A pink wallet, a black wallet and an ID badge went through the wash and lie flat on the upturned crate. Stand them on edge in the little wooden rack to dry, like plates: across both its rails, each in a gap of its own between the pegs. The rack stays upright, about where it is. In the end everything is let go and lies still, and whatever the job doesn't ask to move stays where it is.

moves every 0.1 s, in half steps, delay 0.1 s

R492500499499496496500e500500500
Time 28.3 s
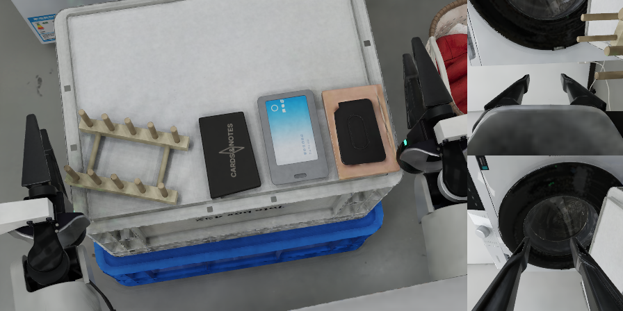C576 R546676328481501598498600499037e555666245 L446679307481506598499600493037e467665227

R470504496496486487500e500500502
R440510493495474475500e502500502
R417514485494464464500e503498505
R403520474492454454500e503498505
R399528463492450446500e503498505
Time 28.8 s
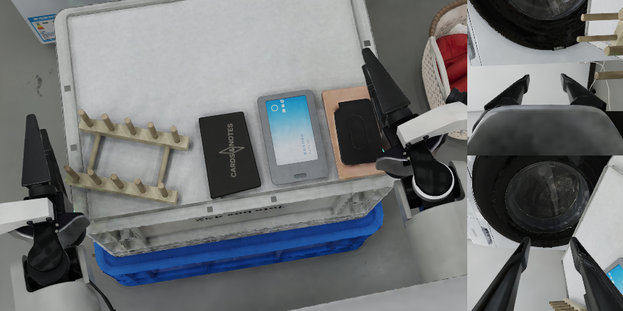C576 R531679325461512591521598496037e555665245 L446679307481506598499600493037e467665227

R403534451495450440500e503498505
R413540443498452435500e503498505
R428544438502454433500e505498505
R444542439506458436500e506498503
R458538441509464441500e506500503
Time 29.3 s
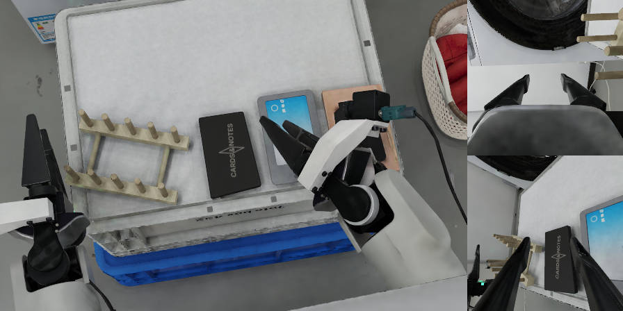C576 R508690310442546567571569514037e556665246 L446679307481506598499600493037e467665227

R470530445512470447500e506500503
R482524454513474454500e506500501
R489518463513480462500e504500501
R493512474511486474500e504500501
R497506485507492485500e502500502
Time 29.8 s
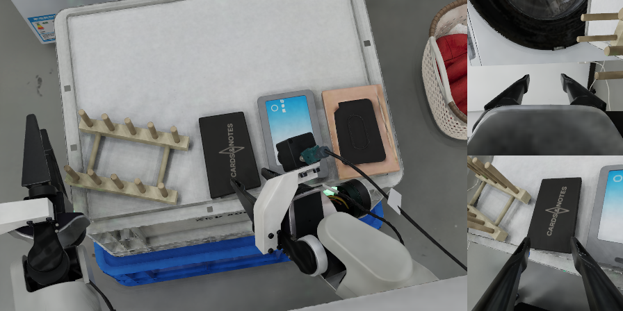C576 R502697298451563560587531539037e557665246 L446679307481506598499600493037e467665227

R501502496503498494500e502500500
hold
hold
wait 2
L507500503498504500500e498500500
L533498510492512499500e496500499
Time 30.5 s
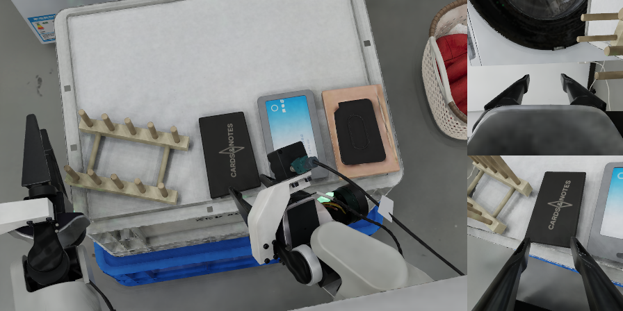C576 R502698297452564560587526541037e557665246 L446679307482507598499600493037e467665227

L566498516484524499500e490500498
L591504513476534500500e487498495
L610512500469540500500e485498495
L621520482467544502500e483498493
L619526463464544506500e483498493
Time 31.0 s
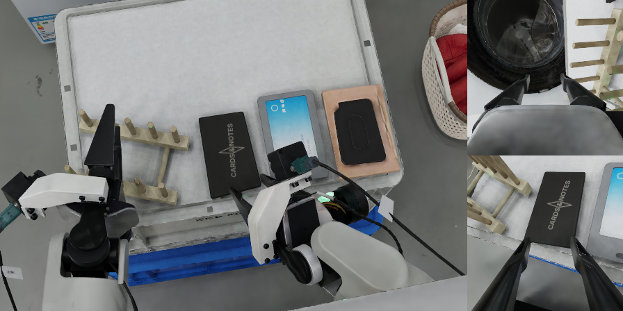C576 R502698297452564560587526541037e557665247 L469681309510528596496596473037e465664226

L603530452464540507500e485498493
L578526454472532507500e489498494
L547516468483520505500e493498497
L517508487493506503500e496500497
L503502496
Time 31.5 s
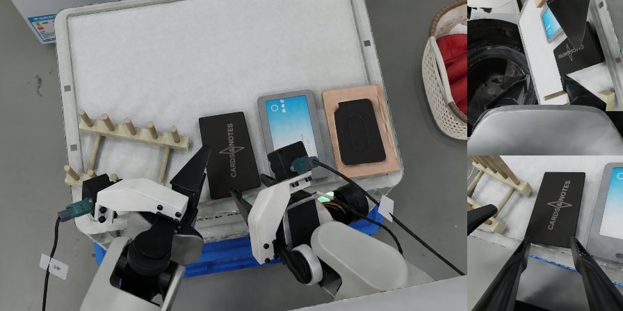C576 R502698297452564560587526541037e557665247 L490687299533550580481586453037e462664225

hold
hold
hold
R500506502 L500510500
R502510502 L500520500500498500500
R500512502 L500526500500496500500
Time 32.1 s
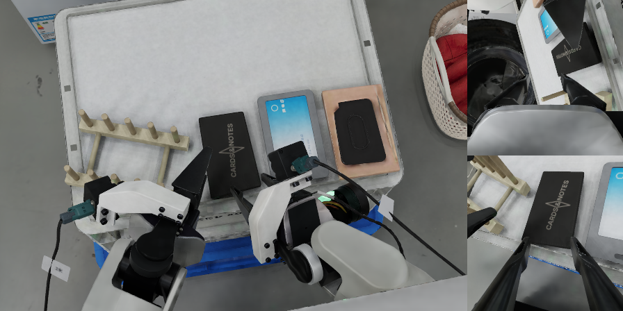C576 R502699297452564561587526542037e557665247 L490689299532551580481586453037e462664225

R500512502 L502526500498494500500
R500510502 L502526498
R498510502500502500500 L502524498500496500500
R498512502 L502524500500496502500
R498512502 L504526501498496500500
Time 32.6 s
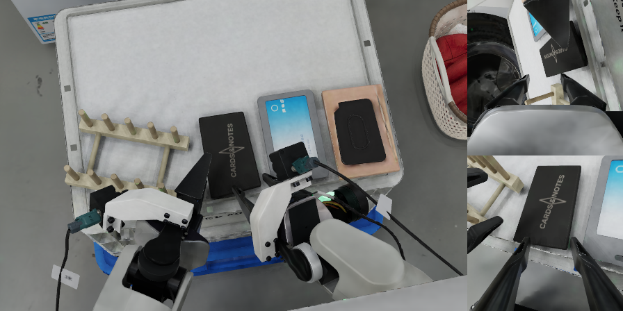C576 R502702298453564561588525541037e556665247 L489695299529551581482586452037e464664225

R498512500 L504520501
R498510500 L504514501
R498508500 L504514503
R496506499 L504514503
R496506497 L504510501
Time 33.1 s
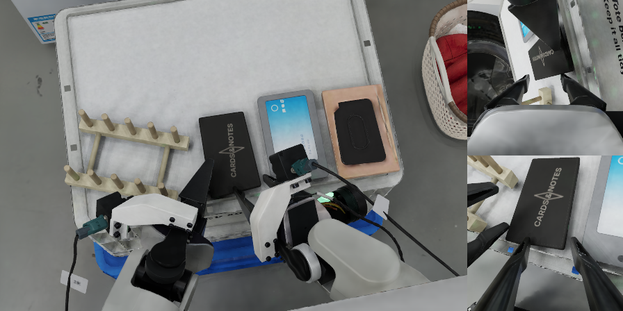C576 R503704298453564561588525541037e555665247 L490701299527552581483586451037e466665226

R496504497 L504506501
R491502496 L507504503
R485502495 L513500505
R490500488 L512500492
R498500479 L507500483
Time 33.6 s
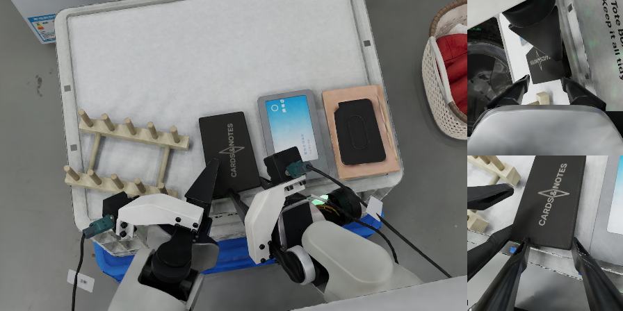C576 R501705298453564561588525541038e554665246 L491702299527551581483586451037e467665227

R499500471 L506502477
R499500471 L504500478e486500485
R499500473 L504500478e486500485
R497500473 L502500480
R497504473 L504502478
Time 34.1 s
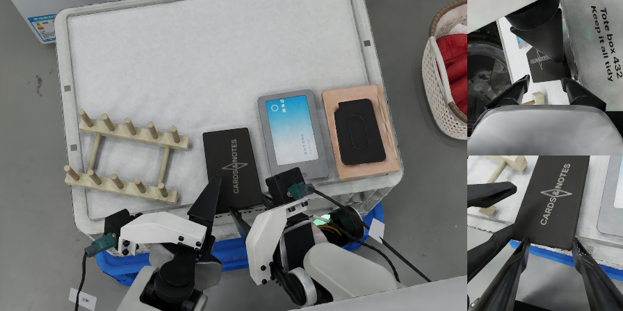C576 R502705292453564561588525541038e556666243 L492702294527551581483586451037e465665223

R499506471 L504502480
R497504471 L504502480
R497504471 L501504482
R503502482 L496502489
R510502492 L491500496
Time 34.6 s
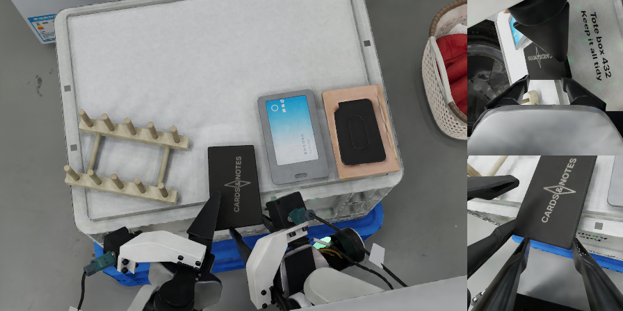C576 R502706286453563562588525541038e557666239 L492702290527551581483586451037e464665219

R511494498 L489500494505502497500
R510486500e505500487 L488500490509504494500
R508486501e503500486 L490502490509504494500
R504490501 L490504490509504494500
R503490505 L492504490510504492500
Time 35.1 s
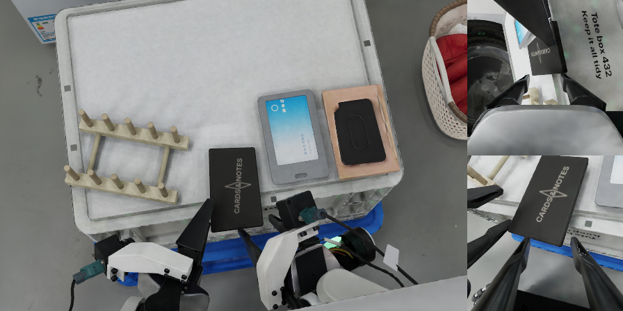C576 R504703286453564561588525541038e559666237 L490702288533544584486590458037e462665217

R507490505 L489504492507504493500
R505490505 L491504492507504495500
R505492505 L493504495507504495500
R505494507e496502491 L495504495507504493500
R505494507e494502491 L494504497507504493500
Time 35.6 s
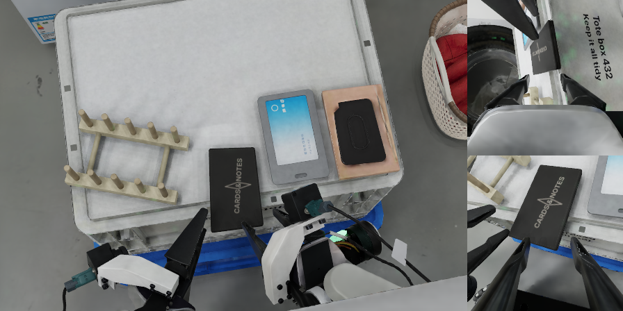C576 R506701288453564561588525541038e561666237 L489703286539535585490593466037e460664216

R500496502 L494504497505502495500
R502496502 L496502499505502497500
R502494502 L496502499507502497500
R502496502 L496500499505502497500
R501498504 L498502500505502497500
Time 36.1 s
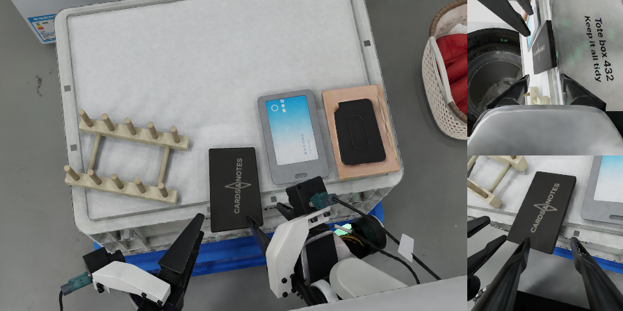C576 R506700289453564561588525541038e560666237 L488703285543529586494595471037e460664216

R501498504 L498502502507502495500
R503496505 L500502502505502495500
R503496505 L500502502505502495500
R503496505 L500502502507502495500
R501496504e495502495 L500502502507502495500
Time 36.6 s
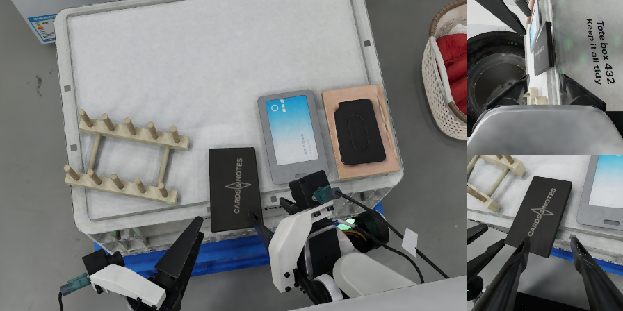C576 R507699290453564561588525541038e561666237 L488704284546523586497597476037e461664217

R501496506e493502495 L500502502505504495500
hold
hold
hold
hold
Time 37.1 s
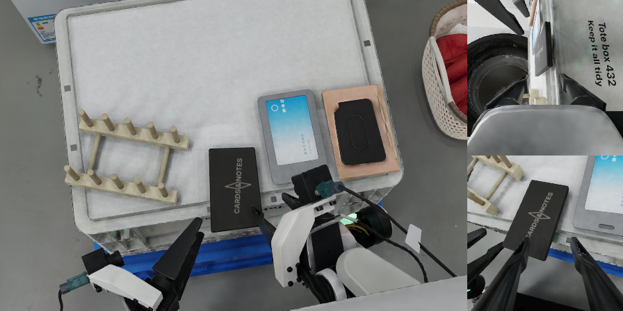C576 R508698291453564561588525541038e560666237 L488705284548519585499598478037e462664219

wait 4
R503500505 L511500504
R506502509500502500500 L521500508502500498500
R508502512500504500500 L529502509
R506502511500504500500 L529502509500500498500
R506500511500504500500 L529500509
R505500507 L519500506
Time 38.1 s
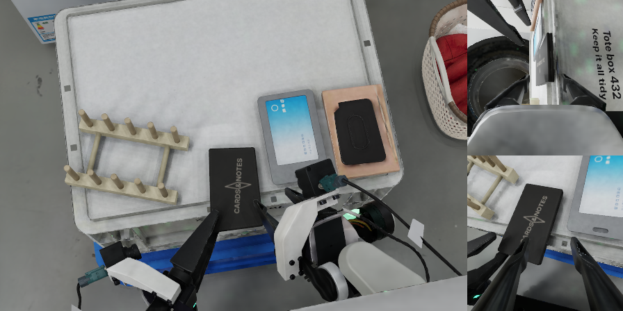C576 R509699293454564562588526539038e560666238 L493705287548518586500598479037e465665221

R505500507 L508494501500500500463
R504502509498502498500 L502492498500500500463
R506502511498504498500 L501494496498500500478
R506500511 L498494498498500502494
R506500509 L498494498498500502494
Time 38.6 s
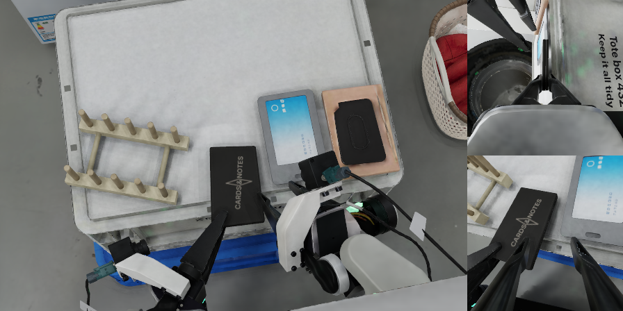C576 R510699295456565562589525537038e560666239 L495703288548517586501598480006e465665221

R506502509500502500500 L498494498500500502495
R508502510500504500500 L499496496
R506502511 L499498496
R506502511500504500500 L498498498
R506500511
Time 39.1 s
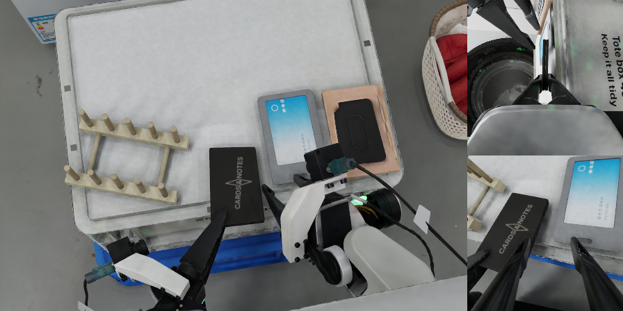C576 R511699297457565563590526535038e560666240 L495701287548518586500598480006e464665220

R504500509 L496490501500502508495
R504500509498502500500 L493480503501504514495
R506500511498504500500 L491476502501504516495
R506502511 L492478500501504516495
R506502509500504500500 L490478500503506517495
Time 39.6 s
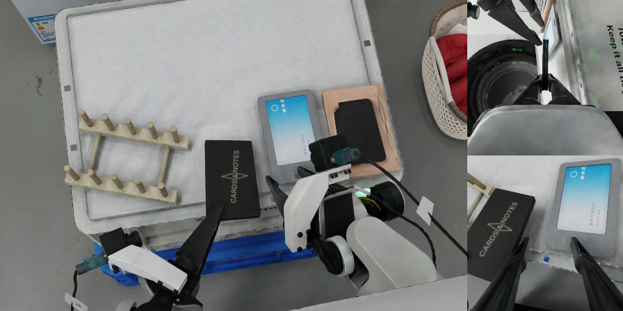C576 R512699300459565564591526533038e559666241 L493697289547521585490598481006e461664218

R506500511 L487480502503506519495
R504500511 L486480501503504519495
R504500511500502500500 L485478503503504517495
R506500509500504500500 L485480503503504517495
R506500509 L483478503503504519495
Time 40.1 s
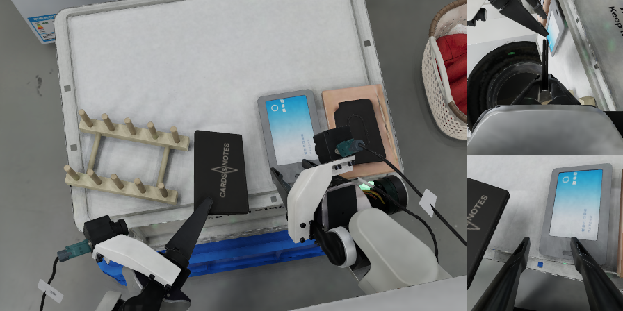C576 R514699302460565564592526531038e559666242 L490691289547527584474595484006e456663217

R506500511500504500500 L481478505503504519495
R506500511 L481480505503504517495
R504500511500504500500 L481480505503506517495
R504502511 L479480504503506519495
R504500509 L477482506505504519495
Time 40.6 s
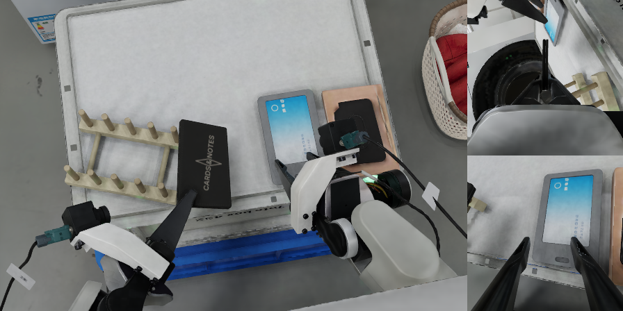C576 R515699304462566565593525528038e559666244 L486686290546533582459590487006e450660217

R506500509498502500500 L479482504505504519495
R506500511498504500500 L479482504503504519495
R508500512 L477484504503504517495
R506502509500504500500 L475484505503504519495
R506502509 L475484505503506519495
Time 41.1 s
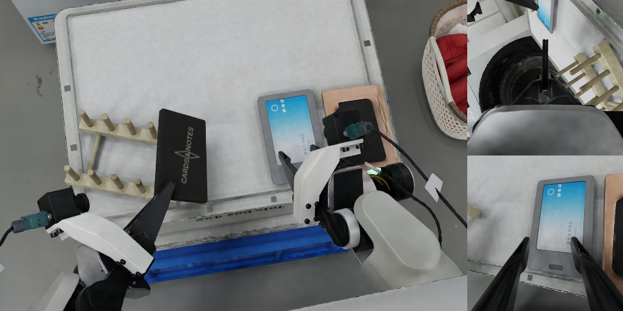C576 R516700307464566566593526526038e558665245 L480681291543538582444583491006e445657218

R506500511 L475484505505506519495
R504500511500502500500 L477486504505504519495
R506500511500504498500 L477488504503504519495
R506500511 L475488503503504519495
R506500509500504500500 L473488505505504519495
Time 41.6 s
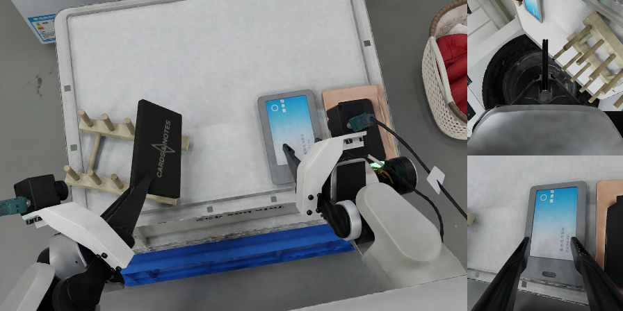C576 R518700309465567566594525524038e558665246 L474678293541543581431572496006e440653219

R504500509 L473488505505504519495
R504500511 L473488505502506521495
R506500511500504500500 L473490505502506521495
R506500511 L475492503504504521495
R504500509 L475494503504504521495
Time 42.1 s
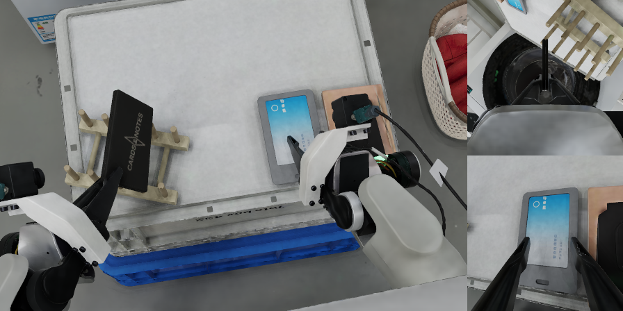C576 R519700311467567567594525522038e558665248 L467675294536547581419559502006e436649220

R503500507 L486496501501504514495
R503500507500502500500 L486498501502504513495
R505500507 L484498501501504514495
R505500507500504500500 L481498503501504514495
R503500505 L483500503503504517495
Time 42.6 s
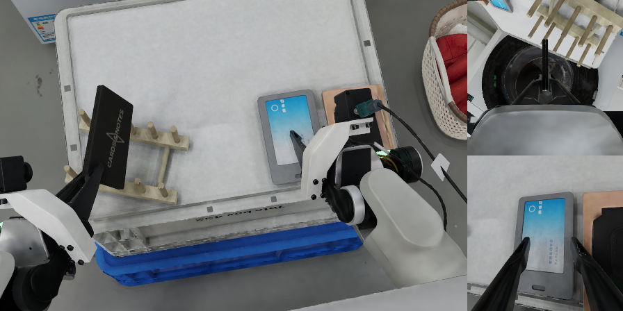C576 R520700313468567567595525520038e557664249 L462674295532550580412547506006e433646221

L484500501503504517495
R501500504 L486500501501504514495
R501500504 L487500502500502512495
L489502502502502511495
L488502500502504513495
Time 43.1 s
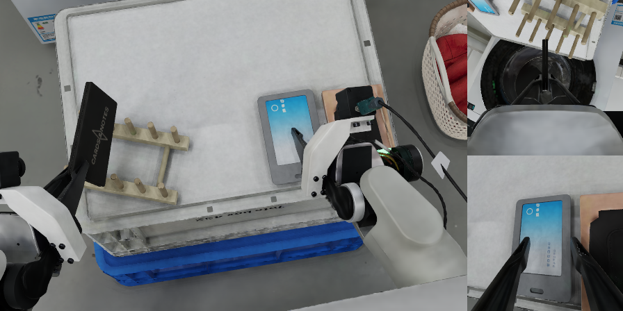C576 R520700313469567567595525519038e557664249 L459674295528552581407536509006e432644222

L490502500500504510495
L490502500500502510495
L492502500502502511495
L492502500502502509495
L494502501501502506495
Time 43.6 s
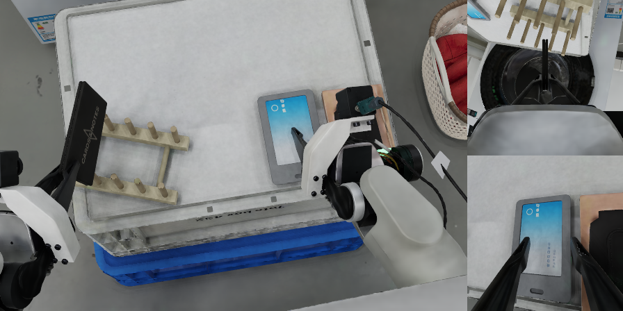C576 R520700314469567568595525519038e557664249 L457674296525553581405527512006e431643222

L494504501500502508495
L494504501500502510495
L494504501500502510495
L492504500502502511495
L492504500502502511495
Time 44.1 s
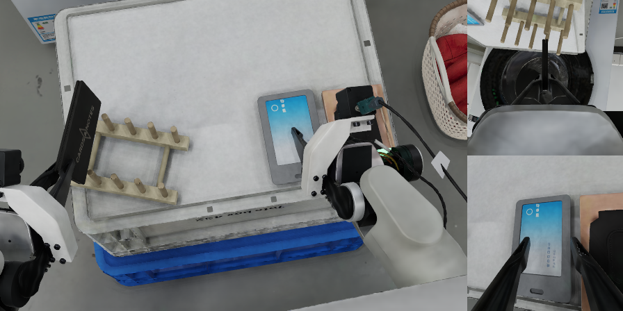C576 R520700314469567568595525519038e557664249 L455675296523554581403520514006e431643222

L492504500500502510495
L492504500500502510495
L494504499500502508495
hold
hold
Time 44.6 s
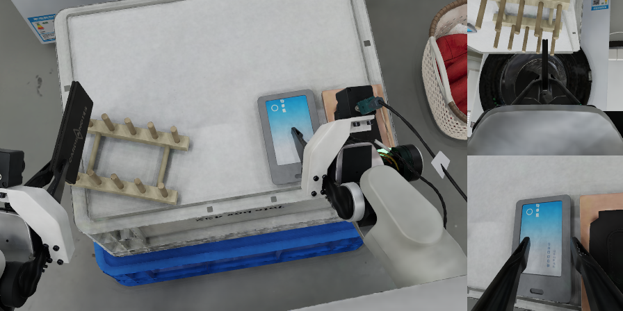C576 R520700314469567568595525519038e557664249 L454676296520555581402512516006e431642223

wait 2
R500504502492510500500 L502508500502504502495
R499508504484520499500 L504514501503506505495
R497508506482522499500 L504518501
R497508506482522499500 L504518501502502502495
R499514504490514498500 L504518499
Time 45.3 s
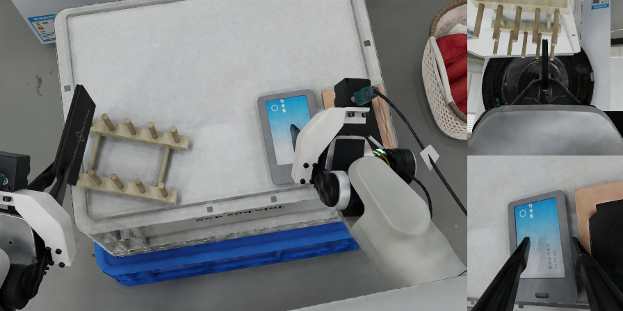C576 R520702314478574563597525503038e553664251 L454679296520555581402509519006e432643223

R500518502 L502520498
R500514500 L502522498
R500508500 L502522498
R493504497502496500500 L502520498
R485502491504492501500 L502516498
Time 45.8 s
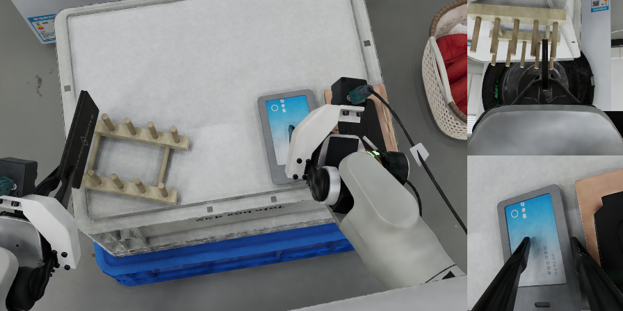C576 R520705315481576563597525500038e551663252 L454684297520554581402508519006e433645224

R484502489504492501500 L502514498
R485500491506490501500 L502514498
R487500492506490501500 L502512498
R490502490506490499500 L502512498
R491502492506490499500 L502512498
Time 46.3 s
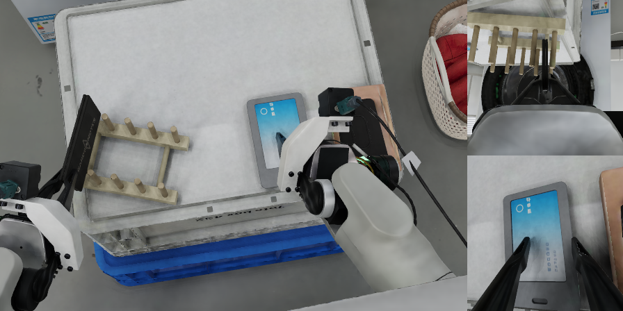C576 R516705313475573564596526508038e550664251 L454687297520554581402508519006e434647224

R495502493506492499500 L504510499
R495502493504492499500 L502508498
R495502493504490499500 L502508498
R497500495504492501500e515500505 L502508498
R497500495504494501500e515498505 L502508498
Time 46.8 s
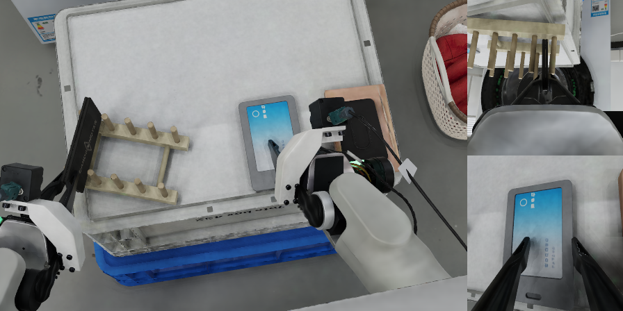C576 R514705311469569565595526517038e551664250 L454689297520554581402508519006e435648224

R498500498504492499500 L502508498
R496500497502494498500 L502506498
R496500497502496498500 L502506498
R497500495504494499500 L502508498
R495500495504492501500 L502508498
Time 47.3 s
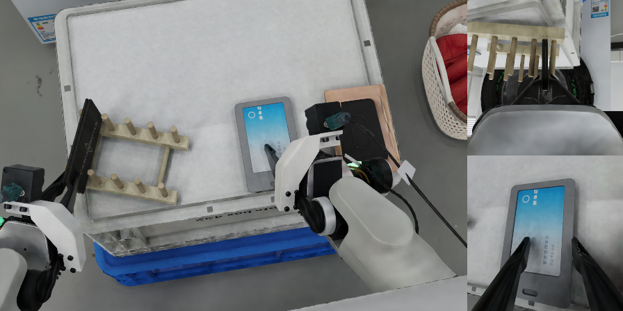C576 R512705310465568565594526523038e553664250 L454690297520554581402508519006e435648225

R497502495502494500500 L502508498
R497502495502494498500 L504508499
R497502493502494498500 L504506499
R497502493502494498500 L502506498
R499502496 L502506498
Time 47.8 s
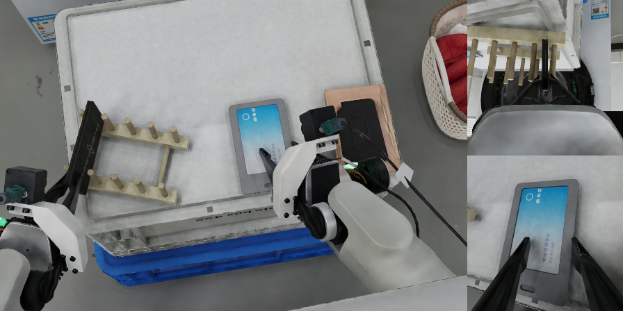C576 R511705309461566565592526529038e554664250 L454691297520554581402508519006e436649225

L502504498
hold
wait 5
R498500500502498500500 L502502498500500500514
R496500499 L502502498500500500508
R494502497
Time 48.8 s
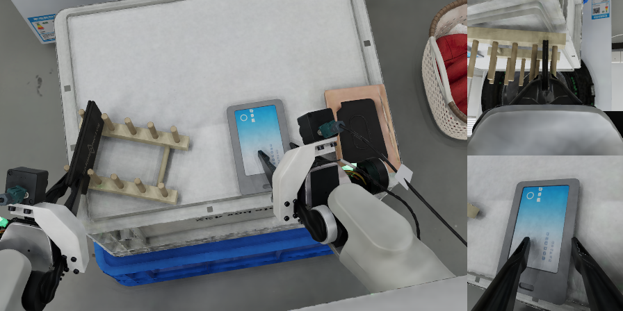C576 R510705309460565565592525531038e554664250 L454692296521554581402508519011e436649225

R493502497500498502500
R491500496 L497496493
R490498498500498500500 L495496485
R491500496 L492496480
R490500498500496502500 L493494480
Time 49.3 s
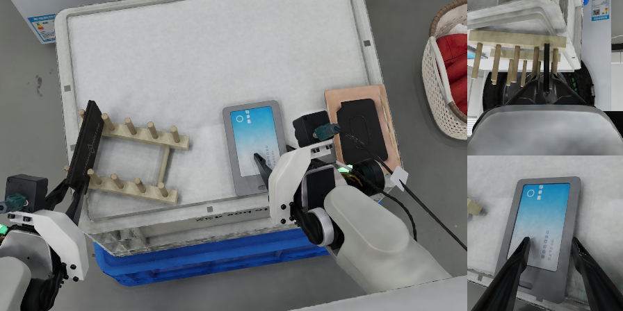C576 R509705308460565564591525532038e553664250 L454692294521554581402508519013e435648223

R490500498e504498509 L493494480
R491500496500498500500 L493494480
R494500497502498498500 L505498485498496491500
R493500497502496500500 L516504489495492483500
R491500496 L522504490495490481500
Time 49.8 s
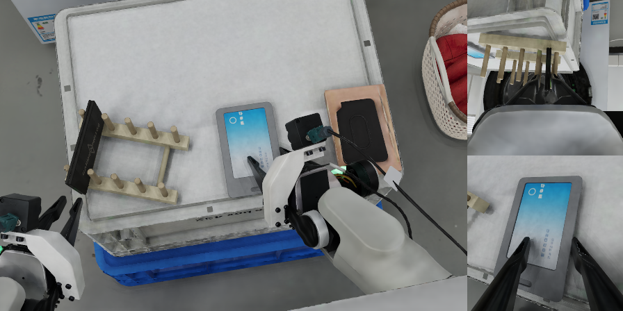C576 R507705307458565563590525535038e553664251 L454691289521555581402513517013e434647220

R489500496 L524504490495490481500
R489500496500498502500 L526504493495490481500
R491500496500496502500 L525502495496488479500
R491500496 L527502495494488478500
R489500496500496500500 L527502495494490478500
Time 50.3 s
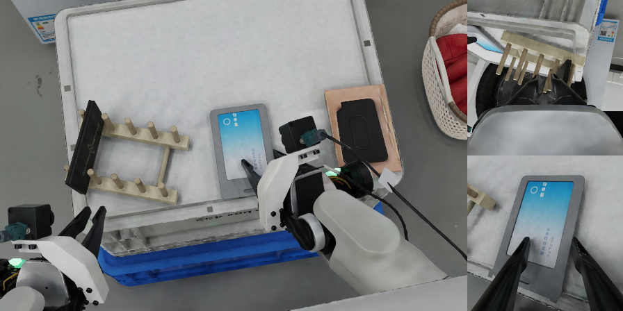C576 R505705306456564563589526537038e553664251 L461692287523555580405531506013e436650218

R489500494 L527502497494490478524
R489500494 L527502499494488478524
R495500495e507498507 L527502499496488479513
Re511498508 L526502501496488479500
R504500501 L528502503494488478500
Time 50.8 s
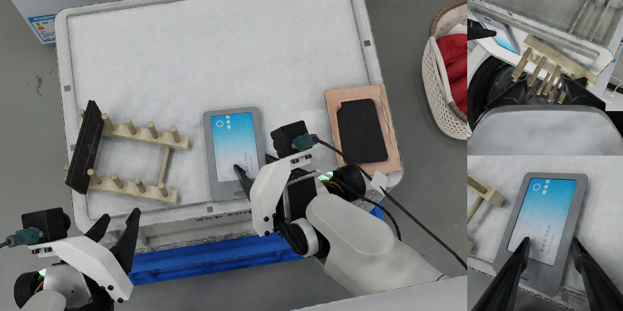C576 R503705305455564562589526538038e552664251 L468694286526555580413549494036e440653217

R504500499 L528500503494488477500
R505500497 L528500505494488477500
R503500494 L525500507494488478500
R504500491 L525502507494486478500
R504500491 L525502509494486477500
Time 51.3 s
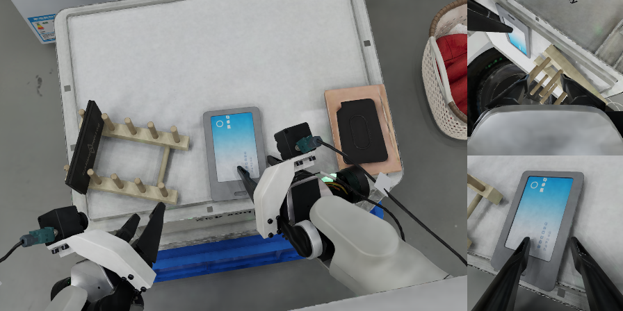C576 R504705304455564562589526538038e554664251 L475694287528554579426565482036e445657217

R504500491 L524502511494488477500
R504500491 L522502510494488478500
R504500489 L522502512494488478500
R504500489 L522502512494488478500
R501502494 L513500508498492487500
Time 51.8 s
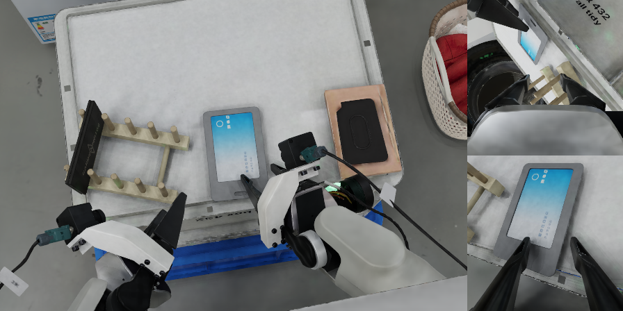C576 R505705301455564562589526538038e556664249 L481695290531553579444577470036e451661218

R501502494 L510498510498492489500
R501500494 L514500513497490485500
R501500494 L514500513497492485500
R503500494500502500500 L512500510498494487500
R503498494 L510500510498494489500
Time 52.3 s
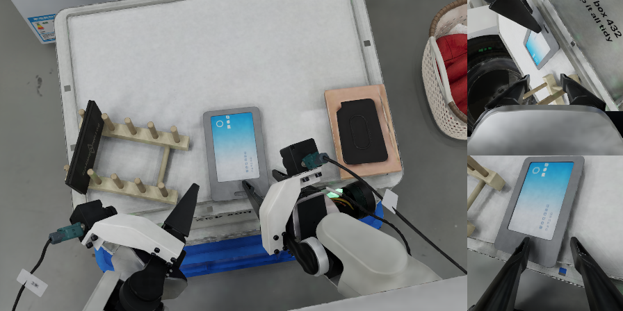C576 R506705300455564562589526538038e557665248 L485696292532552579456582463036e456663220

R501500494 L510498512498492489500
R501500496 L508498512498494489500
R501500496 L506500509498496491500
R501500496 L504500509500494492500
R501500496 L506498509500494492500
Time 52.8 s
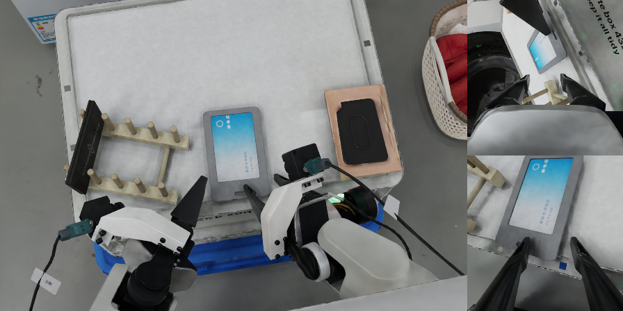C576 R506705298455564562589526537038e558665247 L488696294532552579466585459036e459664221

R502500498 L505498507499496494500
R502500498 L503500507499496494500
R500498498 L503500507499496494500
R500500498 L503498507
R501500496 L503498507501498496500
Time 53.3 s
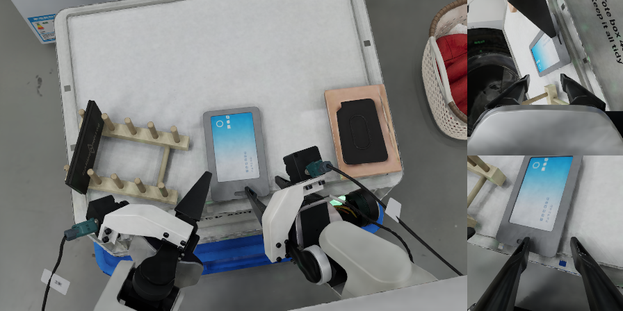C576 R506705298455564562589526537038e558665247 L489697295533551579471586457036e461664222

L502498509499496494500
R500500498 L502498509499496494500
R500500498 L505500507499496496500
R501500496 L505500507499496496500
Re494504487 L502500509499496494500
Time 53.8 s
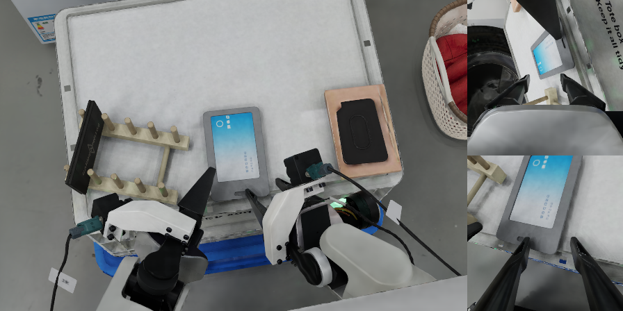C576 R506705297455564562589526537038e558665246 L490697296533551580476586455036e463664223

R500500498500502500500e494504487 L502500509499496494500
R499500496 L503498507
L501496504
L497498504
L497498504
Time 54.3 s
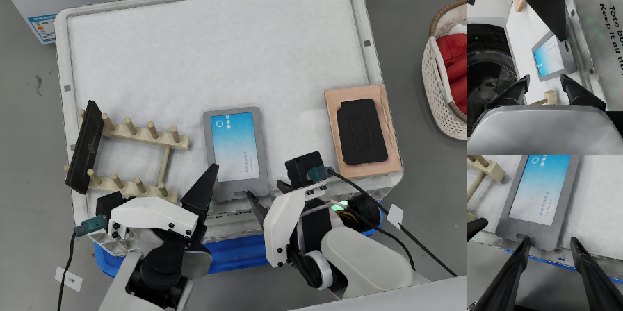C576 R507705297456564562589525537038e558665244 L491697297533550580480586454036e464665224

L497498504
L498496502
L500498502
hold
hold
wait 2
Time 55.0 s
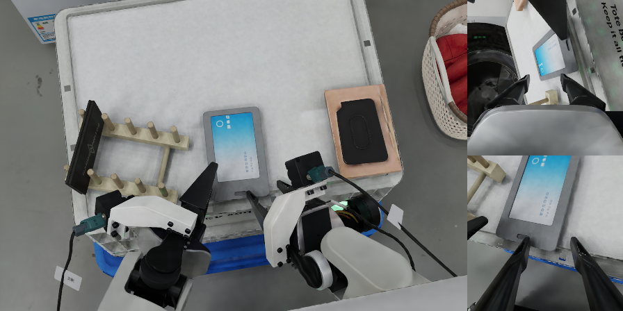C576 R507705297456564562589526537038e558665244 L491697297533550580480586454036e464665224

R496500499 L500508502
R494500499 L500516502
R494500497 L502520502
R494500499502496500500 L502520502
R492500499 L502514500
R492500499 L502510498
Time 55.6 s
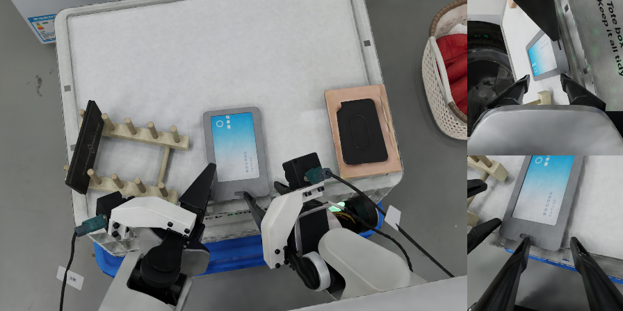C576 R506705296455564562589526537038e557666244 L490701298533550580480587454036e465665226

R488500498 L510504500
R486500497 L516502501
R492500488 L512502490
R497500481 L506502481
R497500475 L504502476
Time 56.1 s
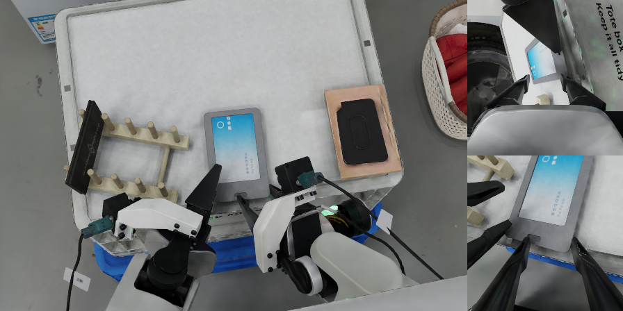C576 R504705295455564563589526537038e556666244 L492702297532550581480587454037e466665225

R499500475 L504502476
R499502475 L504502476
R497504475 L504502476
R497504473 L502504476
R497504473 L502506476
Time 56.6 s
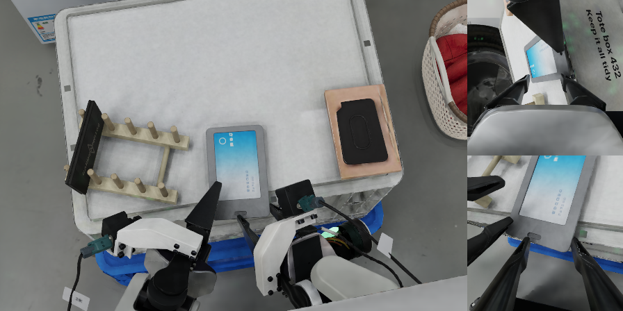C576 R504706289455564563589526537038e557666240 L492702292532550581480587454037e465665221

R495502475 L502506478
R495502475 L502506478
R501500484 L497504485
R509498494e503500482 L491502492
R512492500e505500485 L489502494505502495500
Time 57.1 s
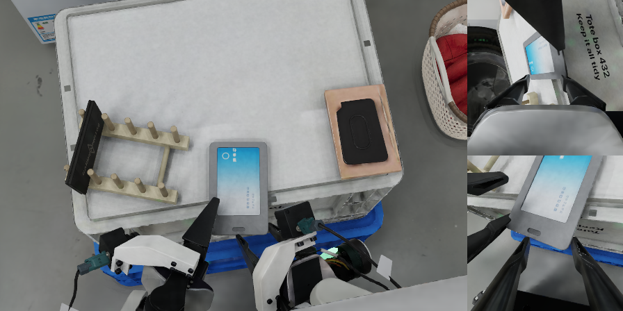C576 R504706284455564563589526538038e559666236 L491702288533550580480587454037e464665217

R508488500 L487502492510502490500
R507486503 L490504490508502491500
R507488505 L492506490507504493500
R507490505 L493506493507504493500
R507490507 L491506492507502493500
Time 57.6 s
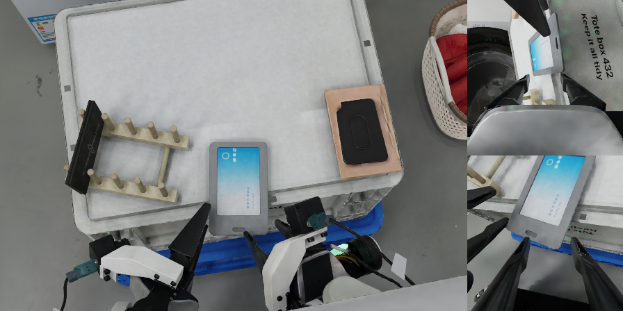C576 R506703285454564562589526538038e560666235 L489702287539540583486592462037e462665216

R507492507e498500491 L493504493505502493500
R507492507e496500489 L495506493505502495500
R504494503 L497506495507502495500
R503494505 L497504495505502495500
R503496507 L498502498505502495500
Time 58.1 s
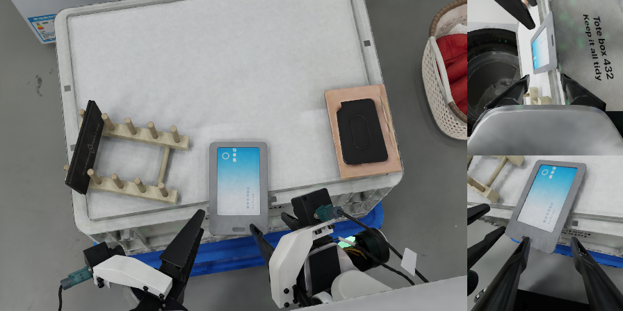C576 R508701286455564562589526538038e561666234 L488703286542532585491595469037e461664216

R503496507 L498504498505502495500
R503496505 L498502500505502495500
R501496504 L498502500
R501496504 L500502500502502498500
R503496507 L500502498505502497500
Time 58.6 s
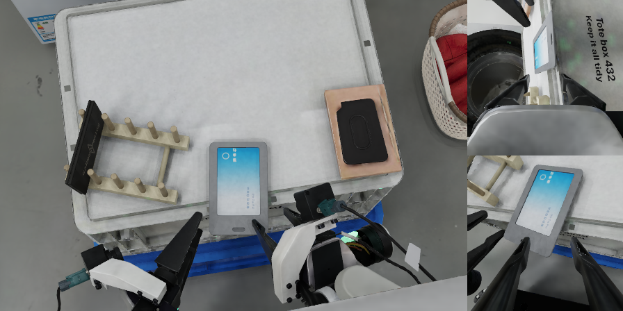C576 R508700288455564562589526538038e561666234 L487704285545527585494596473037e462665217

R505498507e495500495 L500502498505502495500
R503498507e495500495 L500504500505502495500
R502498502 L500504500505502495500
R501496504 L500502500505502495500
R503496507 L500502500
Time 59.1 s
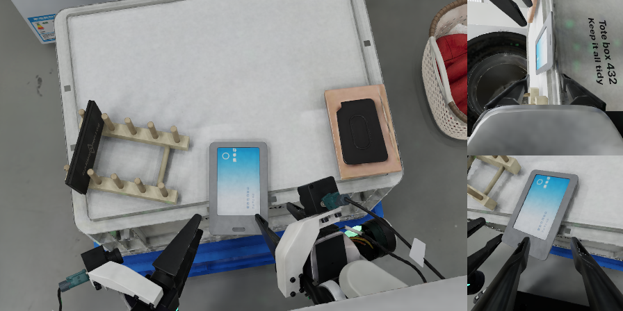C576 R509699289455564562589526538038e561666234 L487704285547521586498597477037e462665218

R503496507 L500502500502500498500
hold
hold
hold
hold
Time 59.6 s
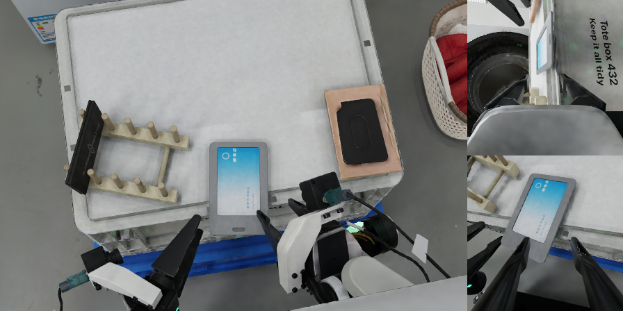C576 R509698290455564562589526538038e561666235 L487705285547519586499598479037e463665219

R505502505 L510500502
R511502508498502502500 L519500506
R514502513498506502500 L527502507
R516500513 L529502507
R516500513498504502500 L529500507
R512500510 L521500506
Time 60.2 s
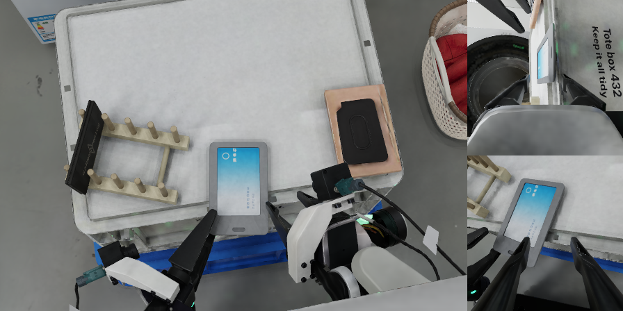C576 R512699292456564563589528535038e562666235 L492705287547519586499598479037e466665221

R510500510500504500500 L510496502500500498463
R512502510498506500500 L504494501500500498463
R514502511 L500492498500500500478
R514502511498504502500 L498492498
R514502511498504502500 L499494496
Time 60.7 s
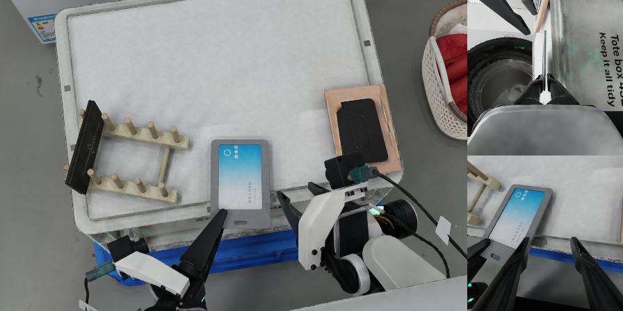C576 R516698295457565563590529531038e563666236 L495702288547517586501598480004e466665221

R514502511500504502500 L499494496
R512502510500504502500 L499496496
R512500512498506500500
R514500513 L498500498
R514502511498504502500 L498500500
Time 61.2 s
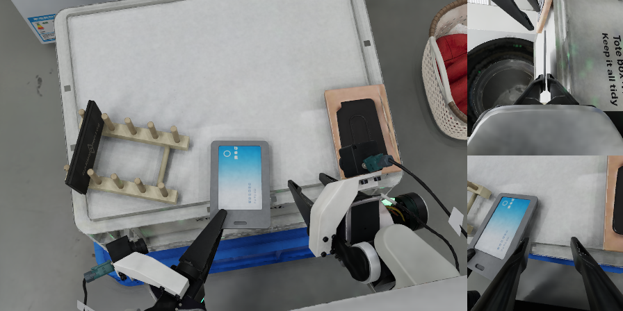C576 R519698298459565564591531527038e563666237 L495701288547518586500598480004e465665219

R514502511498504502500 L496490501500502508497
R514502513500504502500 L491480502501504514497
R514502511500504502500 L490478500503504517497
R514500511498506500500 L490478500505504519497
R514500513 L488480500505504519497
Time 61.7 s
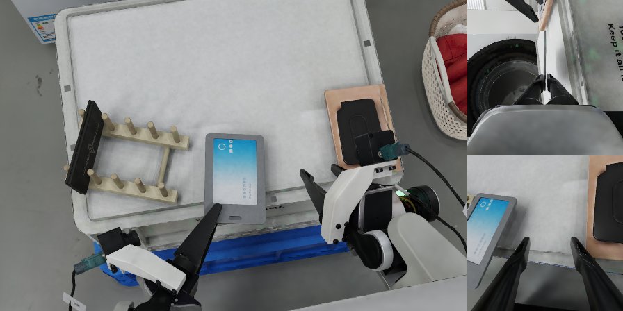C576 R522699301460565565592533523038e564665238 L493696289547521586490598482004e462665217

R514502513498504502500 L488480500503504519497
R512502510498504502500 L488480500503504519497
R512502510498504502500 L486480501503504517497
R514502511498504502500 L486482501503504519497
R514500511500504502500 L484480501505504519497
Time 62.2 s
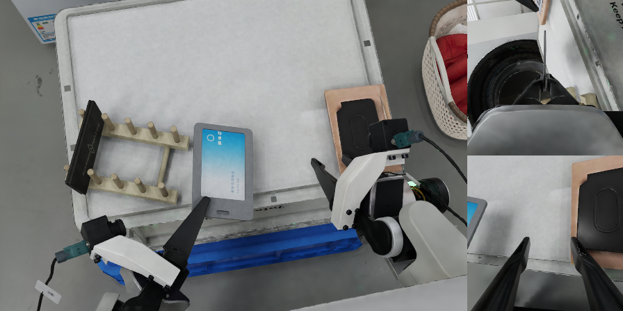C576 R526699304462566565592534519038e565665240 L490691289546527585473595485004e457663216

R514500511500504502500 L483480503505504519497
R514502513498506500500 L481480505505504519497
R514502513 L481480505505504519497
R512502510498504502500 L479482502505504519497
R514502511498504502500 L479482502505504519497
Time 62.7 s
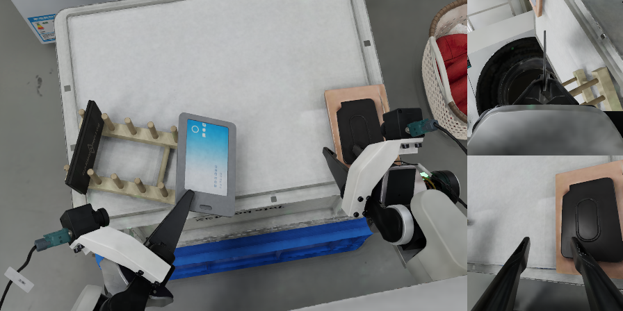C576 R529699307464566566592536515038e565665241 L485685290544531584456589490004e452661216

R514500511498504502500 L479482504504504521497
R514500511498506502500 L479482504504504521497
R512502510 L479482504505504519497
R512502512498504502500 L477484504505504519497
R514502513500504502500 L477484504504504521497
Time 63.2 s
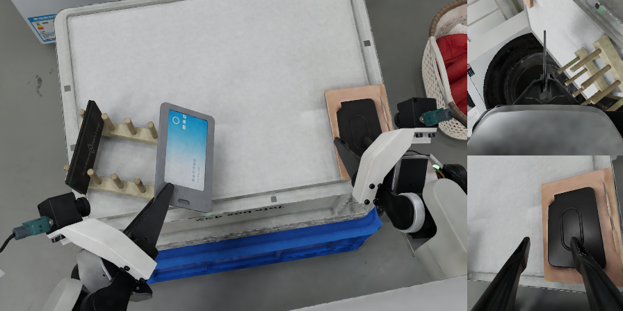C576 R533699310465566566592538511038e565665243 L480681291541536584441580495004e447658216

R514500511500504500500 L477484504506504523497
R514500511498506500500 L477486504506504522497
R514502511498506502500 L475488503504504521497
R514502511 L475486503504504523497
R514500513498504502500 L475488503506506523497
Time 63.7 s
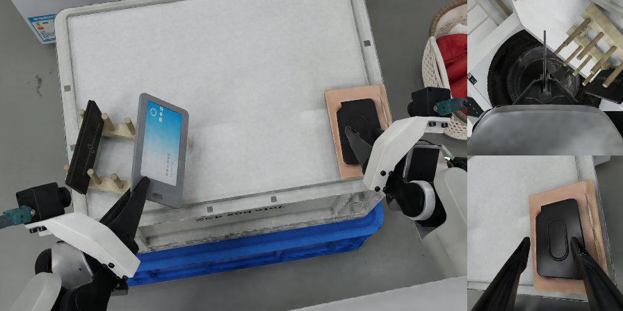C576 R536699313467567567592539506038e566664244 L474677292537540584426567500004e442655217

R512500512 L477490504506506523497
R509502508 L485494503503504515497
R507502505500504500500 L487496502502502513497
R509500506 L484496501503504517497
R509500508498504502500 L484494501503504519497
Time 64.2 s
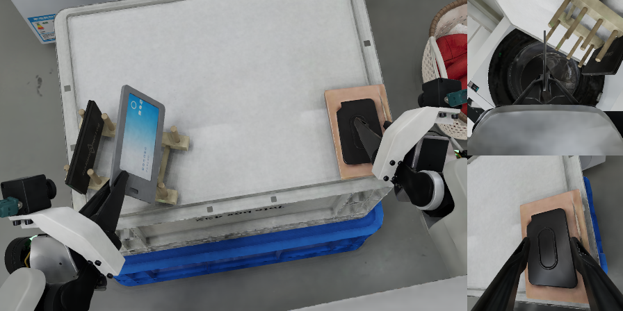C576 R539699315469567567592540503038e566664246 L469675293532542585416554505004e438651218

R509502508 L486496501503504517497
R507502505 L487498502503504515497
R507500505500502500500 L487500502503504515497
R507500505 L487500502501504514497
R504500503 L492500500500502510497
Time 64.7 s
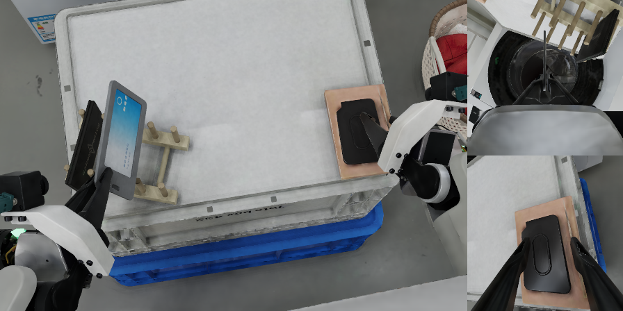C576 R540699317469567567591540501038e566663247 L465674293529544585409541509004e435649219

R504500503500502500500 L494500501502502509497
L492502500502504511497
L492502500502504513497
R502502502 L492502500502502513497
R504502503 L492502500502502511497
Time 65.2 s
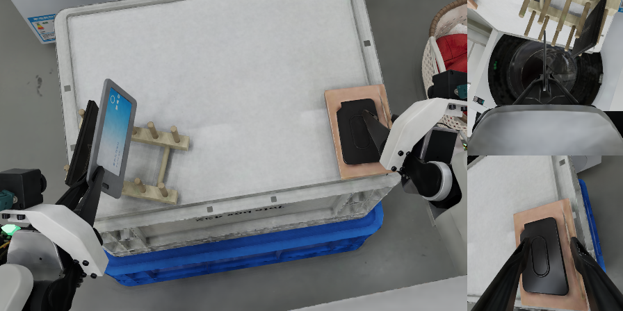C576 R541699317470567567591540501038e566663247 L463673294526545585406532512004e434647219

R502500502498502502500 L492502500500502510497
L494502501500502508497
L494502501502502511497
L492504500502502513497
L492504500502502513497
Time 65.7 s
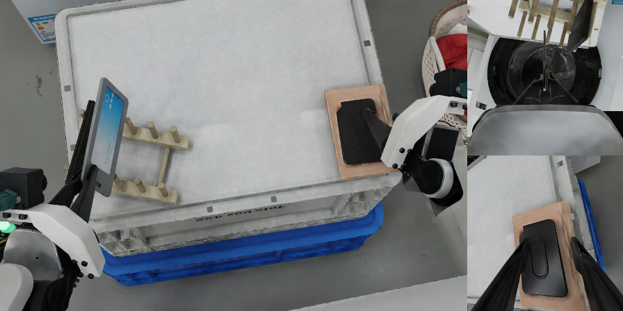C576 R541699318470568567591541500038e566663248 L462673294524546586404523514004e434646219

L492506500502502513497
L492506500502502513497
L492504500502502513497
L494502501500502508497
L498502500
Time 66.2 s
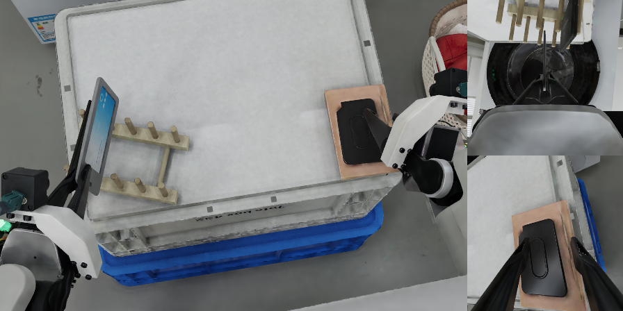C576 R541699318470568567591541499038e566663248 L460674295520546586402512516004e433646220

L498504500
hold
hold
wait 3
R502510500 L500506500500502502497
R502518500 L500512498502504502497
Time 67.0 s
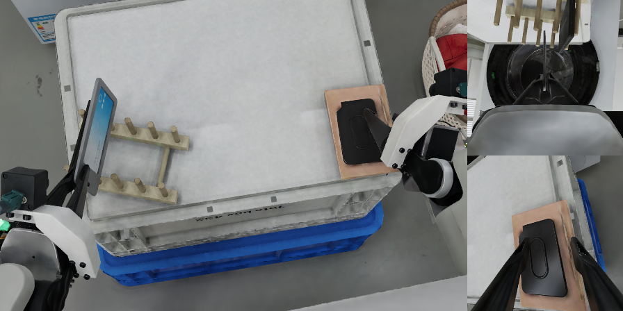C576 R541700318470568567591541499038e566663248 L460675294521547586402512517004e433646220

R502518500 L502514498
R502520500 L502518498
R488512498502498500500 L502520498
R475502493 L502520498
R482498497 L502514498
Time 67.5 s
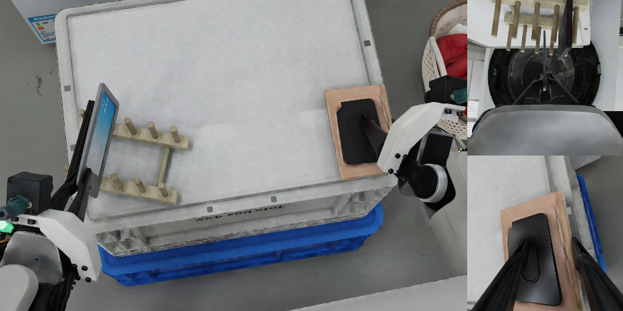C576 R540704317470568567591541499038e564663248 L460678294521546586402510518004e434647220

R485500495500496498500 L502514498
R479500492 L502518498
R483500493 L502512498
R487500493500496500500 L502512500
R485500493 L502514500
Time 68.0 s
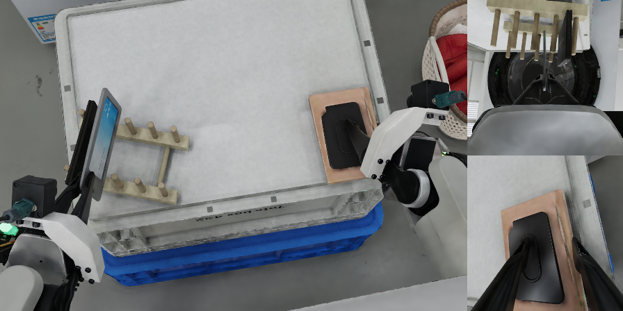C576 R536704316469568566591541501038e563664248 L460682294521546586402510518004e435648220

R483500493500496500500 L502512498500502500497
R485500493 L502512500
R485500493502496500500 L500512500
R485500493 L502510500
R489500494 L502508500
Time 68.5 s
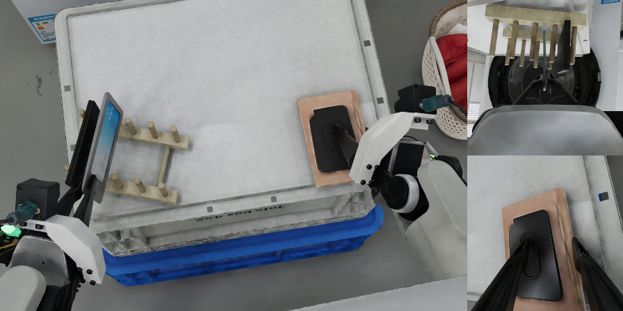C576 R533704314467568566591541504038e562664247 L459685294522546586402510519004e436649221

R491500496 L502508500
R489500496500498498500 L502508500
R489500496 L502508500
R491500496500496500500 L502506500
R493500497 L502506500
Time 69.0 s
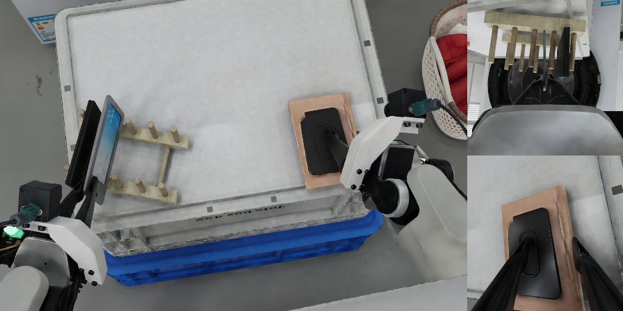C576 R530704313466568565591541505038e561665247 L459687294522546586402510519004e437650221

R493498497 L502506500
R494498499
R494500497 L502502500
R493500497 L502504500
R493500497 L502506498
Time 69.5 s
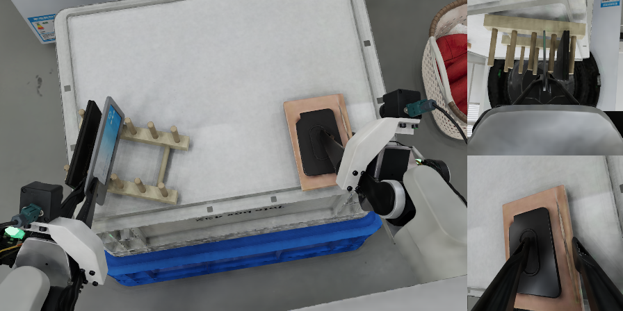C576 R529704313466568565591541505038e560665247 L460688294522546586402510519004e437651221

R493500497500496500500 L502506498
R493500497 L502508500
R493500497 L500508500
R491500496 L500506500
R494500499 L502504498
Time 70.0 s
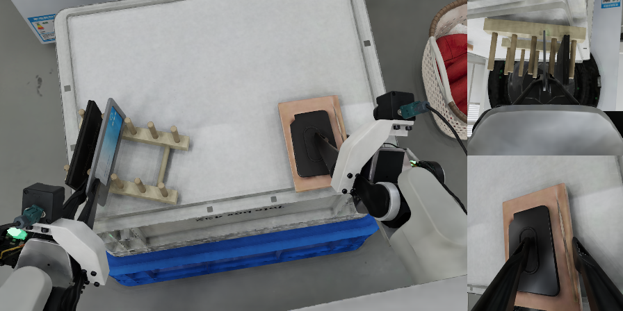C576 R527704312465568564591541507038e560665247 L460689295522546586402510519004e438651221

L502504498
L500504498
L500504498
L500504498
L500504498
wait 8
R494500499 L500502498498500500514
R488500498500498500500 L500502498498500500508
R484500497
R482500497502496500500
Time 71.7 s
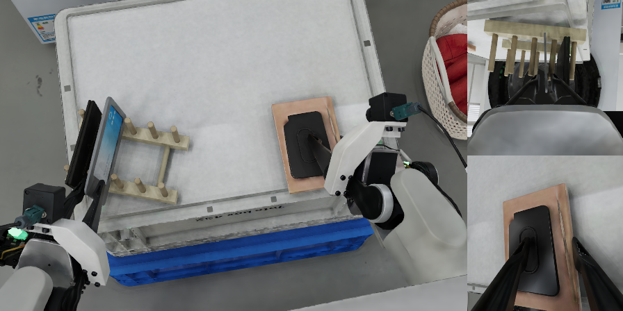C576 R525704312464568564591541508038e559665247 L460690294522547586402511519012e438651221

R480500496 L498498491
R480500496 L495496481
R480500496500498500500 L494494477
R480500496500496502500 L494494477
R480500496502496502500 L492494478
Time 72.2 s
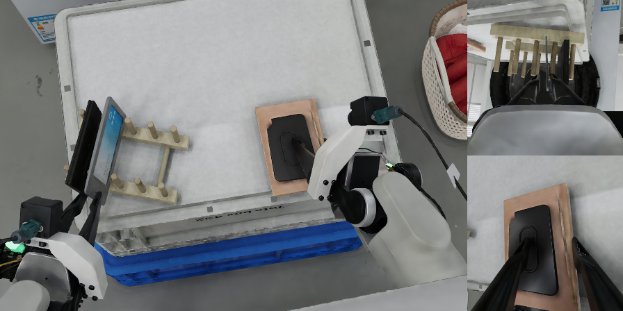C576 R520704311462567564591541511038e556665247 L459689290522547586403511520011e437650219

R481500494 L492494478
R481500494500496500500 L505496483496494489500
R481500494e500498508 L518498489492488478500
R481500494500498500500e503498507 L525500495491488474500
R485500495502498500500 L525500495491488474500
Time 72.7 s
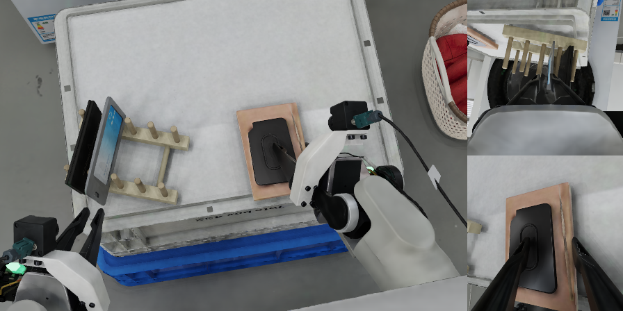C576 R514704309459566563590542514038e555665247 L461689286523548585403522514011e436649215

R485500493502496500500 L527502499493486474500
R481500490 L526504501493486474500
R481502490500498502500 L526504503491488474526
R481502490500498502500 L526504503491488474526
R481502490500496500500 L526504505492488476514
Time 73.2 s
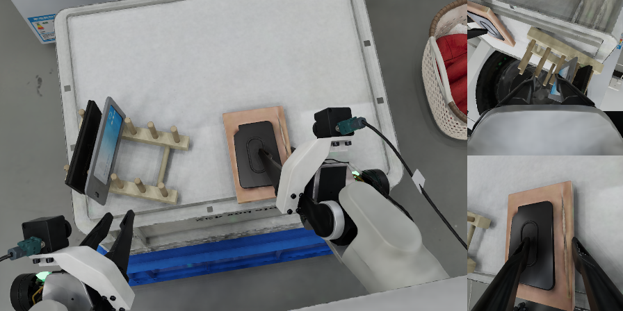C576 R510704308457565563589542517038e553665248 L468690286524550583411545499029e440653214

R481502490 L527504507492488476500
R483500491500498502500 L525506507492488476500
R483500491502496502500e505498507 L523506506492488476500
R488500490e507498507 L523506508492488478500
R495500493 L524506511494488478500
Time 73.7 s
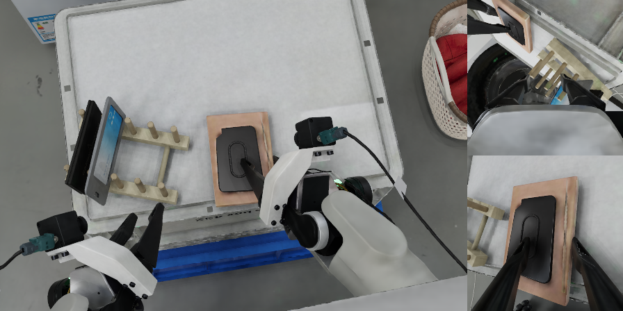C576 R505704305454564562588543521038e552665248 L475692287527551582423563486036e446658215

R499500494 L524506513494488477500
R505502493 L522506512492488476500
R508502489 L522506512492490478500
R509502485 L522506512494490478500
R506502489 L513502508496492487500
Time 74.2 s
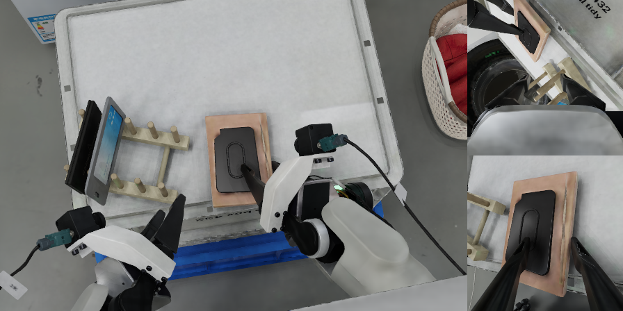C576 R505704303454564562588543521038e553665247 L481694289529551581440575474036e452661217

R506504489 L511500508498494489500
R506502489 L512502510497492485500
R506502489 L514502511497492485500
R506502489 L513500508496494487500
R506504489 L513500508496494487500
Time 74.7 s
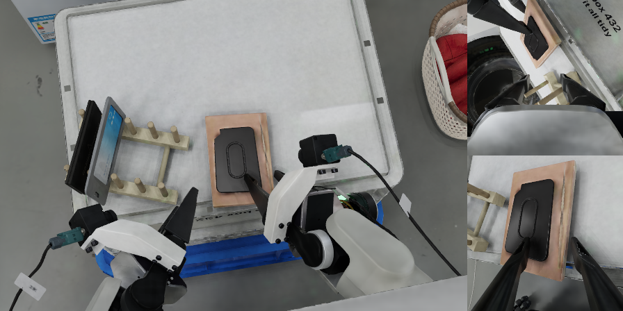C576 R506704300454564562588543521038e555666244 L485695291530551581451581467036e456663218

R506504491 L511502508496492487500
R503502493 L509500508496494489500
R503500493 L509500508498494489500
R505500493 L507500507498494491500
R505502495 L507500505498496491500
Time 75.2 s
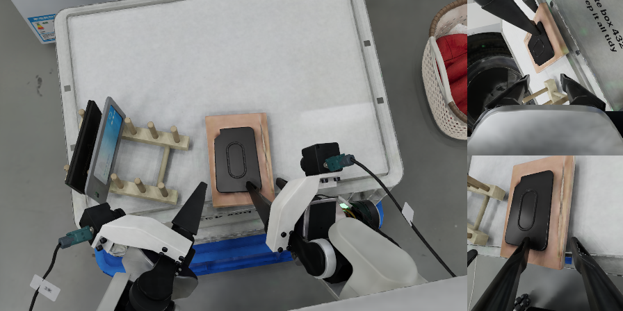C576 R507704298454564562588543521038e556666243 L487696292531551580462584462036e460664219

R505502495498502498500 L505500505498496491500
R503502494 L507498507500496492500
R503502494 L507498507499496494500
R503502494 L503498505
R505502495 L501500504499496496500
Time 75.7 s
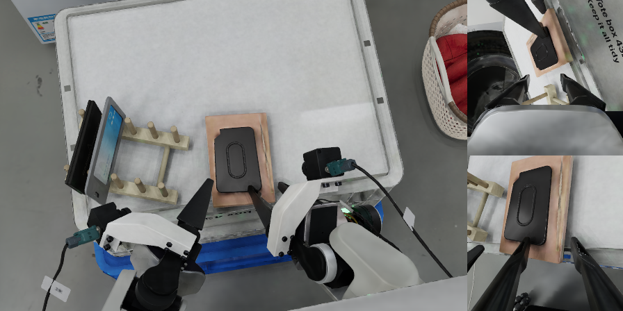C576 R507704297455564562588542520038e556666242 L489696293532551580469585459036e462665220

R505502495 L503500505498496491500
R505502497 L505500505498496491500
R503500496 L505500505499496494500
R503500494 L505498507499496494500
R503502494 L505498507500496492500
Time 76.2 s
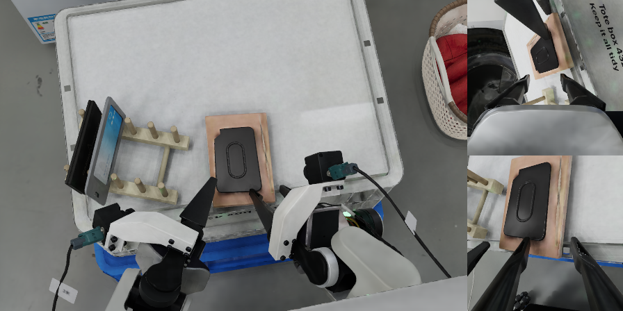C576 R508704296455564562588542520038e557666241 L491697293533551580475586456036e464665220

R505502495 L505498505498496491500
R505502497 L505498505499496494500
R503502496 L501498504
hold
hold
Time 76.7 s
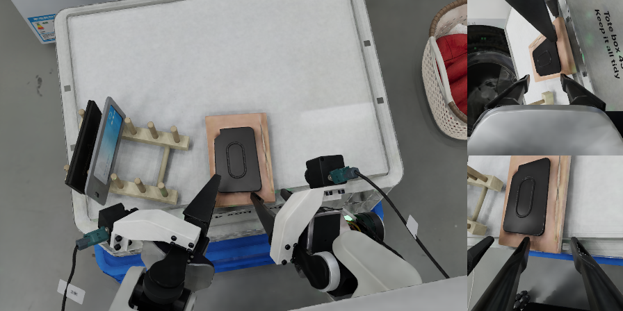C576 R508704295455565562588542520038e557666240 L492697294533550580480587454036e465665221

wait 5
R498500502 L497506507
R496498501 L493514515
R494498501 L498516510
R492498499 L504516503
R492498499 L504514499
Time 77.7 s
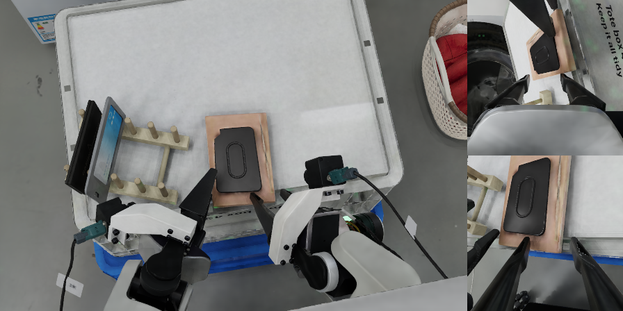C576 R508704295456565562589542520038e557666240 L491700296533550580481587454036e466665223

R492498500 L504508501
R488498500 L508504501
R484500499 L514502501
R488500488 L510500490
R496498479 L504500478
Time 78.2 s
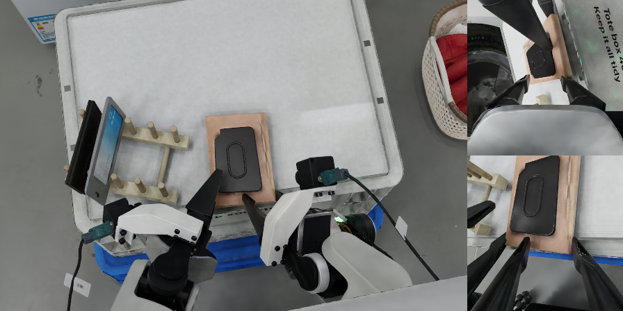C576 R506704294456565562589542520038e556666240 L492701296533549581481587454037e467665223

R495502473 L501504472
R495504473 L501504472
R493502470 L501504474
R491502470 L499506475
R489502473 L496506477
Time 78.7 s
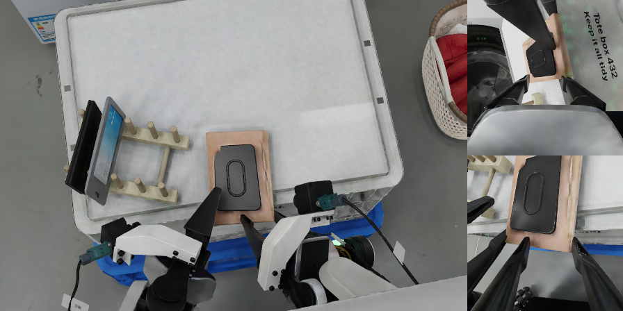C576 R505705288456565562589541519038e556667236 L492701291532549581481587454037e466665218

R489500473 L494504477
R497498483 L493502484
R507498495 L489502494
R510492500 L487502495505502495500
R510486502 L487502493510504492500
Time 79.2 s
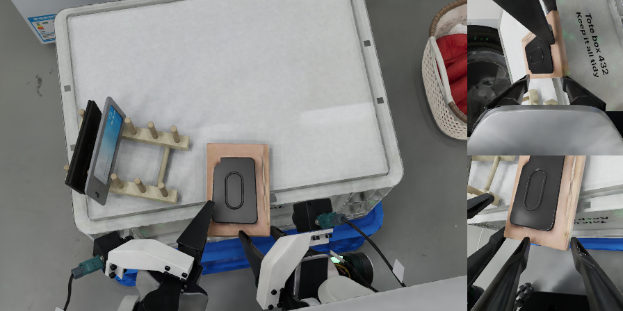C576 R505704284456564562589542520038e557667233 L490701287534548581482588456037e464665215

R507486503 L489506492507504493500
R507488505e498500489 L491506492507502493500
R507490507e496500487 L491506494508502491500
R503490505 L493506495507504493500
R503490505 L493504495507502495500
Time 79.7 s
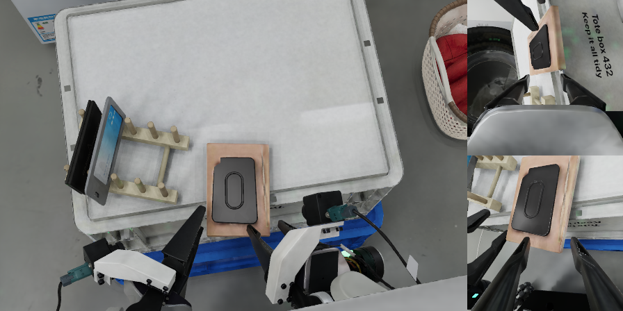C576 R507701285456565562589542520038e558666231 L488702286540538584488592464037e462665215

R505494505 L494504497507502495500
R505494507 L496506497505502495500
R505494507 L496504497505502495500
R505494507 L498504498505502495500
R503494507e493500493 L498504500505502495500
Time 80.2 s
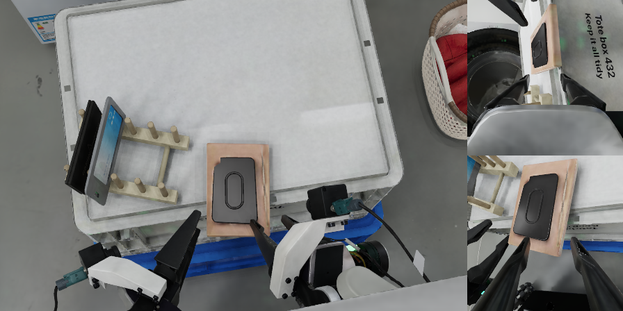C576 R508699286456565562589542520038e559666232 L487703285543530585492595470037e462665215

R503496507e491500492 L498502500505502495500
R500498502
R499496504 L498504500502500498500
R501496504 L500504500505502497500
R503496507 L500504500505502495500
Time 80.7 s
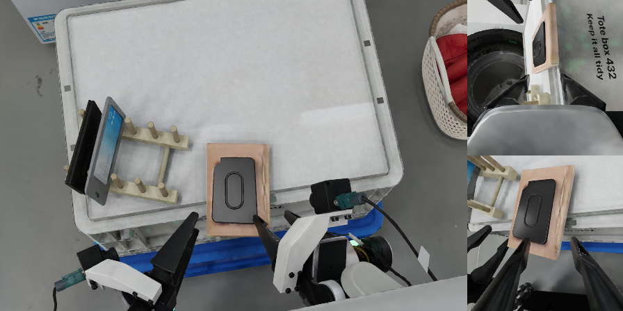C576 R509698288456565562589542520038e559666231 L486704285545525586495597474037e462665217

R503496507 L500504500503502494500
R503496507 L500504500503502496500
R503496507 L500504500505500497500
R503496507 L500504498505500495500
R501496506
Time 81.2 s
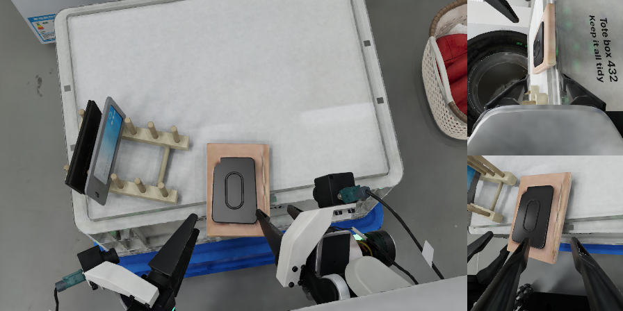C576 R509697289456565562589542520038e559666232 L486704285547520586499598478037e463665218

R499498504
Re493500493
hold
hold
hold
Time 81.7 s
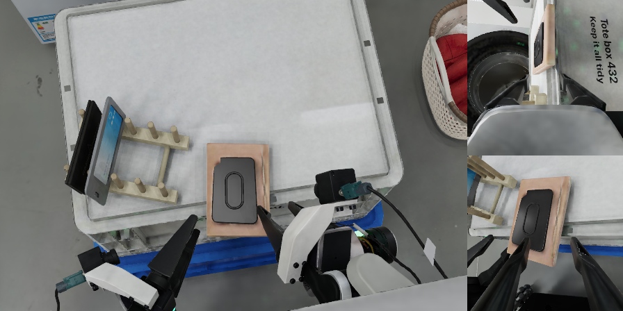C576 R509697290456565562589542520038e558666232 L486705285547519586500598479037e463665219

hold
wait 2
R506492501 L507500503
R511482504 L515500505
R517480507 L521500506
R517480505 L523502506
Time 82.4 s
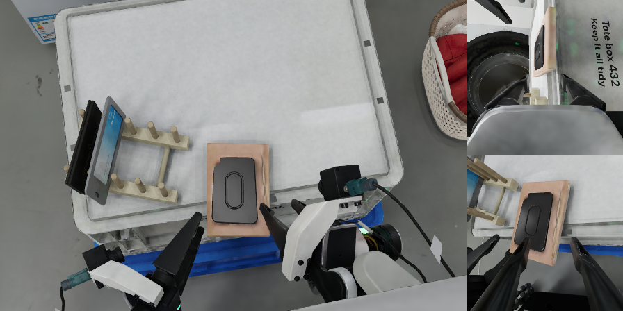C576 R511695290455565562588542520038e559666232 L488705286547519586500598479037e464665219

R515478505 L523500506
R515480505500498500500 L523500506
R515480505e501500492 L521500506
R515478507e496500489 L521500506
R506488501 L514494503500502500463
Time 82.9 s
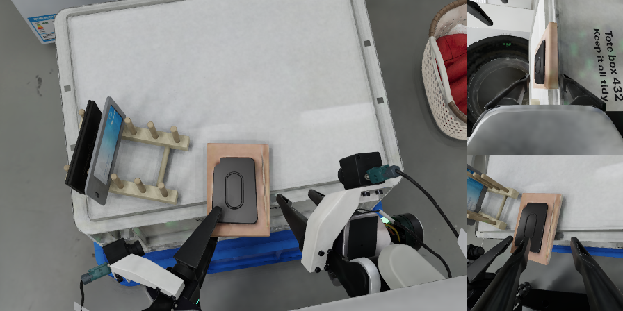C576 R515689292455565561588542521038e562666232 L494705288547519586500598479037e467665221

R502496500 L506488501502502498463
L500488498500500500478
L499490496498500502486
L499490494500500502487
L499490494500500500488
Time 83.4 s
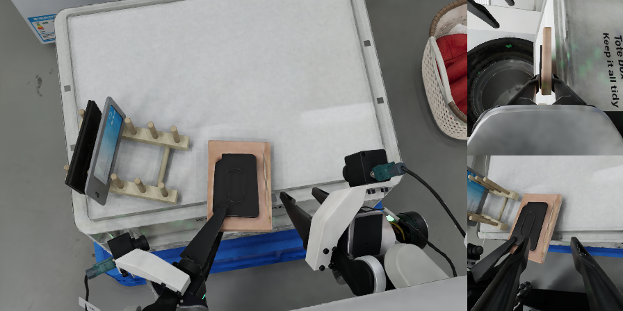C576 R515688292455565562588542521038e561666231 L495701288547518586500598480013e467665220

L499494496
Re489500492 L498496498
Re489500492 L496488501500502510490
L493478503503504519490
L494474501504504521490
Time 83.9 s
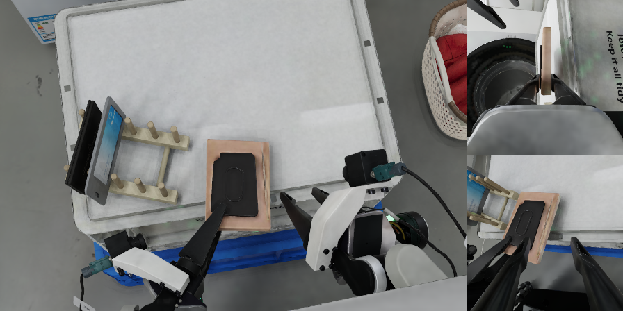C576 R515688292455565561588542521038e560666230 L494698289547520586496598480012e465665218

L494476499504504521490
L492476499504506521490
L490476500504506523490
L490478500504504523490
L490478500504504523490
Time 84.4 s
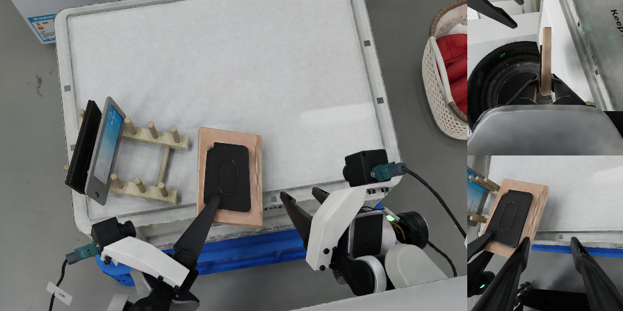C576 R515688292455565562588542521038e560666230 L492691289546526585475596484012e461664215

L490476500506506523490
L490476500506506523490
L487476502506504523490
L486476501505506525490
L486476501505506527490
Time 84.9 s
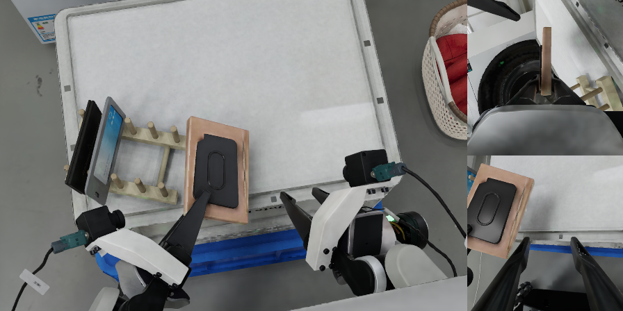C576 R515688292455565562588542521038e560666230 L489685290543532584454588490012e455663215

L486478501505506527490
L486478501507506526490
L484478501507506528490
L484480501505506529490
L486482501505506527490
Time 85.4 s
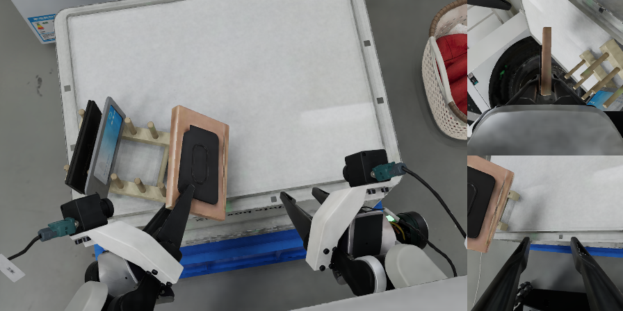C576 R515688292455565562588542521038e560666230 L485680290538538584433574496012e450660216

L490488500505506519490
L490488500505506517490
L487488502504504521490
L487488502504504523490
L494492499504504513490
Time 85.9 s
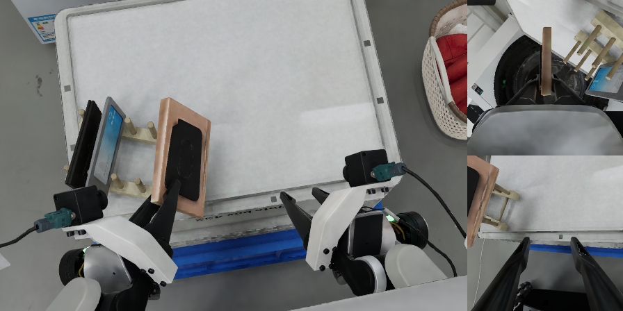C576 R515688292455565562588542521038e560666230 L481676291533542584419559502012e445657218

L494494499504504513490
L492494500505504519490
L489492502505504519490
L492494500503504517490
L492496499503504517490
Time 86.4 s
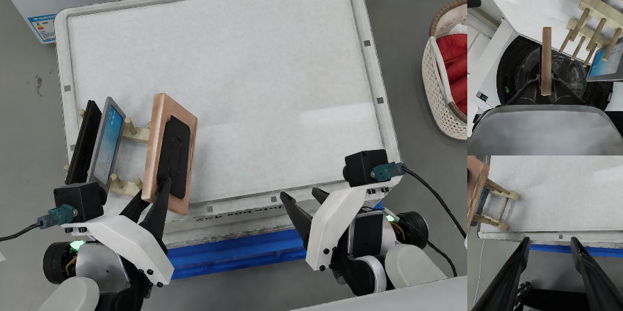C576 R515688292455565562588542521038e560666230 L479675291529544585412546506012e442655219

L492496499503504517490
L492496500503504517490
L494496501503504515490
L494496501504504513490e503504496
L494498499503504515490e505504495
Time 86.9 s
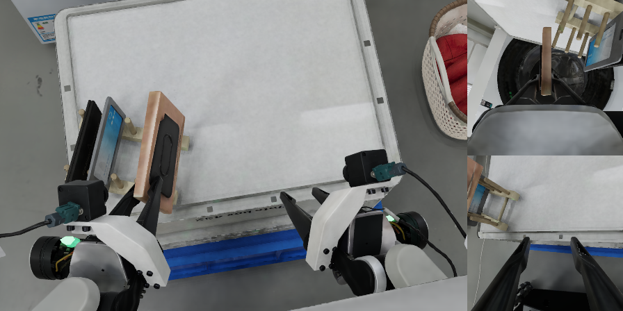C576 R515688292455565562588542521038e560666230 L477674291525546585406533510012e440653221

L496502497503502515490
L496502499503504517490
L494500501503504519490
L494498501502502513490
L496500499502504511490
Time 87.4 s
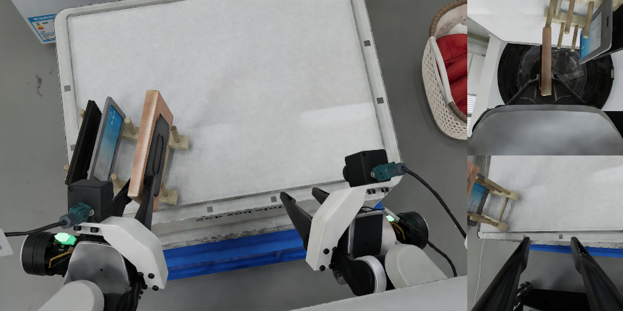C576 R515688292455565562588542521038e560666230 L475674292521547586403518513012e440653221

L496502499503504517490e507506495
L494504501504504521490e509508494
L498506500503504515490
L498504500500502508490
hold
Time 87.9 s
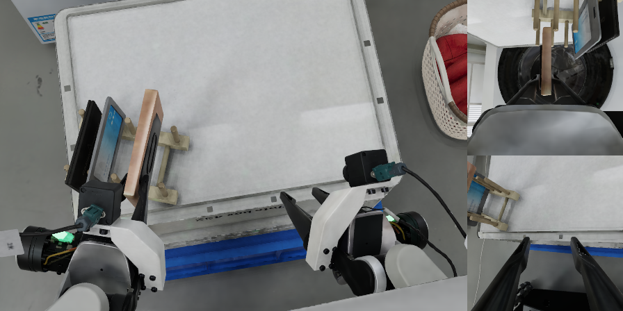C576 R515688292455565562588542521038e560666230 L474674292517547587401504516012e440653220

hold
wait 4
L500506498504504503490
L500512498505508505490
L500522498501506504490
L500526498
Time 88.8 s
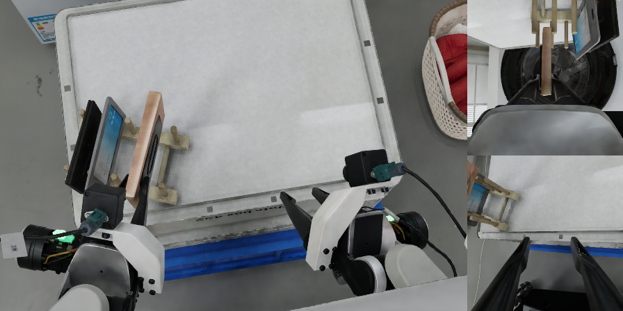C576 R515688292455565562588542521038e560666230 L474676292518545587402501520012e440653220

L502516498
L502516498
L502518498e516512491
L502518498e516512491
L500518498
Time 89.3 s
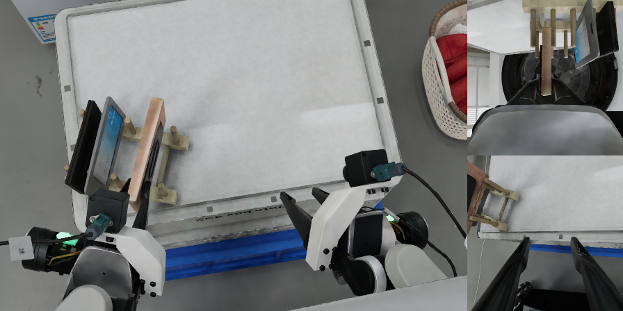C576 R515688292455565562588542521038e560666230 L474680292518545587402500520012e442655219

L500514500
L502514498
L502512498
L502512498
L502512498
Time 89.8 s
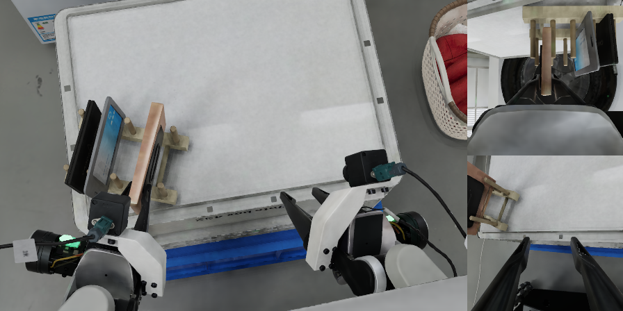C576 R515688292455565562588542521038e560666230 L473684292518545587402500520012e443656219

L502512498
L502510498
L504508499
L504508499
L502506498
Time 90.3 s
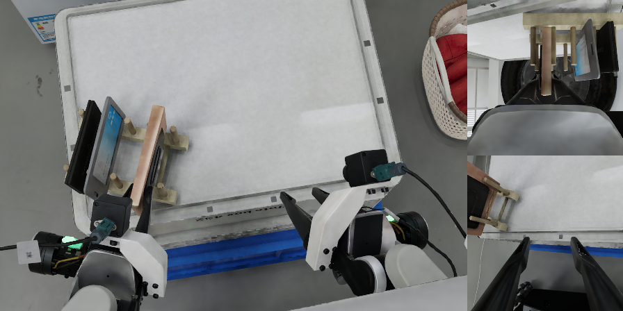C576 R515688292455565562588542521038e560666230 L473686292518546587402500520012e444657219

L502506498
L502508498
L502510498
L502510498
L502510498
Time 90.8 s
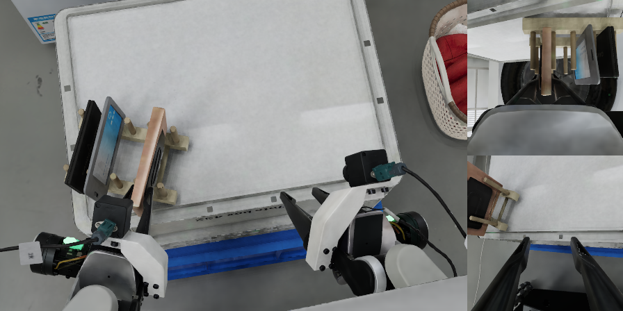C576 R515688292455565562588542521038e560666230 L473687292518545587402500520012e445657219

L502508498
L502508498
L502506498
L504504499
L504502499
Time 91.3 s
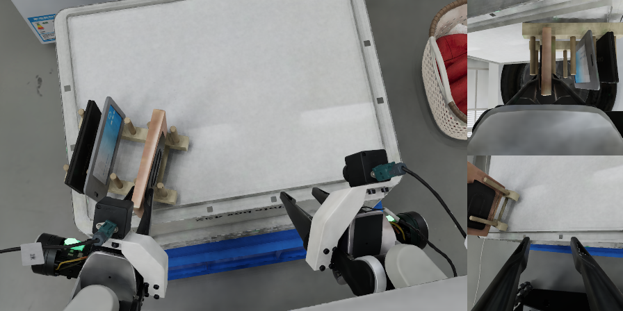C576 R515688292455565562588542521038e560666230 L473689292518546587402500520012e445657219

hold
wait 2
L500502498498500500514
L500502498498500500508
L500500500500500500505
hold
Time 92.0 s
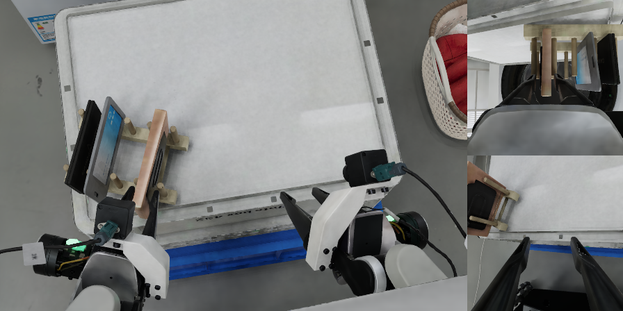C576 R515688292455565562588542521038e560666230 L474689292518546587402500520021e445657219

hold
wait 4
L500492492
L497484485
L492484480
L492482480
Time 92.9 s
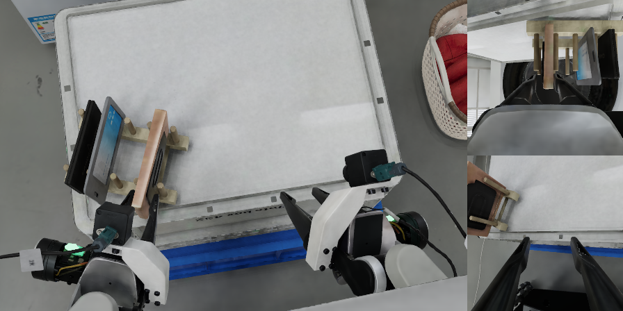C576 R515688292455565562588542521038e560666230 L474686289519545587402501521020e444656217

L493482480
L493484480
L492484480
L492482480
L493482480498498500517
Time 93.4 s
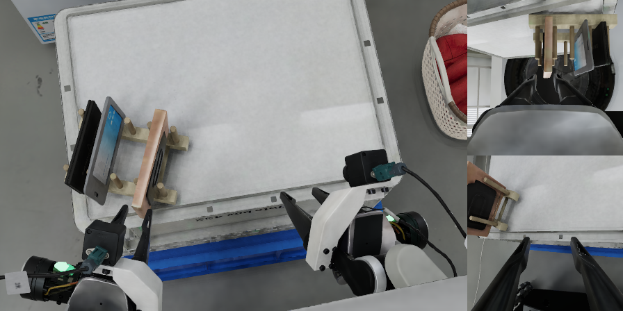C576 R515688292455565562588542521038e560666230 L473682285519545587402501521020e441654213

L493484482498498500517
L494492489500500500509
L495498495
L498500500
hold
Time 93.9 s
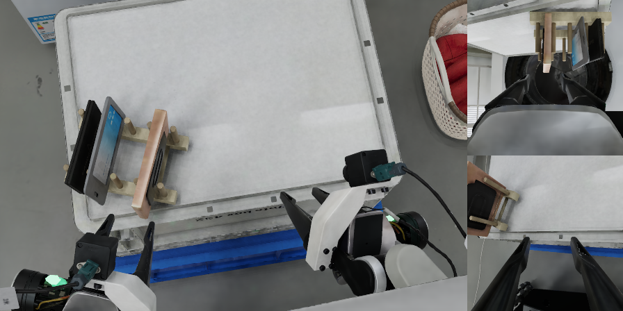C576 R515688292455565562588542521038e560666230 L472679282519546587402501520036e439651211

hold
hold
hold
hold
hold
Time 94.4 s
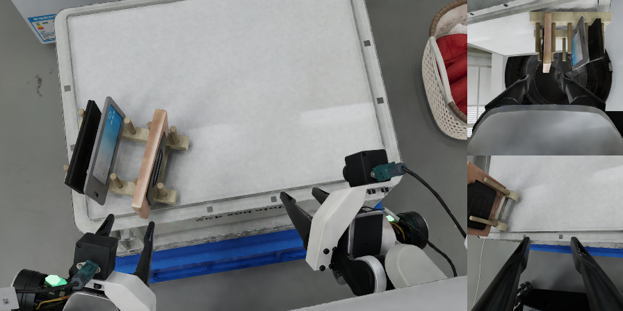C576 R515688292455565562588542521038e560666230 L472679282519546587402501520036e439651211

hold
hold
hold
hold
hold
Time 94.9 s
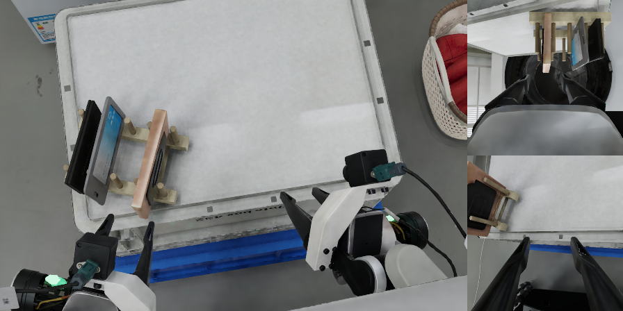C576 R515688292455565562588542521038e560666230 L472679282519546587402501520036e439651211

hold
hold
hold
hold
hold
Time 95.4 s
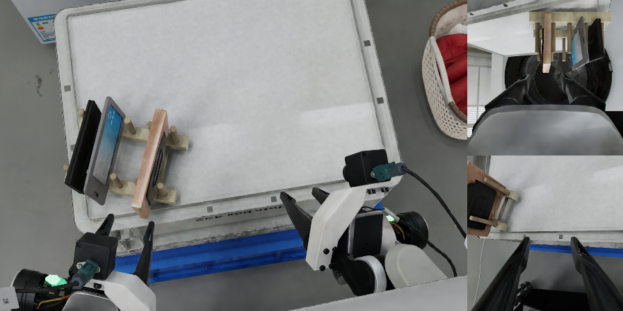C576 R515688292455565562588542521038e560666230 L472679282519546587402501520036e439651211

done
